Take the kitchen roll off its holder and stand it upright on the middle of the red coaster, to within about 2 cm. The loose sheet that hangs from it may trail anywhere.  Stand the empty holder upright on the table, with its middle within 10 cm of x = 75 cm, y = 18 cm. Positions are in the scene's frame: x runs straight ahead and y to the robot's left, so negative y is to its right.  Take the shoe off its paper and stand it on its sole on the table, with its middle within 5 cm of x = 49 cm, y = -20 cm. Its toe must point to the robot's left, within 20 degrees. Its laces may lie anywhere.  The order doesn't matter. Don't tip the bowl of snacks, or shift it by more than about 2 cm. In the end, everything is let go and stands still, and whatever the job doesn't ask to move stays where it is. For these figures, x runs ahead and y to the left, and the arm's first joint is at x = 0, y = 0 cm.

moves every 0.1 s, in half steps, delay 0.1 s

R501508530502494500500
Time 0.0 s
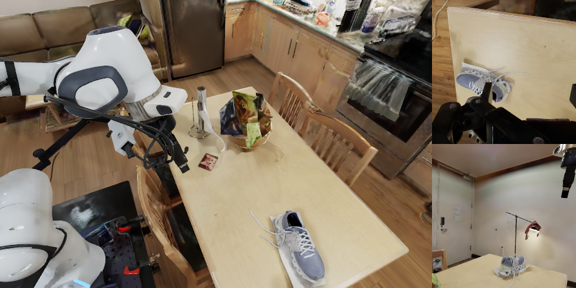C546 R478626352529595490455522587088e355554298

R501514558506490500500
R502522586508486498500
R501520572508488500500
R502520576508488500500
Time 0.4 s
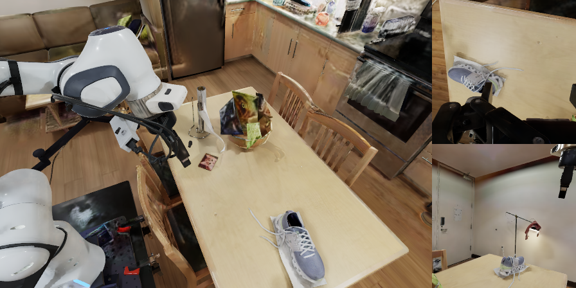C546 R478628359530595494451521584088e358553298

R504520582510488500500
R503522594510486500500
R502516574508490500500
R504516578508490500500
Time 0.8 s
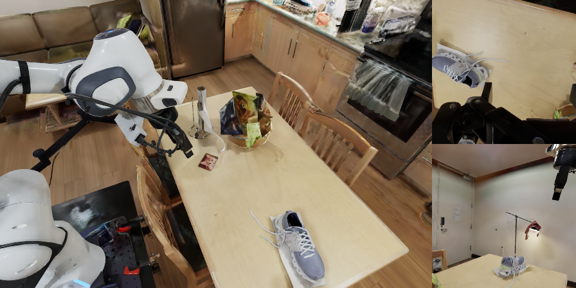C546 R478631370531595500445518581088e363551299

R506514586510488500500
R505516600512486499500
R504512580508490502500
R504514582508490502500
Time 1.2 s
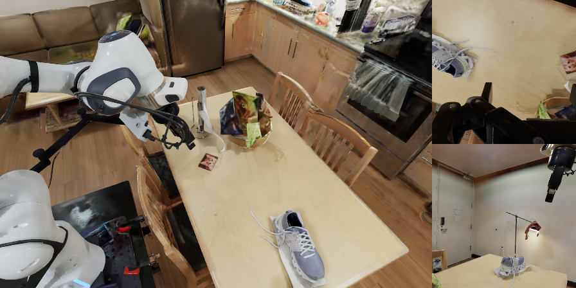C546 R478634381532595506439516578088e368548302

R506516588510488502500
R507518600510486502500
R504514580508490502500
R506516582508488502500
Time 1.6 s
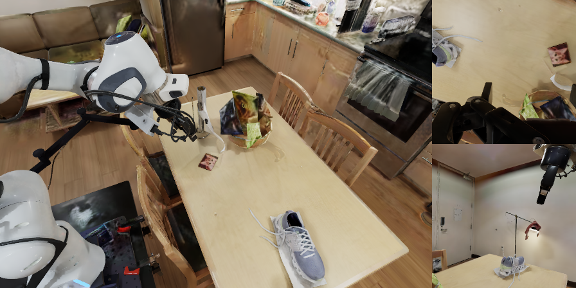C546 R478637392532594512434513574088e374546305

R506516590510488502500
R505518600510486500500
R504514580508488502500
R506516584508488502500
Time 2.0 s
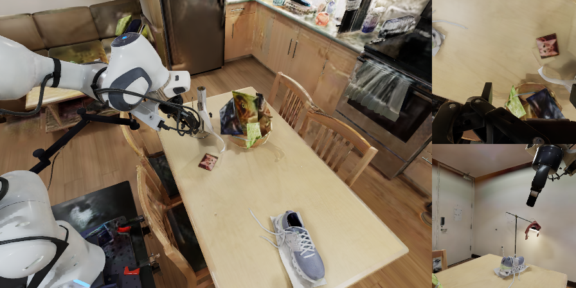C546 R479640403532593517430511570088e381544310

R506516590510486502500
R507518602510484500500
R506516580508486502500
R506518584508486502500
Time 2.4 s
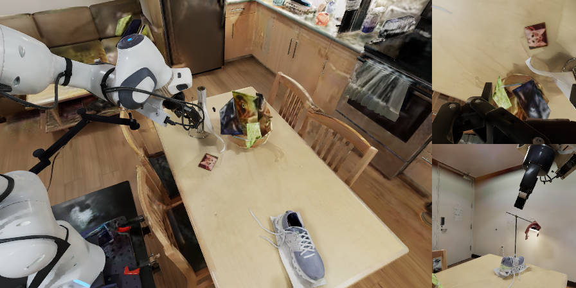C546 R479642415531592523426508566088e387544315

R508516588508484500500
R507518600510482500500
R506514580506484500500
R508518584506484500500
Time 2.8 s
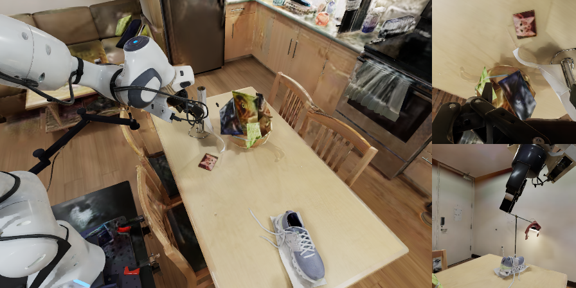C546 R479645426529591529421506562088e394544320

R510518588508484498500
R511520600508482498500
R510516580506484498500
R512518584506484498500
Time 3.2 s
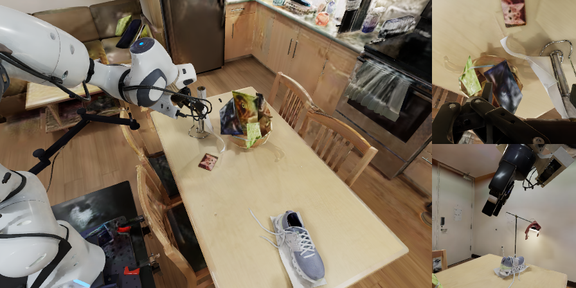C546 R478648437527590535417504556088e401545326

R512518590508482498500
R511520602508480496500
R510516582506484498500
R510518584506484498500
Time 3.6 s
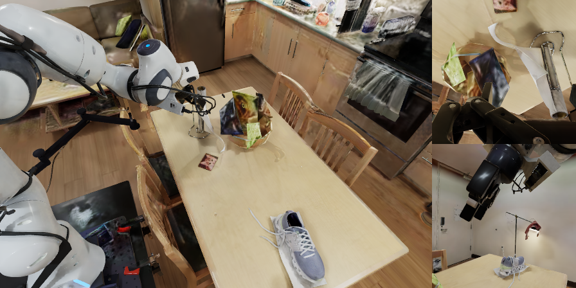C546 R479651448525588540414502550088e408547332

R512518590508482498500
R511520602510480496500
R510516582508484496500
R510520586508484498500
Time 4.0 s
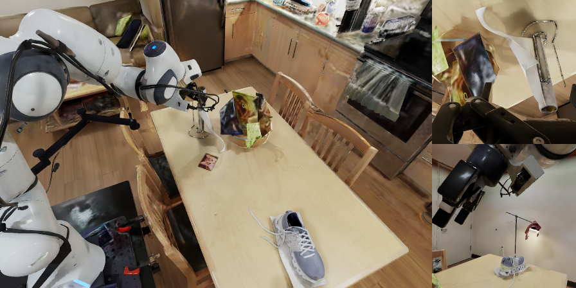C546 R479653459523586545410501544088e415550338

R510520592508484498500
R511520602510482496500
R510516584508484496500
R510520588508484496500
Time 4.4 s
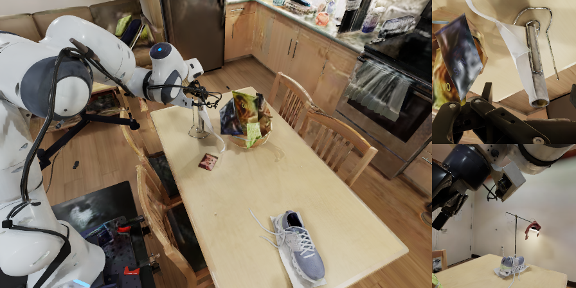C546 R479656470520584550408500538088e421555345

R512520592508482496500
R511520598510482496500
R510516584508484498500
R512516578508486498500
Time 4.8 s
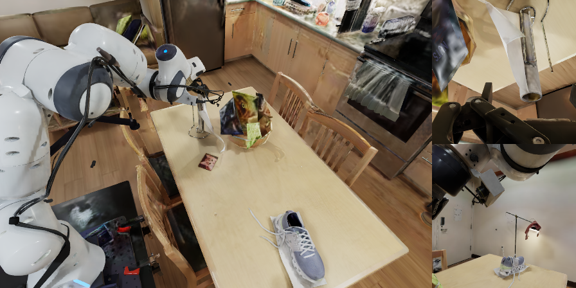C546 R479659481518582554405500531088e427561351

R511512570506488498500
R511510564506488496500
R511508558506490496500
R508508550506490496500
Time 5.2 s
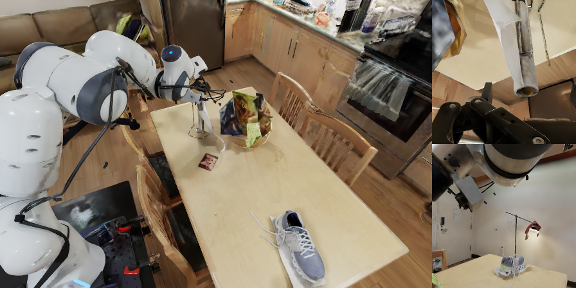C546 R480661489515581557404499527088e431566355

R508506542504492498500
R508506536504492498500
R508504534504492498500
R508504532504492498500
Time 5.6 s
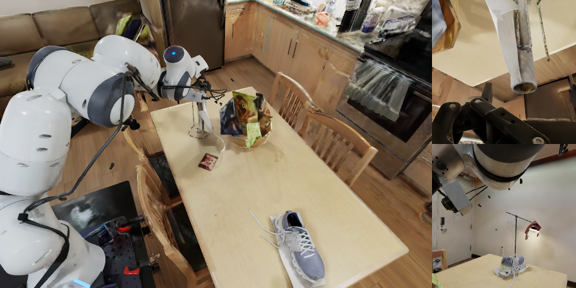C546 R480662494514580559403499524088e433570358

R507504530502494498500
R507504524502494498500
R507502518
R505502512
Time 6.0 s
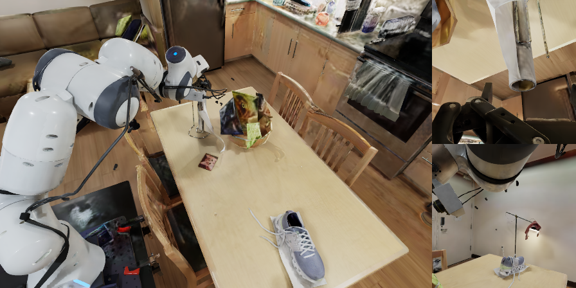C546 R480663497513579560403499522088e434572359

R504500510
R504500508
R506500508
R504500506
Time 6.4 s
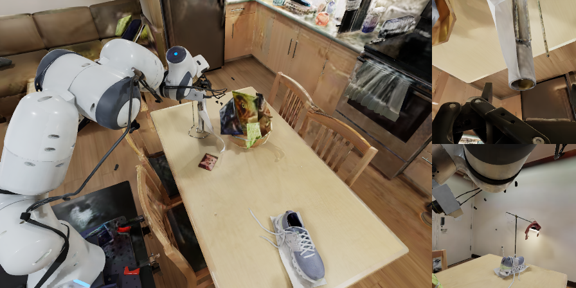C546 R480663498513579560402499522088e435572360

R504502502
hold
hold
hold
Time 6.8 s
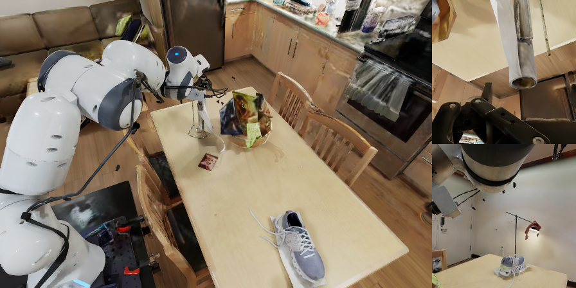C546 R481663499512578561402500521088e436573360

hold
hold
hold
hold
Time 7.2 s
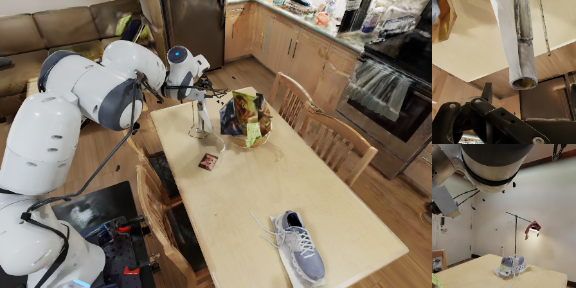C546 R481663499512579560402499520088e436574360

hold
R503522518
R506544538
R508550544
R511562556
R513564559
R515558559
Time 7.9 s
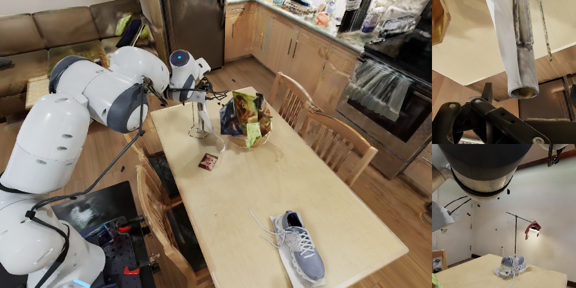C546 R481670503511579560402499520088e437579364

R512542547
R512534543502504496500
R512528537
R510526536
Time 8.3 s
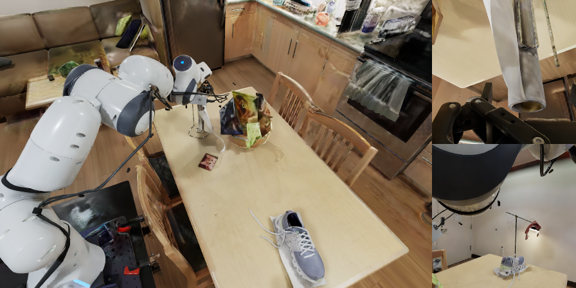C546 R482676508511579560402499519088e438587369

R508524532
R505524528
R505522526
R505520524
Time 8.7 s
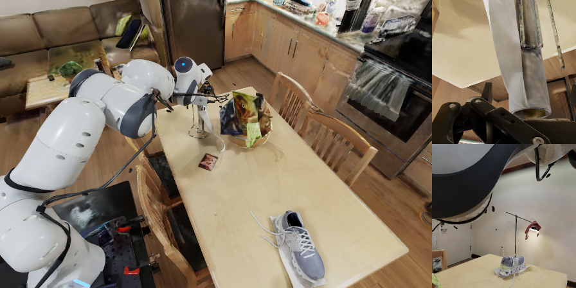C546 R483680512512579560402500519088e438591372

R505518522
R505518522
R505514518
R503510514
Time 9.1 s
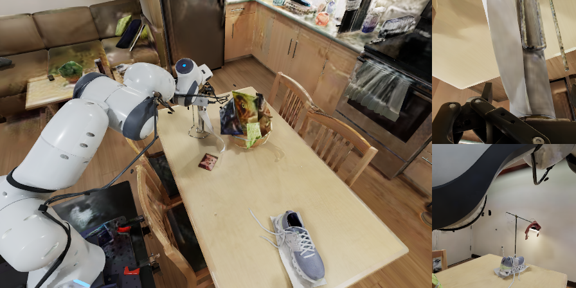C546 R483682514512579561402500520088e438594374

R500506510
R500504508
R500504506
R500504506
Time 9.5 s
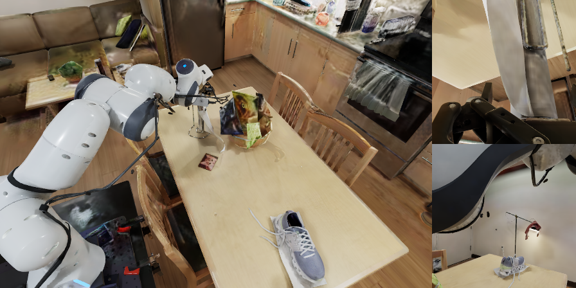C546 R484682514512579561402500520088e438595374

R498504506
R498502504
hold
hold
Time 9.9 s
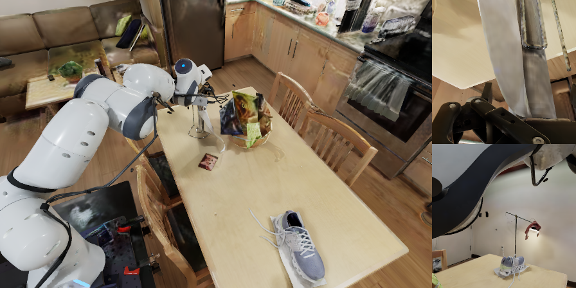C546 R483683515513579560402500521088e437596375

hold
hold
hold
hold
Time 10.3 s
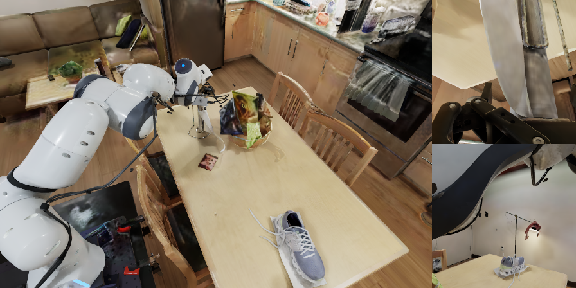C546 R484683515513579560402501521088e437596375

hold
R500500500500500502460
R500500500500500502460
R500500500500500502460
R500500500500500502460
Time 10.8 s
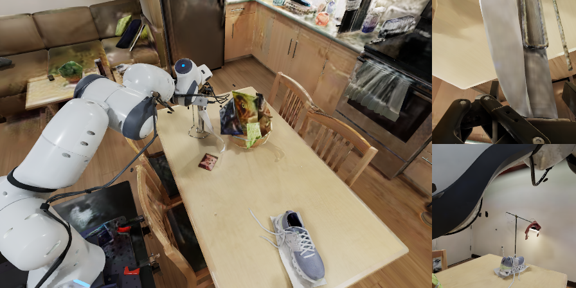C546 R484683515514579560402501521069e437596375

R498500500500500502460
R498500500500500502460
R498500500500500500460
R498500500500500500460
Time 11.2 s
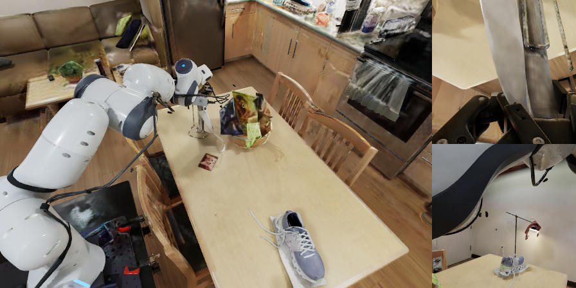C546 R484683515514579560402500521047e437596375

R496500500500500500460
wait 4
R498458494
R498416490
R497376488
R497352482
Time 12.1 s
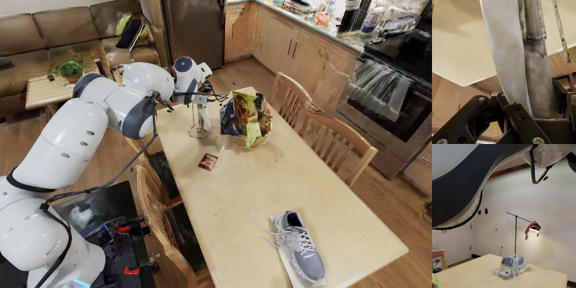C546 R484678516513578561402500521047e437594375

R497346478
R495350476
R493358476
R491362478
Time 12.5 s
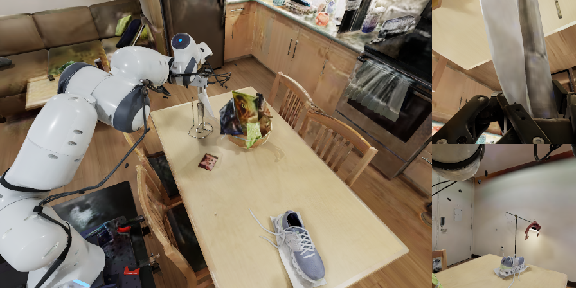C546 R484655516514578561402501521047e435584370

R493362480
R493360484
R495360486
R495358488
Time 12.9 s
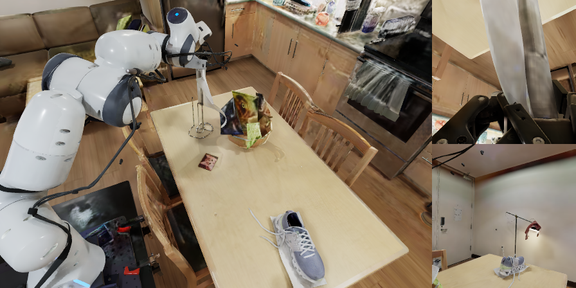C546 R484635515515578560402501522047e432577367

R496358492
R496358494
R494402496
R492444500
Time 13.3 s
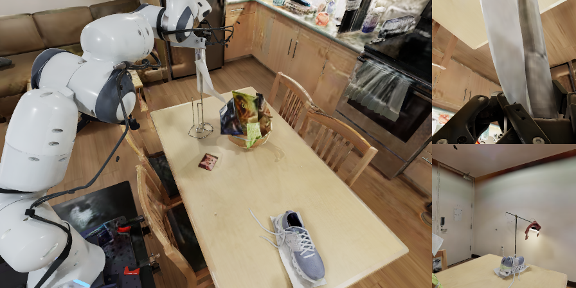C546 R484614514515579560403501523047e430574365

R490480502
R490498504
R492500504
R492500504
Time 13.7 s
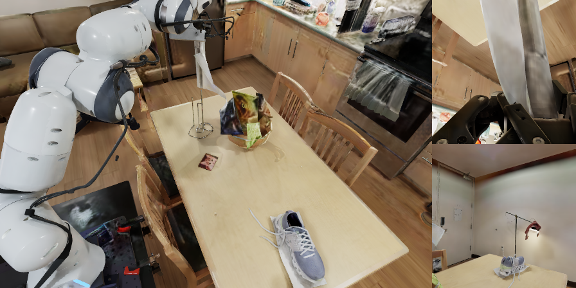C546 R484609513515579560403501523047e429573365

R494498504
hold
hold
hold
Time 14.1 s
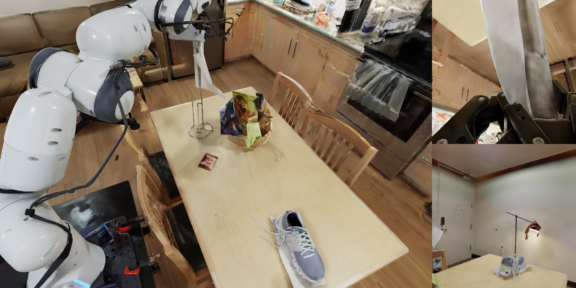C546 R483609514513579560402500522047e429573365

hold
hold
hold
hold
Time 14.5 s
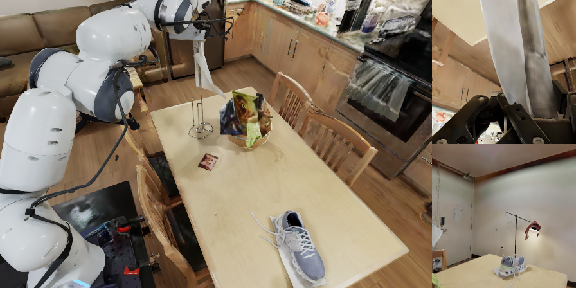C546 R483609514513579560402500521047e429573365

hold
R505508470500504500490
R511514441500506500490
R514520413500510500490
R510516413498508500490
R503524402498510498490
R497532396498510498490
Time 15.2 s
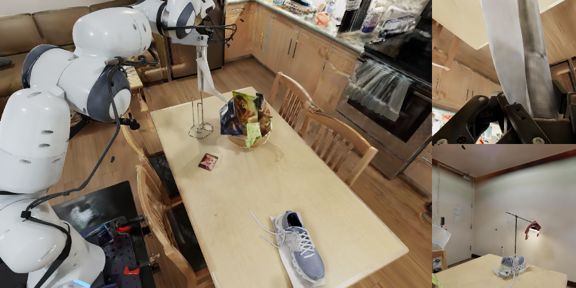C546 R487611507515579560403499525047e429569360

R495542388500512498490
R493536402498510498490
R491546400498510498490
R491552402500510498490
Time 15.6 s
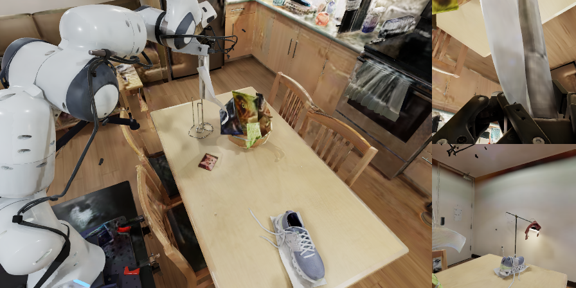C546 R489616497517579559404499529047e427562353

R491562400500512498490
R490552414500510496490
R490556416500510496490
R490560416500512496490
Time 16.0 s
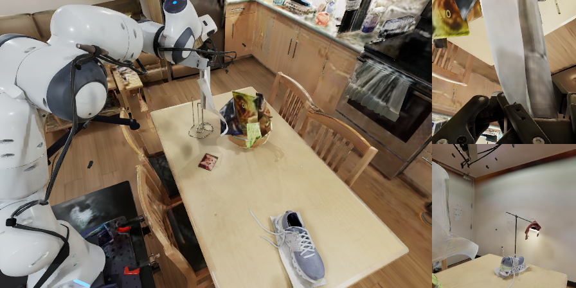C546 R491624488519579558406499533047e425558348

R492570412500514498490
R490556422500512498490
R490556422502514498490
R492558420502514498490
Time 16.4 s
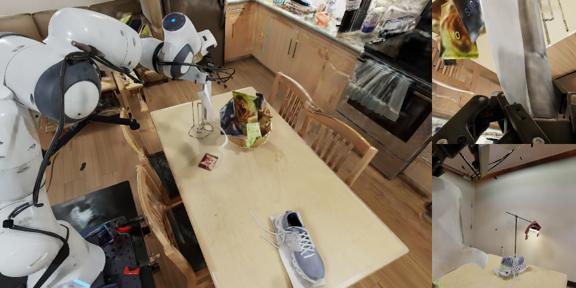C546 R492634480522580556407500537047e424556345

R492566414502514498490
R490552426502512498490
R490552424502512498490
R490554422502514498490
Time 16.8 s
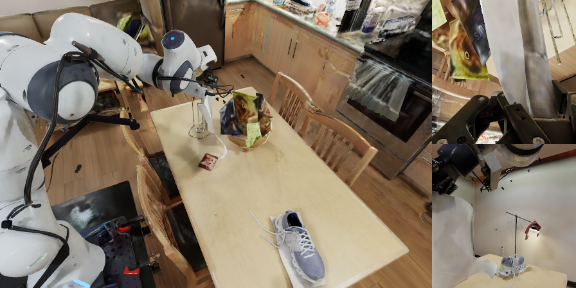C546 R493644473525580555409499542047e423555344

R490562416502514498490
R487548429502512498490
R485552433502510498490
R483556437502512498490
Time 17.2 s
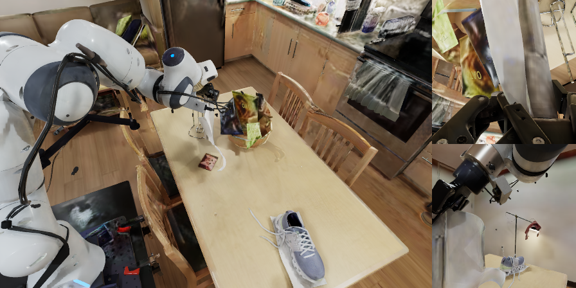C546 R495653464528580554412499547047e424555343

R483566433502512498490
R481554445502510498490
R480562455502506498490
R480566463
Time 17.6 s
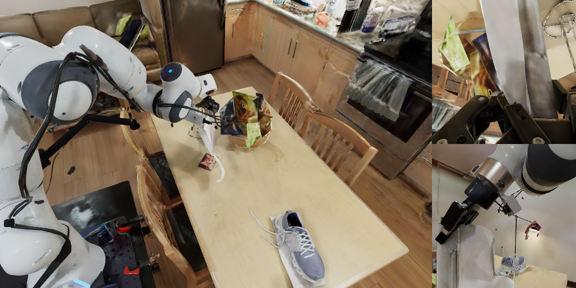C546 R496662457531580552414500552047e424556344

R480562469504504498490
R481562477
R479556485
R477546489
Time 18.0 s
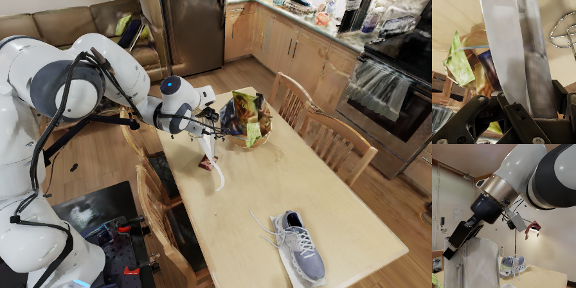C546 R497672453533580551415501553047e425558348

R480538491
R480530491
R480518491
R480514493
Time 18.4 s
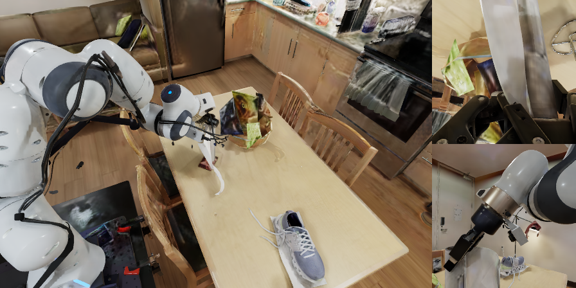C546 R496678452533580550416501553047e426561351

R480514495
R480516495
R480518495
R480518495
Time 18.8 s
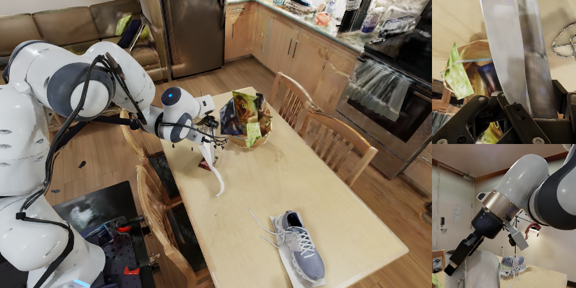C546 R496680452533580550415502553047e427562353

R480512495
R482506497
R482500497
R482498497
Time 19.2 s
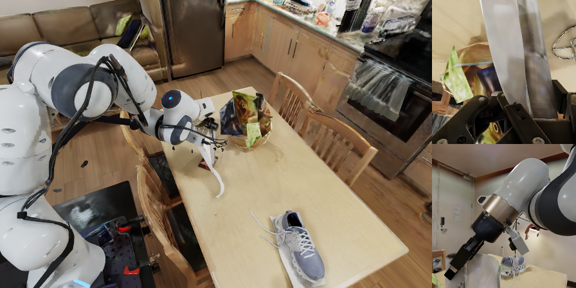C546 R496682452533580550415502553047e427563354

R482498497
R482498497
R482500495
R484500495
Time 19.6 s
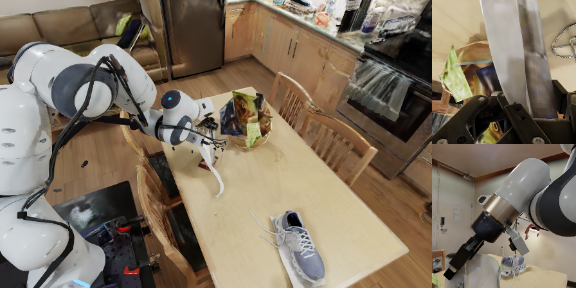C546 R496682452533579551416501554047e427563354

R490500494
R494498494
R496498494
R496498494
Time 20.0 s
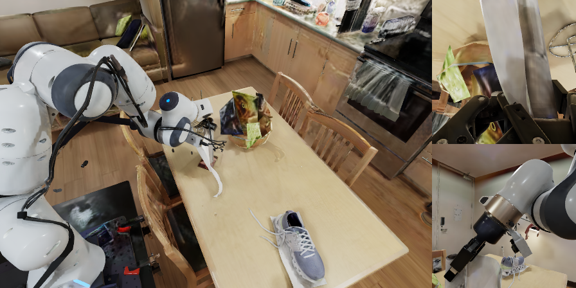C546 R494682452533578553415500553047e427563354

R498498494
R498498494
R498498496
hold
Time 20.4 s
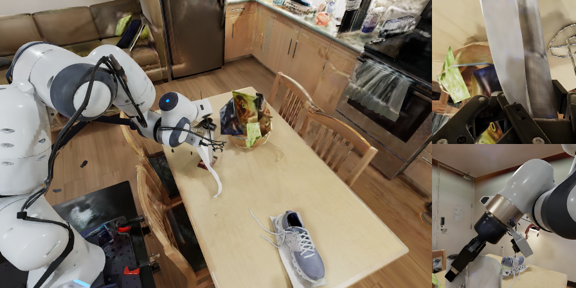C546 R494682452533578552416500553047e427563353

hold
hold
hold
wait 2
R502498502498500502540
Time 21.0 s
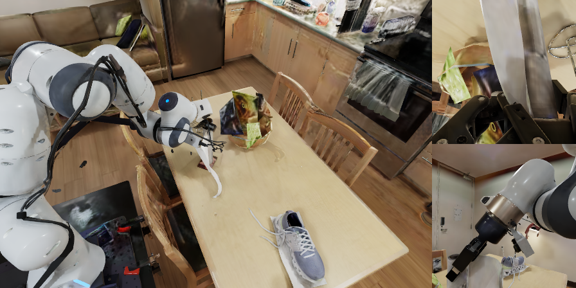C546 R494682451533579552416500554047e427562353

R502500502498500500540
R502498502500500500540
R502500504500498500532
R502502504500498500523
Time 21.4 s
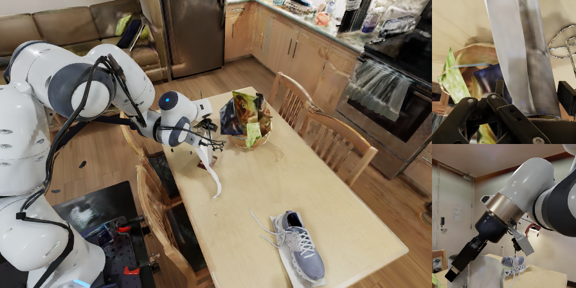C546 R494682451533579552416500554069e427562353

R502502502500500500514
R493462484500500500505
R480422467
R467394478498498500500
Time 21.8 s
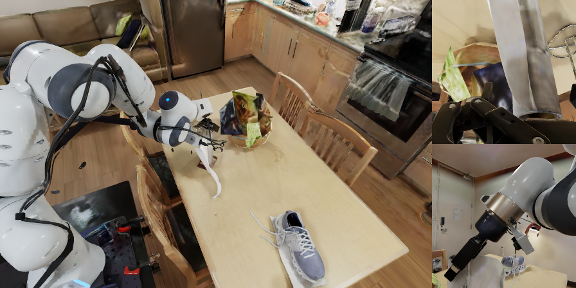C546 R494680451532579552415500553088e426561351

R453378488494498502500
R453412522492496504500
R458448552490496506500
R470484574490496506500
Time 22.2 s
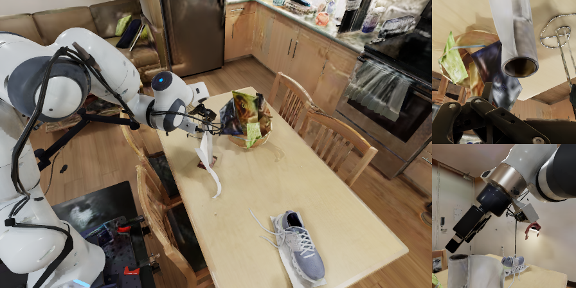C546 R489665452531580551414501551088e420554343

R482506593492496506500
R491514607492494506500
R498520614492494506500
R500522618492494506500
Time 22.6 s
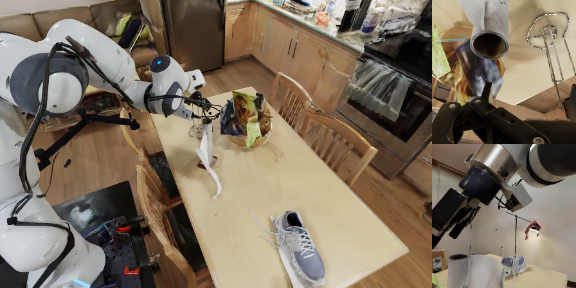C546 R484662462527584547412501548088e419555346

R498522622494494506500
R496522624494494504500
R496522626494496504500
R494522626492496506500
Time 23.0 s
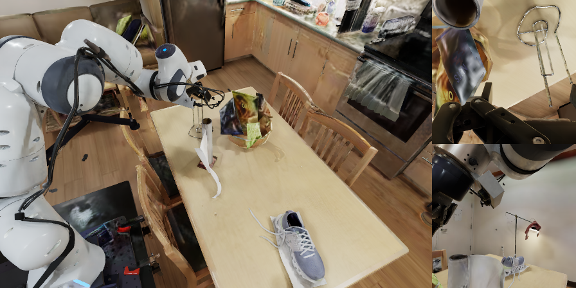C546 R483662476523587544411501545088e422560354

R496522622494496506500
R499522598496496504500
R500524588
R500524578498498502500
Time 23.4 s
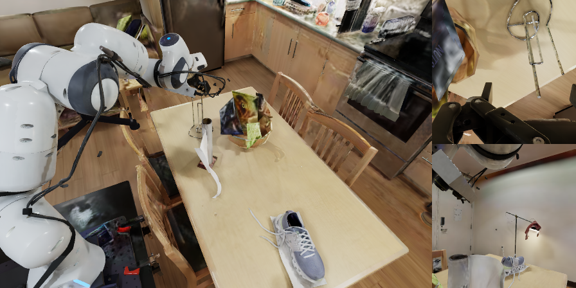C546 R481663489520589541410500543088e425567362

R498524572496496502500
R495522566
R495520560
R495522552498498502500
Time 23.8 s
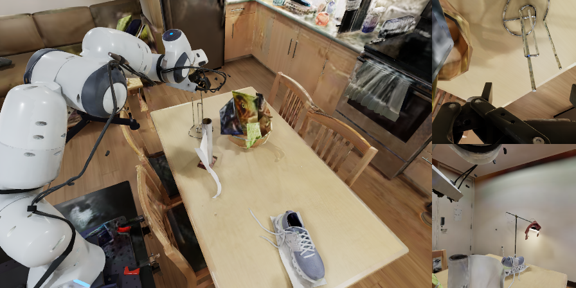C546 R481663496519590539409500542088e426572366

R494522548
R494522544
R494522544500496502500
R492522542
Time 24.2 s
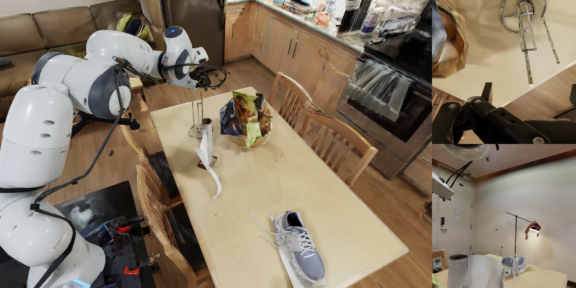C546 R481663500518591538409500542088e427576369

R492522536
R493522530
R493522526
R491522522
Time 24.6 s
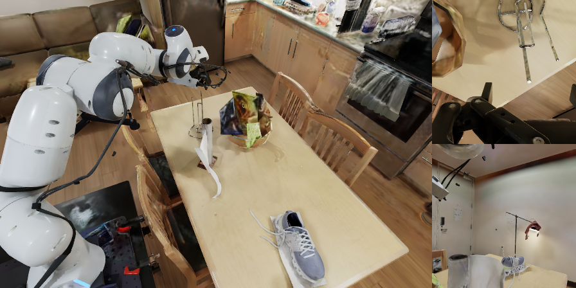C546 R481663502517591538409500542088e427578371

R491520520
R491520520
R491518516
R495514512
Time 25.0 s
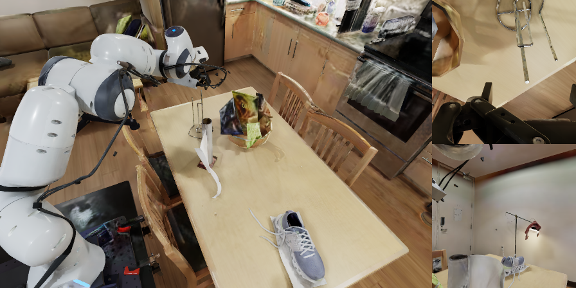C546 R480665504517591538409500541088e427579372

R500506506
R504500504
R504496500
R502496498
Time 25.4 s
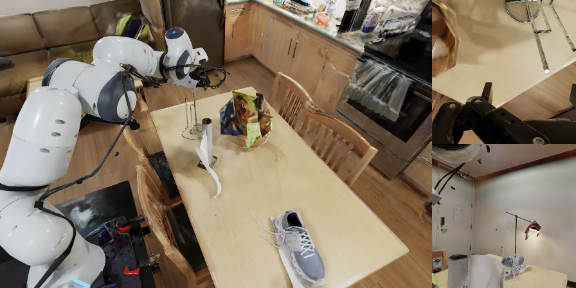C546 R480666505517591538409500540087e427581373

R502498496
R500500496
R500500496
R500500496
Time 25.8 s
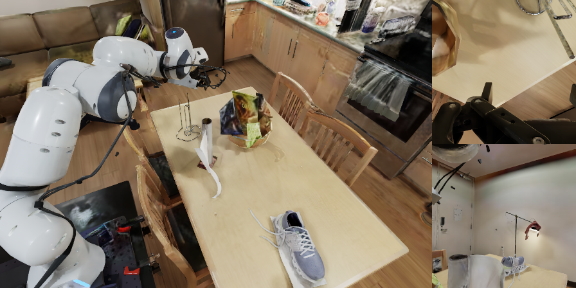C546 R480666505517591539409500540087e427581373

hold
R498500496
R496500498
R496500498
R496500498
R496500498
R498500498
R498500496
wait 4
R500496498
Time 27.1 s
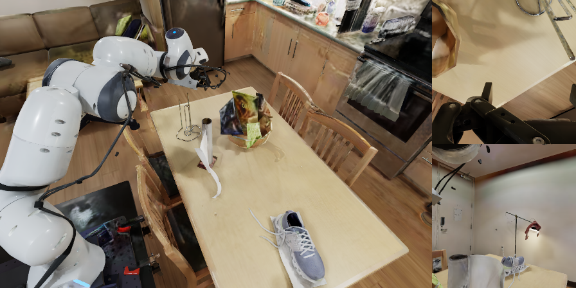C546 R480666505517591538409500541087e427581373

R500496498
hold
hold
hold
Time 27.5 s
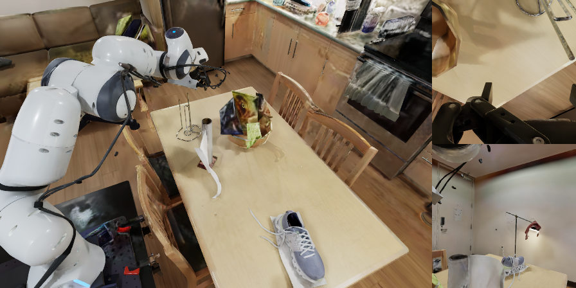C546 R480666505517591538409500541087e427581373

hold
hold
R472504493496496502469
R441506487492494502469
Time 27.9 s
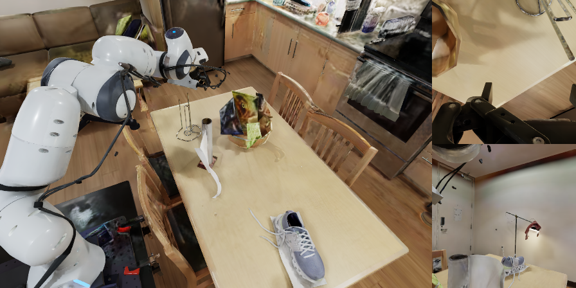C546 R480666504517591538409500540086e427580372

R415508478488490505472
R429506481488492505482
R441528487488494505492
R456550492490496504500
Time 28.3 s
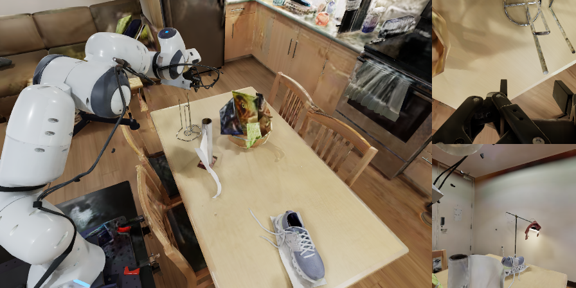C546 R471668504514592536407500536056e424578372

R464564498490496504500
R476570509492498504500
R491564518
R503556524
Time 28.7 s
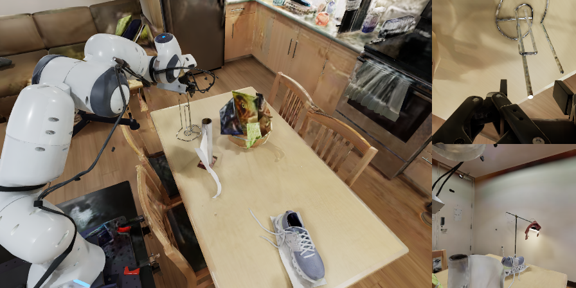C546 R465675502512594532406500534056e423579373

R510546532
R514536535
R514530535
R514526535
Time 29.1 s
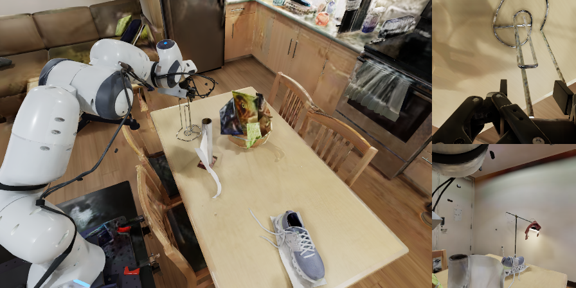C546 R465682502510595531406499534056e424582375

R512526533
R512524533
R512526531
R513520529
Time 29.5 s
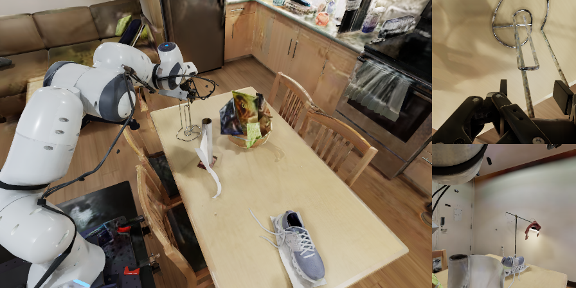C546 R465684503510595531406499534056e425585377

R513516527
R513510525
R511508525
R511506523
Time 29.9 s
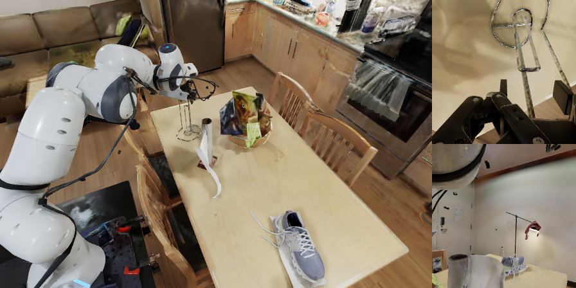C546 R465686504510595531406498534056e425586377

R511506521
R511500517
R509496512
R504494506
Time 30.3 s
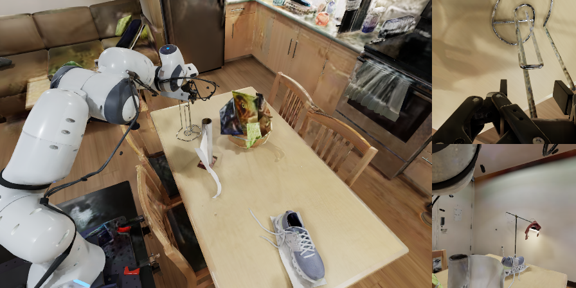C546 R466687506511594532406500533056e425589379

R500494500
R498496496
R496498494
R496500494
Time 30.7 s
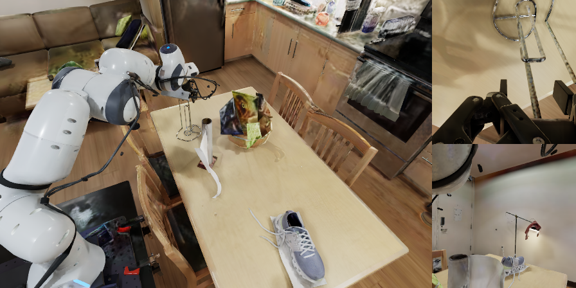C546 R467687508512594532406500534056e426590379

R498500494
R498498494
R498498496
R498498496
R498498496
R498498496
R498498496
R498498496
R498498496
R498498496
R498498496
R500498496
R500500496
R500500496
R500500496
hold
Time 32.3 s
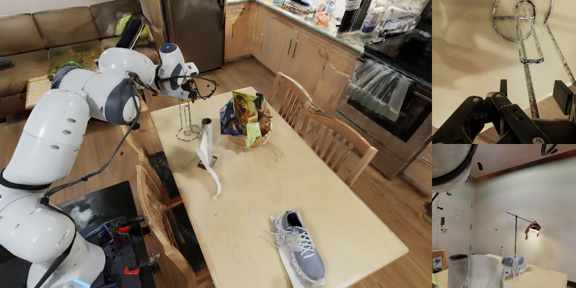C546 R466687507511594532406500534056e425590379

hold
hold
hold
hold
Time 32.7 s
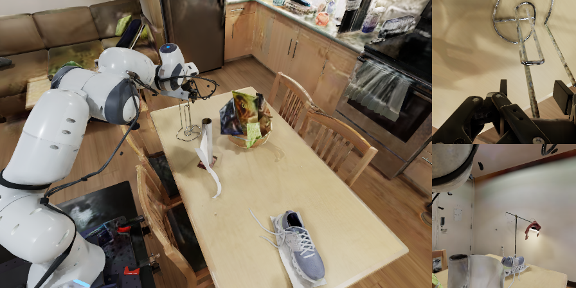C546 R466686507511594531406500534056e425589379

hold
R500500502502500500460
R500500502502500498460
R500500502502500498460
R500500502502500498460
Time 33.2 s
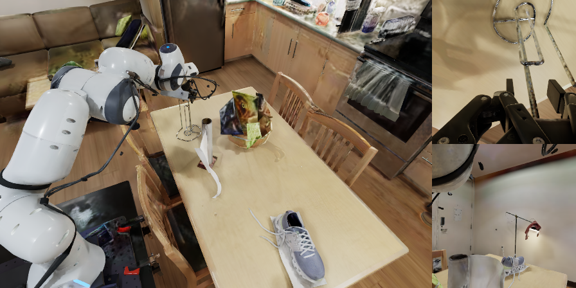C546 R466687506511594531406500534039e426589379

R500500502502500500466
R500500502502500500476
R502500502502500500486
R502500502500500500492
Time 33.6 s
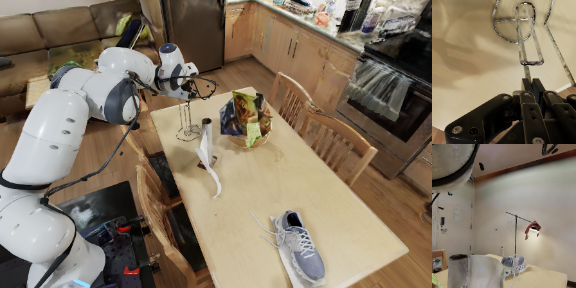C546 R466686506512594532406500534008e425589379

R502500502500500500492
R502500502500500500492
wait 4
R500472500
R500444498
R493432470
R483430441
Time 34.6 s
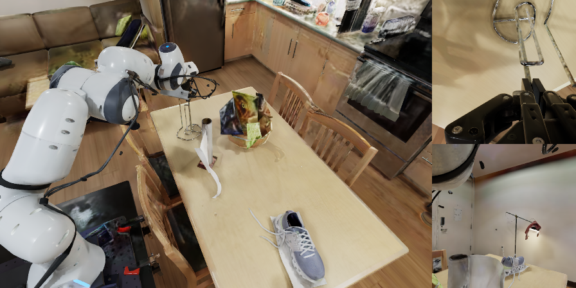C546 R467684507512594533406500534008e425587378

R474442421
R467458403
R463468396
R461476388
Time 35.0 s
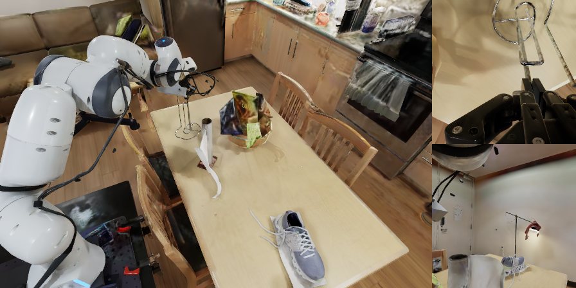C546 R465677499513594532406501534008e424578372

R468482409
R469480407
R469476407
R469474399
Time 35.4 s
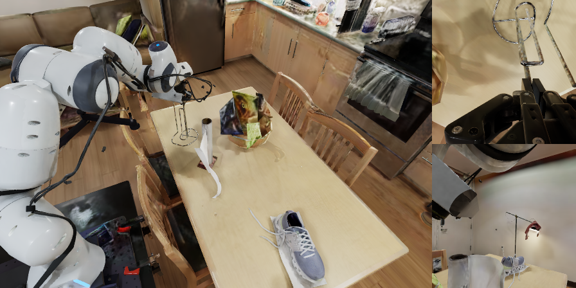C546 R462676486512594531406501534008e422568364

R474474419
R478470415
R484468413
R485468405
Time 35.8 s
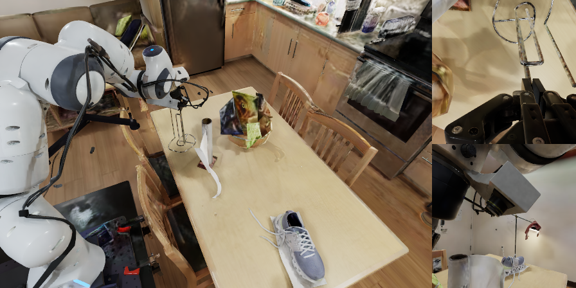C546 R460675474512594531406501535008e419561356

R490470422
R494468420
R498468418
R502466410
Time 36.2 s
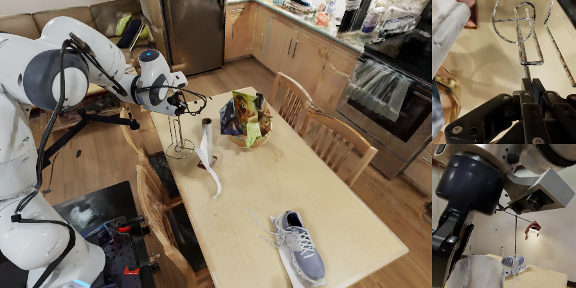C546 R459673462512595530406500535008e416555348

R502468428
R508466426
R510464423
R516462417
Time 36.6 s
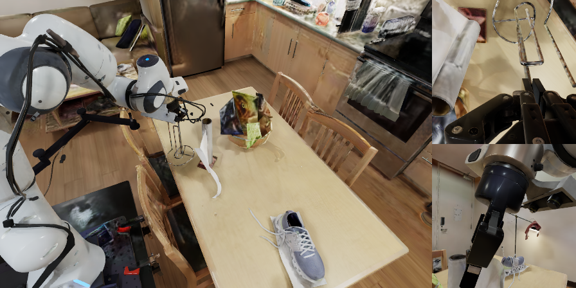C546 R460672450511595530406500535008e412551341

R513464435
R517462433
R519462431
R524460423
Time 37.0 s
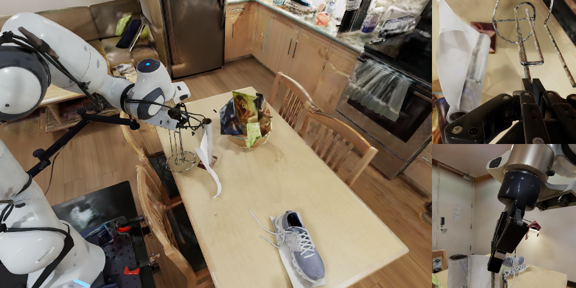C546 R463670438511595530407500536008e408547334

R521464439
R523462437
R525462433
R530460422
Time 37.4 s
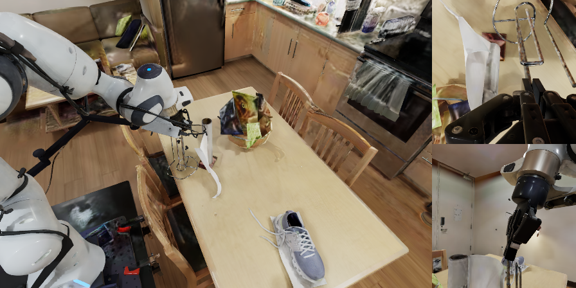C546 R467668427511595530407500535008e403545328

R523462439
R527462437
R529460437
R537460428
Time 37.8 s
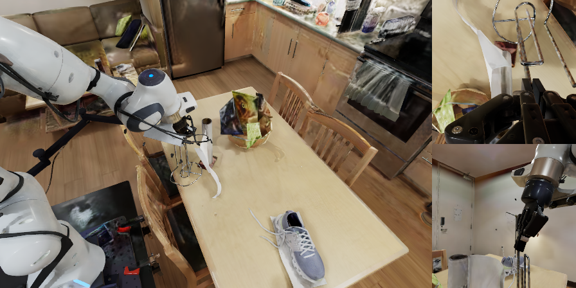C546 R472666416512594531407501536008e399544323

R529462445
R540462448
R548464454
R560464449
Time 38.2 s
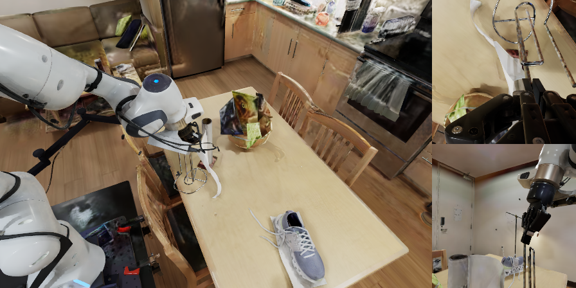C546 R477664406513595530407501536008e397543319

R548466464
R559468475
R572466489506496502492
R588466494506496502492
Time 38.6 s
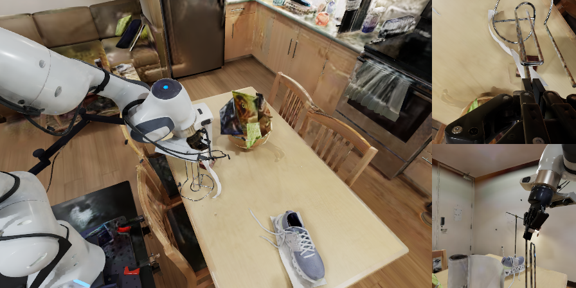C546 R485663397513595530407502536008e397543317

R576470504504496502492
R585478516504496502492
R593484527504496504492
R606488533504494504492
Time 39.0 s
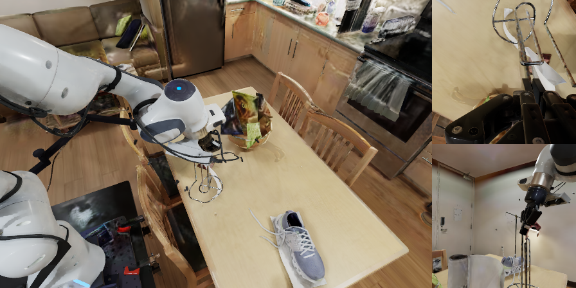C546 R495660394514594530407502537008e401544318

R592488532504494504492
R596494539504494504492
R598498547504496504492
R607498553504496502492
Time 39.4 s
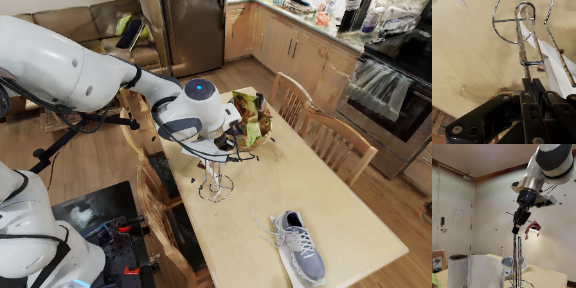C546 R506661396513594530407502536008e409545322

R588498548504496502492
R589504554504494502492
R589508562502494504492
R597512569504494504492
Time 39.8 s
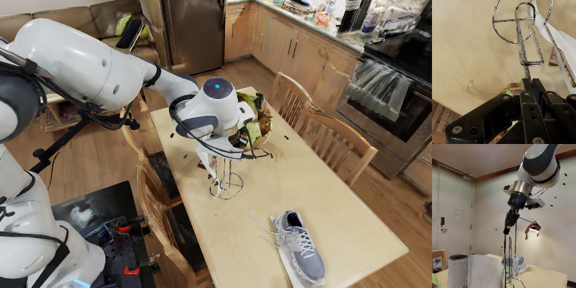C546 R517662400514594530407502537008e417548328

R583508560504496502492
R581514566
R580518572
R582522582
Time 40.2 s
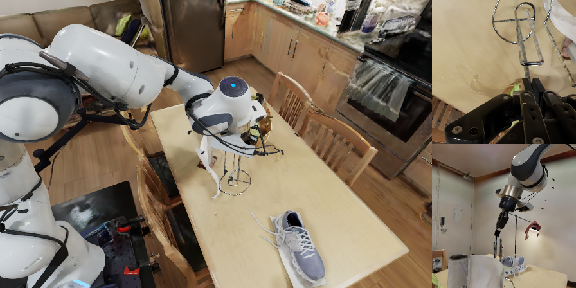C546 R526666406514594531407501536008e426553333

R570516573
R568524577
R568528581
R572532587
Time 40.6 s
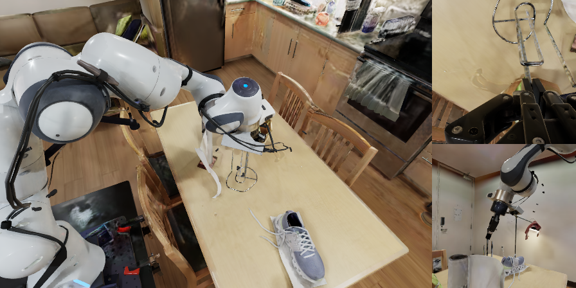C546 R534670413513594532407501536008e434559339

R562526575
R551536564
R543542552
R534542544
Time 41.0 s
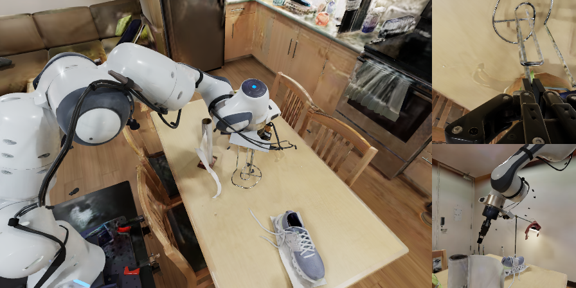C546 R541675420513594532407501536008e440566344

R532538540
R530530539
R528522537
R526516535
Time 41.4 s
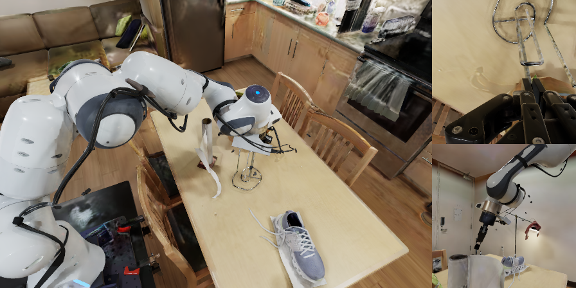C546 R543682422511594531406500535008e444570346

R524506531
R521506529
R519508525
R519512525
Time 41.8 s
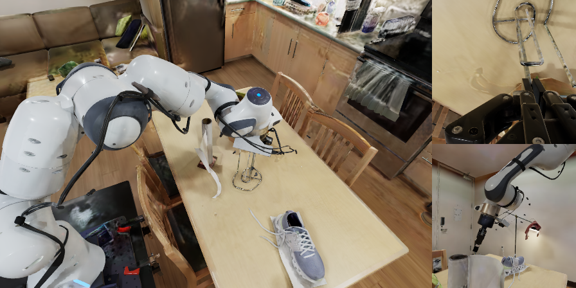C546 R543685423511594531406499535008e446572347

R517514525
R517508525
R517502523
R517502521
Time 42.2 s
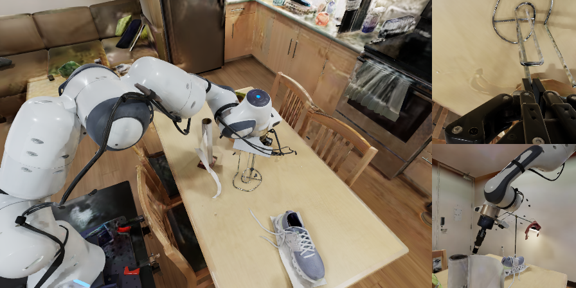C546 R544686424511594531406500535008e446573348

R517502521
R517502521
R517502521
R515502519
R511502513
R506502508
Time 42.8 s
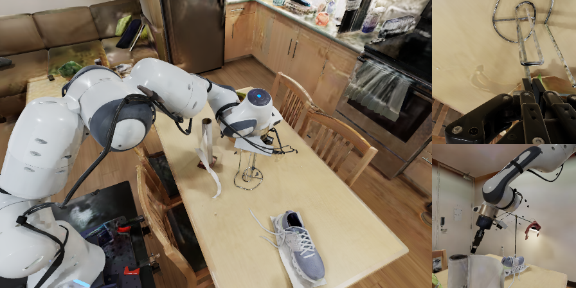C546 R545686426512594532406500535008e447575349

hold
hold
R498504496
R496504496
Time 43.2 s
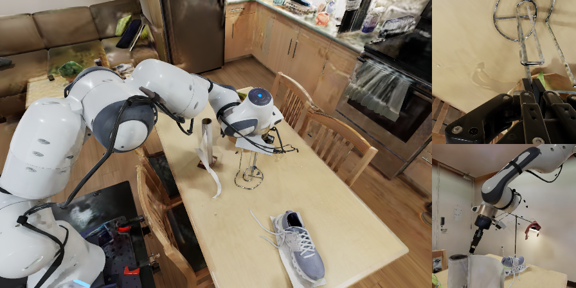C546 R546686427513594533406500535008e448576349

R496504496
R496504496
R496504496
R496504496
R496504496
R496504496
R496504496
R496504496498498502540
R496502496498498502540
R496502498498500502540
R498494500500500500540
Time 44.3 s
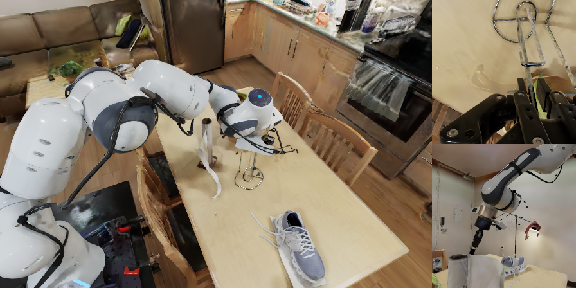C546 R546688426512594532406500535023e448576349

R500488502500500500540
R500486502500500500540
R493446482500500500540
R484408463500500500532
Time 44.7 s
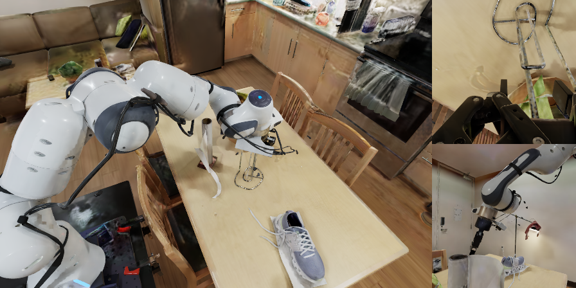C546 R546688426512594532406500535060e448575348

R485386431498496500523
R483382403496494500514
R495420388490484502500
R507460388486476501500
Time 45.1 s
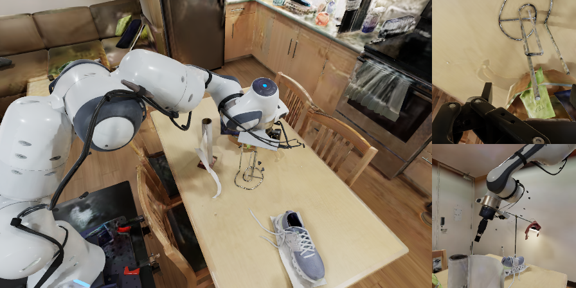C546 R547673419512594532406500534088e445569343

R517492395484472501500
R525516405484470501500
R532522412486468501500
R542522420486468501500
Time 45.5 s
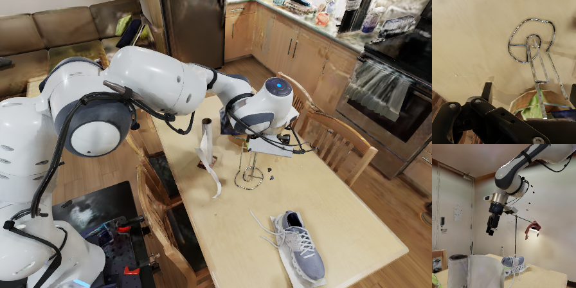C546 R550670403507597525403501523088e444565338

R536516448492476498500
R542522452492476498500
R544528450490474498500
R549534438488472501500
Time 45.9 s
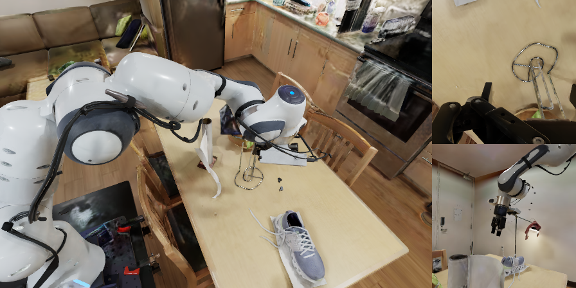C546 R554672392504598520401502511088e447567335

R542528454492478500500
R546532452492480500500
R548536450492478500500
R551542441492476498500
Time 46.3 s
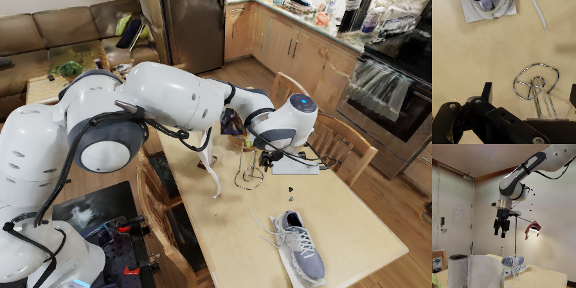C546 R559676382502599515400502502088e451570334

R542534458494482498500
R542540456494482500500
R544544452492480500500
R549548444492476500500
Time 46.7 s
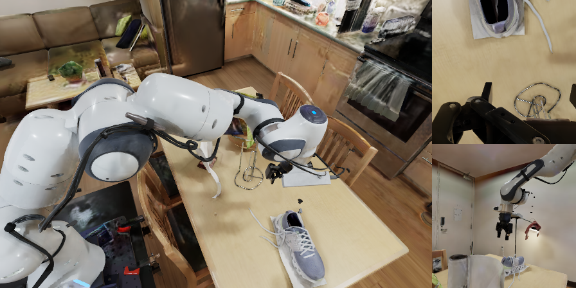C546 R563681373501599510400502494088e455574332

R542540460494482500500
R544542458494480500500
R546546454494478498500
R548548450494478498500
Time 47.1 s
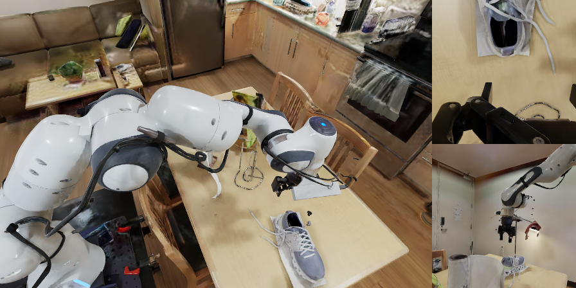C546 R568686365500600506401501486088e459579331

R540540460494482500500
R536536464496484500500
R535532472496484500500
R531528476496484498500
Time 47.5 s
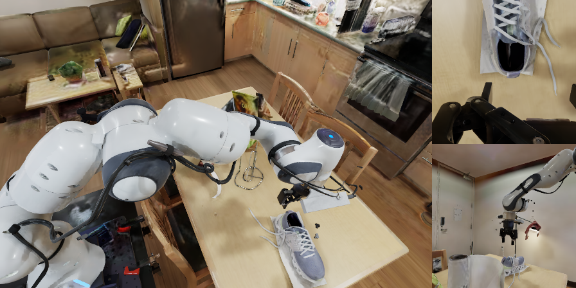C546 R572692357499600503402500480088e463584329

R529526481496486498500
R525524485498488500500
R523520489498488500500
R521518489498490500500
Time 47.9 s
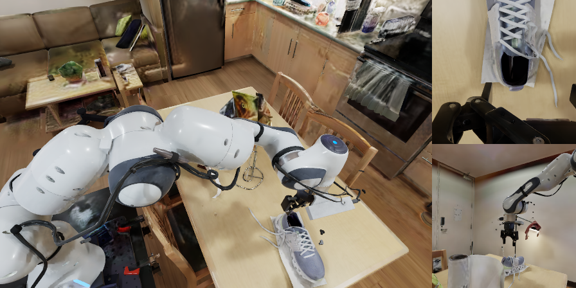C546 R575695353499600500403499476088e465587328

R522518491498490500500
R520518491500490500500
R520518493500490500500
R516514495500490498500
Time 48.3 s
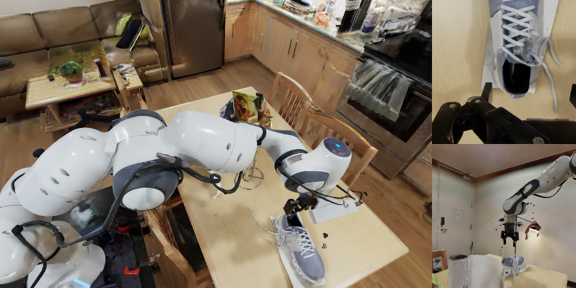C546 R576696350499600499403499474088e466590328

R514512501500492498500
R510508506500492498500
R510508508500494498500
R510508508502494498500
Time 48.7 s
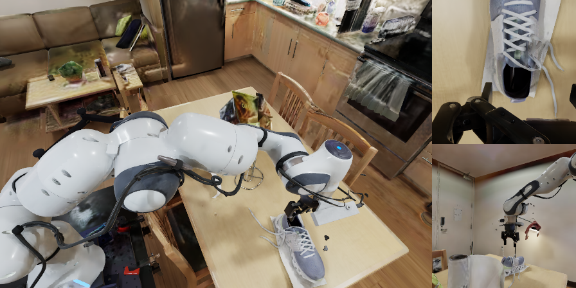C546 R577697349499600499404499473088e466591328

R510508508502494500500
R508508508
R506506508
R502504506
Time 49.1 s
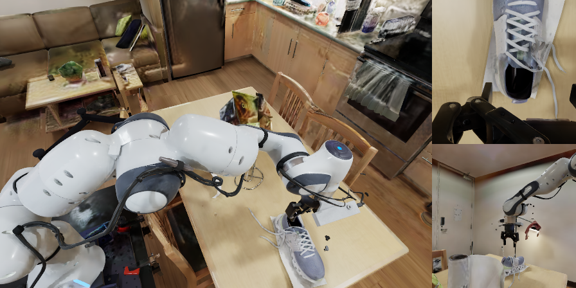C546 R578698350499600499404499471088e467592328

R500500506
R498498504
R498496502
R496498500
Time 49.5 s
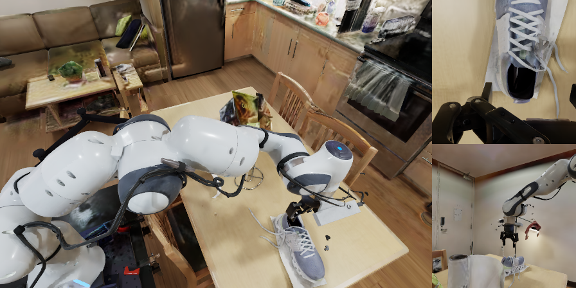C546 R579698350499600499405499470088e467593328

hold
hold
hold
hold
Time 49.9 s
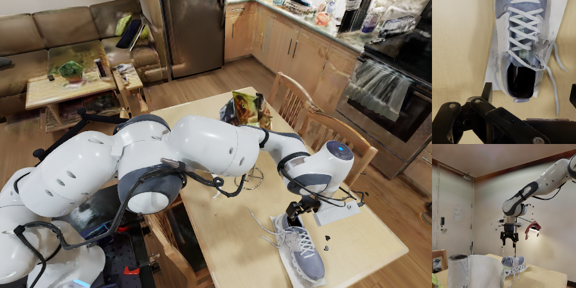C546 R579698350499600499405499470088e467593328

R500528494500502498500
R501558488
R501570486
R505584488
R508590492
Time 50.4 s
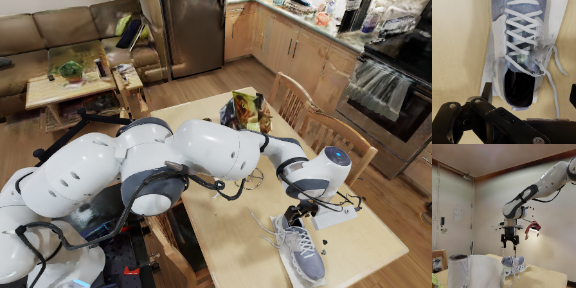C546 R578704349498600499404498471088e468595328

R510564496504502496500
R512558497504502494500
R516552499504502494500
R516548501504502494500
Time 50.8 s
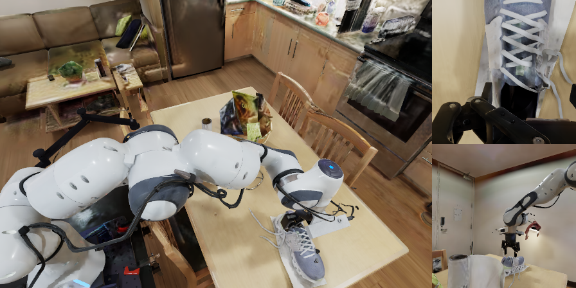C546 R577715348498600498404497471088e470601328

R516538503504502496500
R516534503504502496500
R518530503504502494500
R518528503504502494500
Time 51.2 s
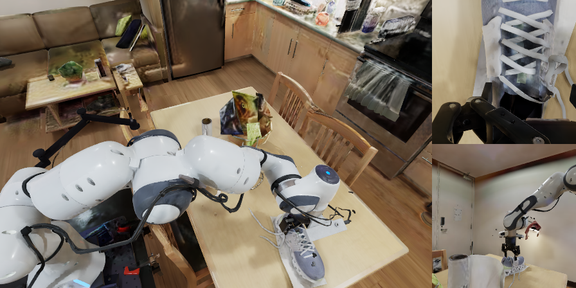C546 R577721348497600498404497471088e471604328

R516526503504502494500
R516526503504502496500
R514524503504502496500
R516524503504502496500
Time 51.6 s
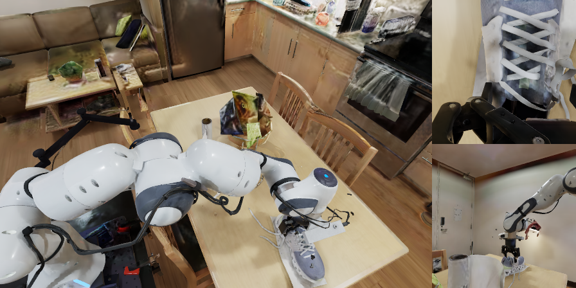C546 R577724348498600498404497471088e472607329

R514522503504502496500
R512518501504502496500
R512514501504502496500
R512508501504502496500
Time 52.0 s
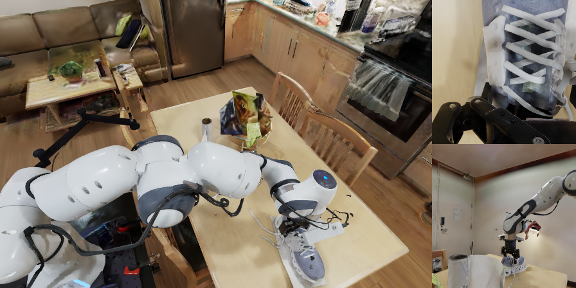C546 R577727348498600498404498471088e472609329

R510506502504502496500
R510506502504502496500
R510506504504502496500
R508504504
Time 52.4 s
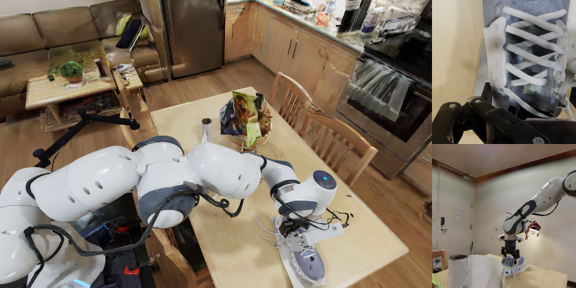C546 R578727347498600499404498471088e472609328

R506502504
R504500502
hold
hold
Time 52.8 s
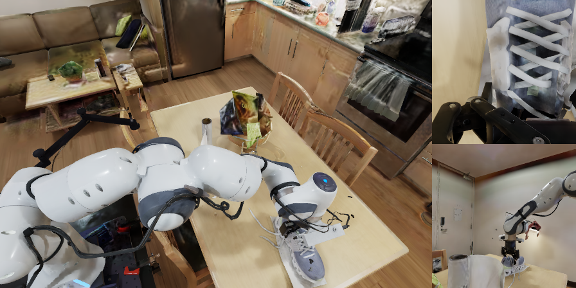C546 R579728348500600500404500472088e473610328

hold
hold
hold
hold
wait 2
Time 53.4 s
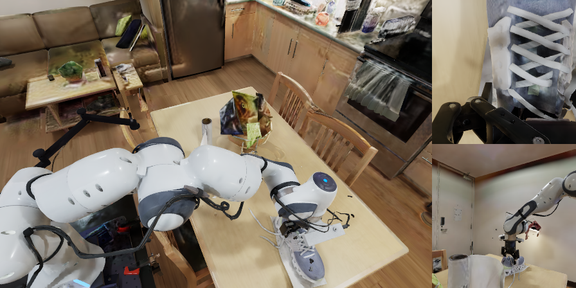C546 R579727348500600500404500472088e473610328

hold
hold
R500500500500500500460
R500500500500500500460
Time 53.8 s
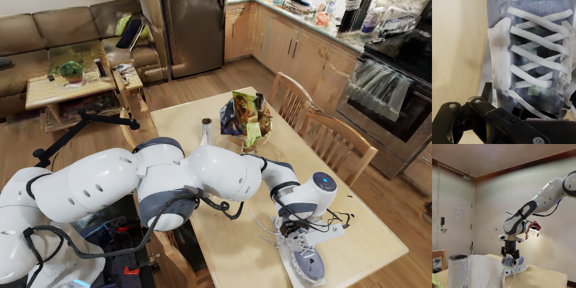C546 R579727348500600500404500471086e473610328

R500500502500500500460
R498502500500500500460
R498502500500500500460
R498502500500500500460
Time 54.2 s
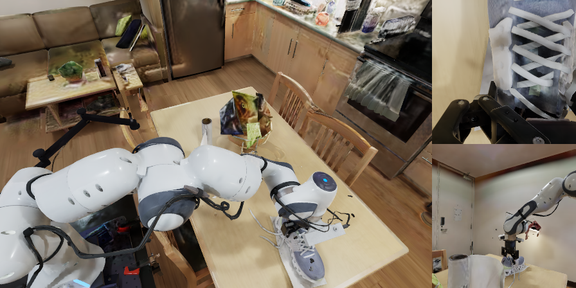C546 R579727348500600500404500471077e473610328

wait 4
R498468500
R498432500
R490412494500508500490
R479396487500514502490
R465410480500528504490
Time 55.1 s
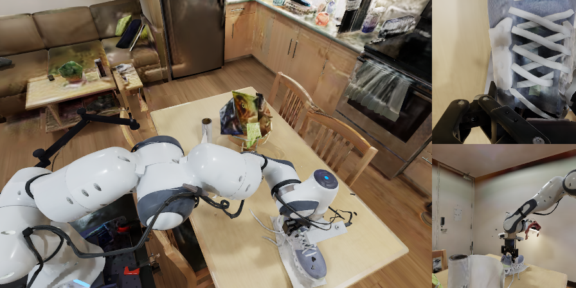C546 R580723348502600500404502473077e472607327

R455430476498540506490
R449452472498548506490
R449464470500552506490
R449470470500556504490
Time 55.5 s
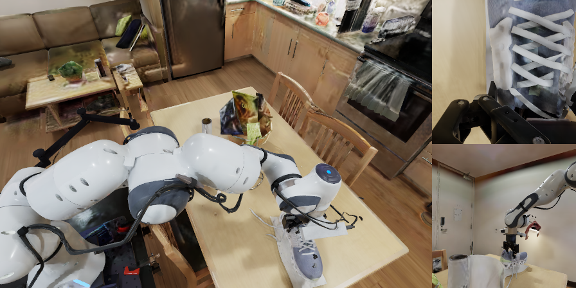C546 R578716346501600500400501492077e470600327

R451470472500556502490
R453468474500556500490
R453468474500558500490
R453466474502558500490
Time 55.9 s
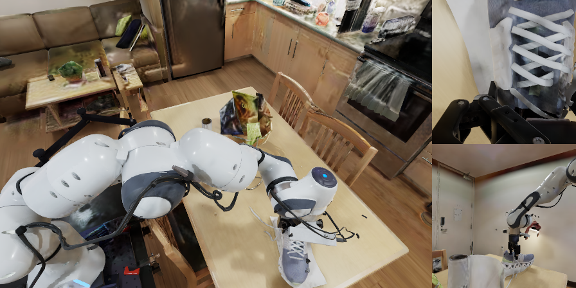C546 R573717343500600499402500520077e468595327

R451466472502558498490
R453466472502558498490
R451466472502558500490
R451466472502558500490
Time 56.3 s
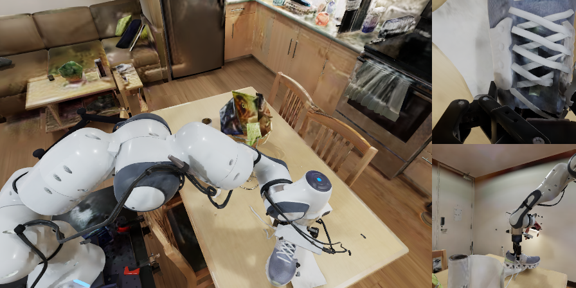C546 R568717339500600499412500547077e466591328

R453466472502558500490
R453466472502558498490
R453466472502558498490
R453466474502558498490
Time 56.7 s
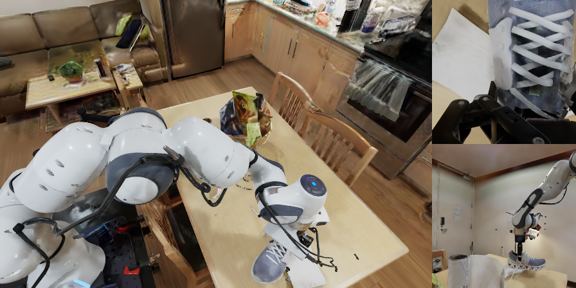C546 R564717336499600499428500570077e464587329

R453466474502558498490
R455466474502558498490
R455466474502558498490
R455466474502558498490
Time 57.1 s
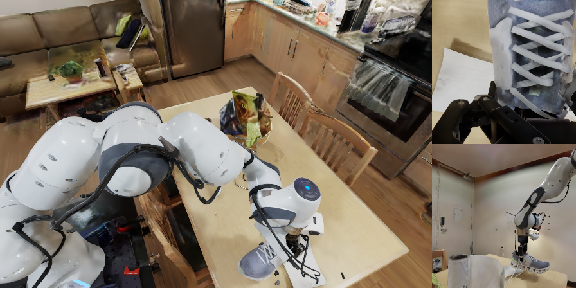C546 R559717332499600499451501587077e462584331

R455466474502558498490
R455466474502558498490
R455466474504560498490
R455466476504560498490
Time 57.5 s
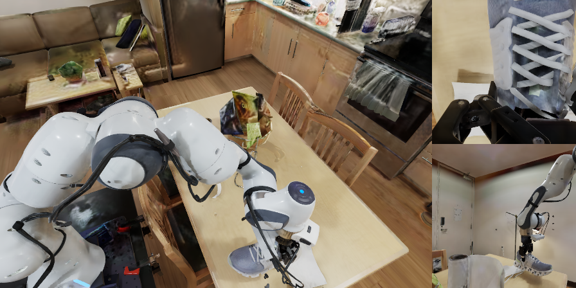C546 R554717329499600498477502597077e460581332

R455466476504558498490
R457464476504558498490
R457464476504558498490
R457466476504560498490
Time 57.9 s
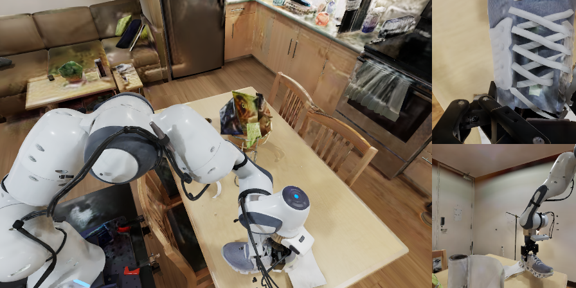C546 R549717325499600498505502600077e458578333

R457466476504560498490
R457466478504560498490
R457466478504558496490
R457466480504558496490
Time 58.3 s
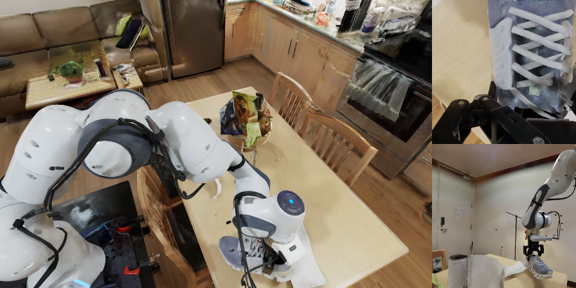C546 R545717321499600498533502594077e456576334

R457466480504558496490
R457466480504560498490
R457468480506560498490
R459468480506560496490
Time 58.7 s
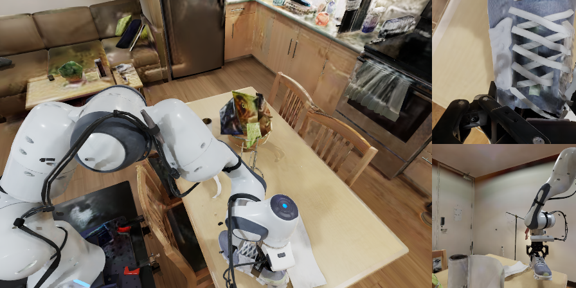C546 R540717318498600497558503581077e454574335

R461470482506558496490
R465474484506558496490
R467476488506558496490
R467492488506550496490
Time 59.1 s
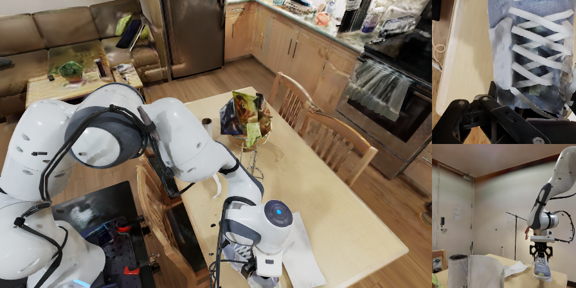C546 R535717315498600498579503561077e453573336

R467506488504540496490
R475516489504526496490
R486522493504516496490
R494522498504510496490
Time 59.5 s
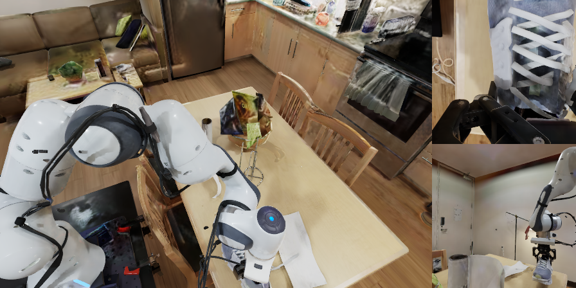C546 R531720313498600498588502547077e453574337

R500520502504508496490
R504514500506506498490
R506504500506506498490
R512500497506504496490
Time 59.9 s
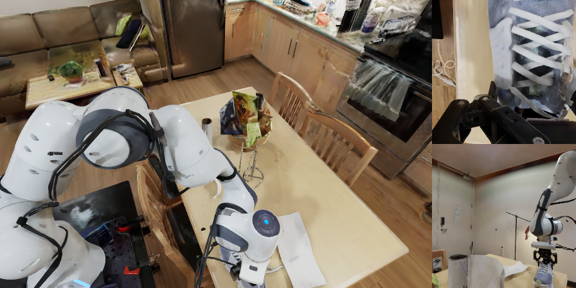C546 R529726313498600497589503545077e455576337

R516500499506504496490
R516502501506504496490
R516504501506504496490
R516502503506504496490
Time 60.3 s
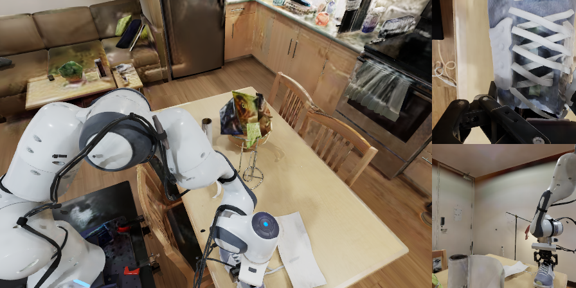C546 R529727312498600497589503545077e455577337

R516500503506502496490
R516500503506502496490
R516500503506502496490
R516500503506502496490
R516500503506502496490
R516500503506502496490
R516500503506502496490
R516500503506502496514
R516500503506502496511
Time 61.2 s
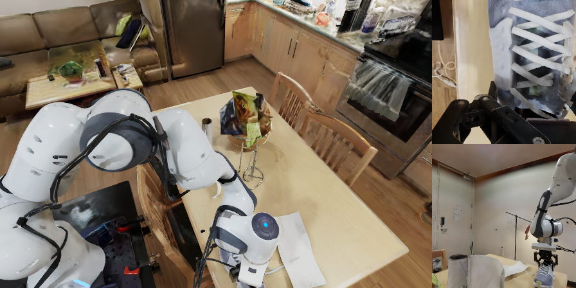C546 R529727312498600497590503544077e456577337

R516498503506502496511
R516498503506502496506
R512496499
R508494498
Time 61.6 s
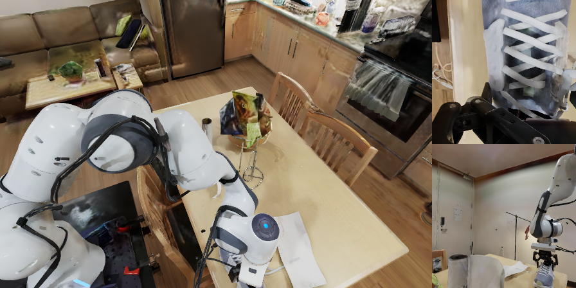C546 R530728313499600499590501543088e456578337

R508454502
R506416504
R502378506
R490352508
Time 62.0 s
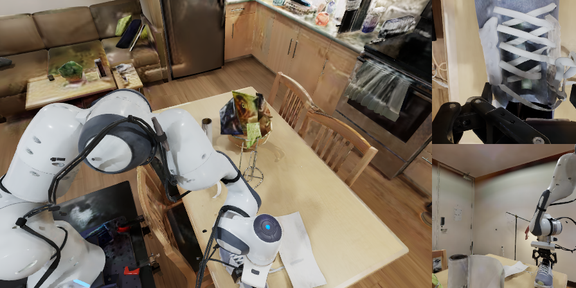C546 R533724312502600500590499544088e455576336

R477342511
R464344510500502506500
R454390508500504508500
R448436507500504508500
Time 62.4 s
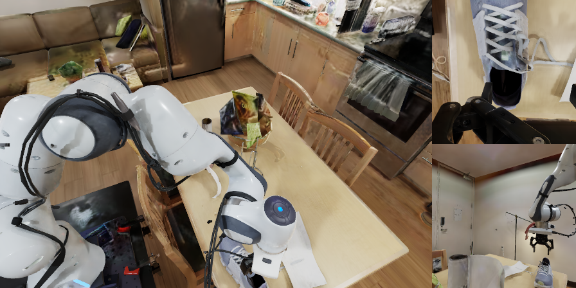C546 R538703313504600500589497545088e446566334

R446476503498504510500
R450496498496504510500
R454500498496504508500
R460496498496504508500
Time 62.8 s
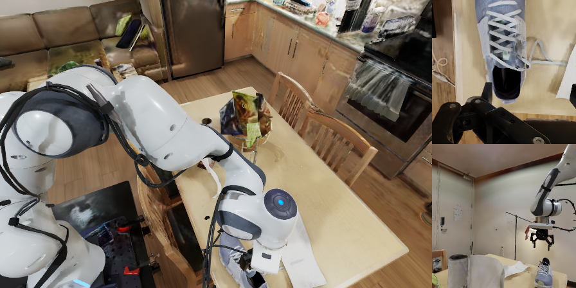C546 R536698313503600501589497545088e442562333

R468492500498502506500
R478490501
R488490501
R496494500
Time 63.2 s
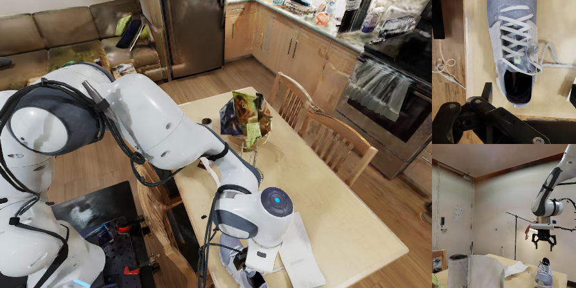C546 R532698313500600499590500544088e441561333

hold
hold
R504502500
R504504500
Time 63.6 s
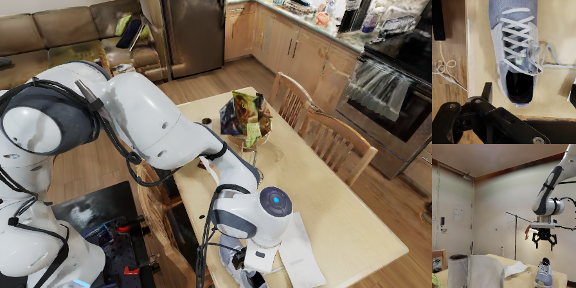C546 R531697313500600500590500543088e440560332

R504502500
R504502500
R504502500
R504502500
R504502500
R504502500
R504502500
R504502500
R504502500
R504502500
R504502500
R504502500
R504502500
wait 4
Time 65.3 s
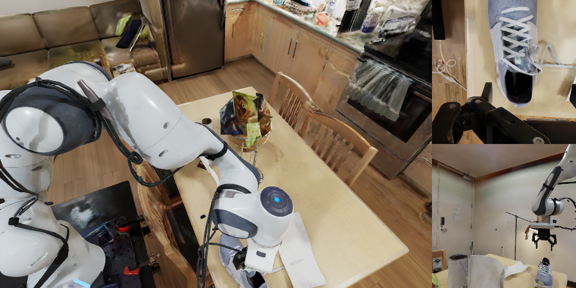C546 R532697313500600500590500544088e440561332

hold
hold
hold
hold
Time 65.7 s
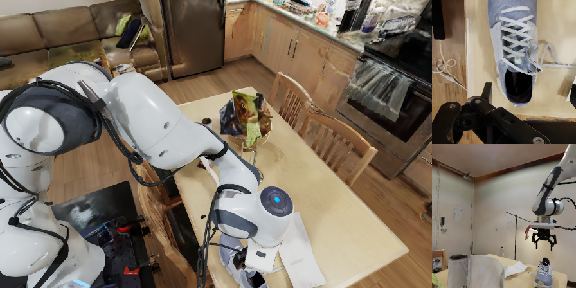C546 R532697313500600500590500544088e440561332

done
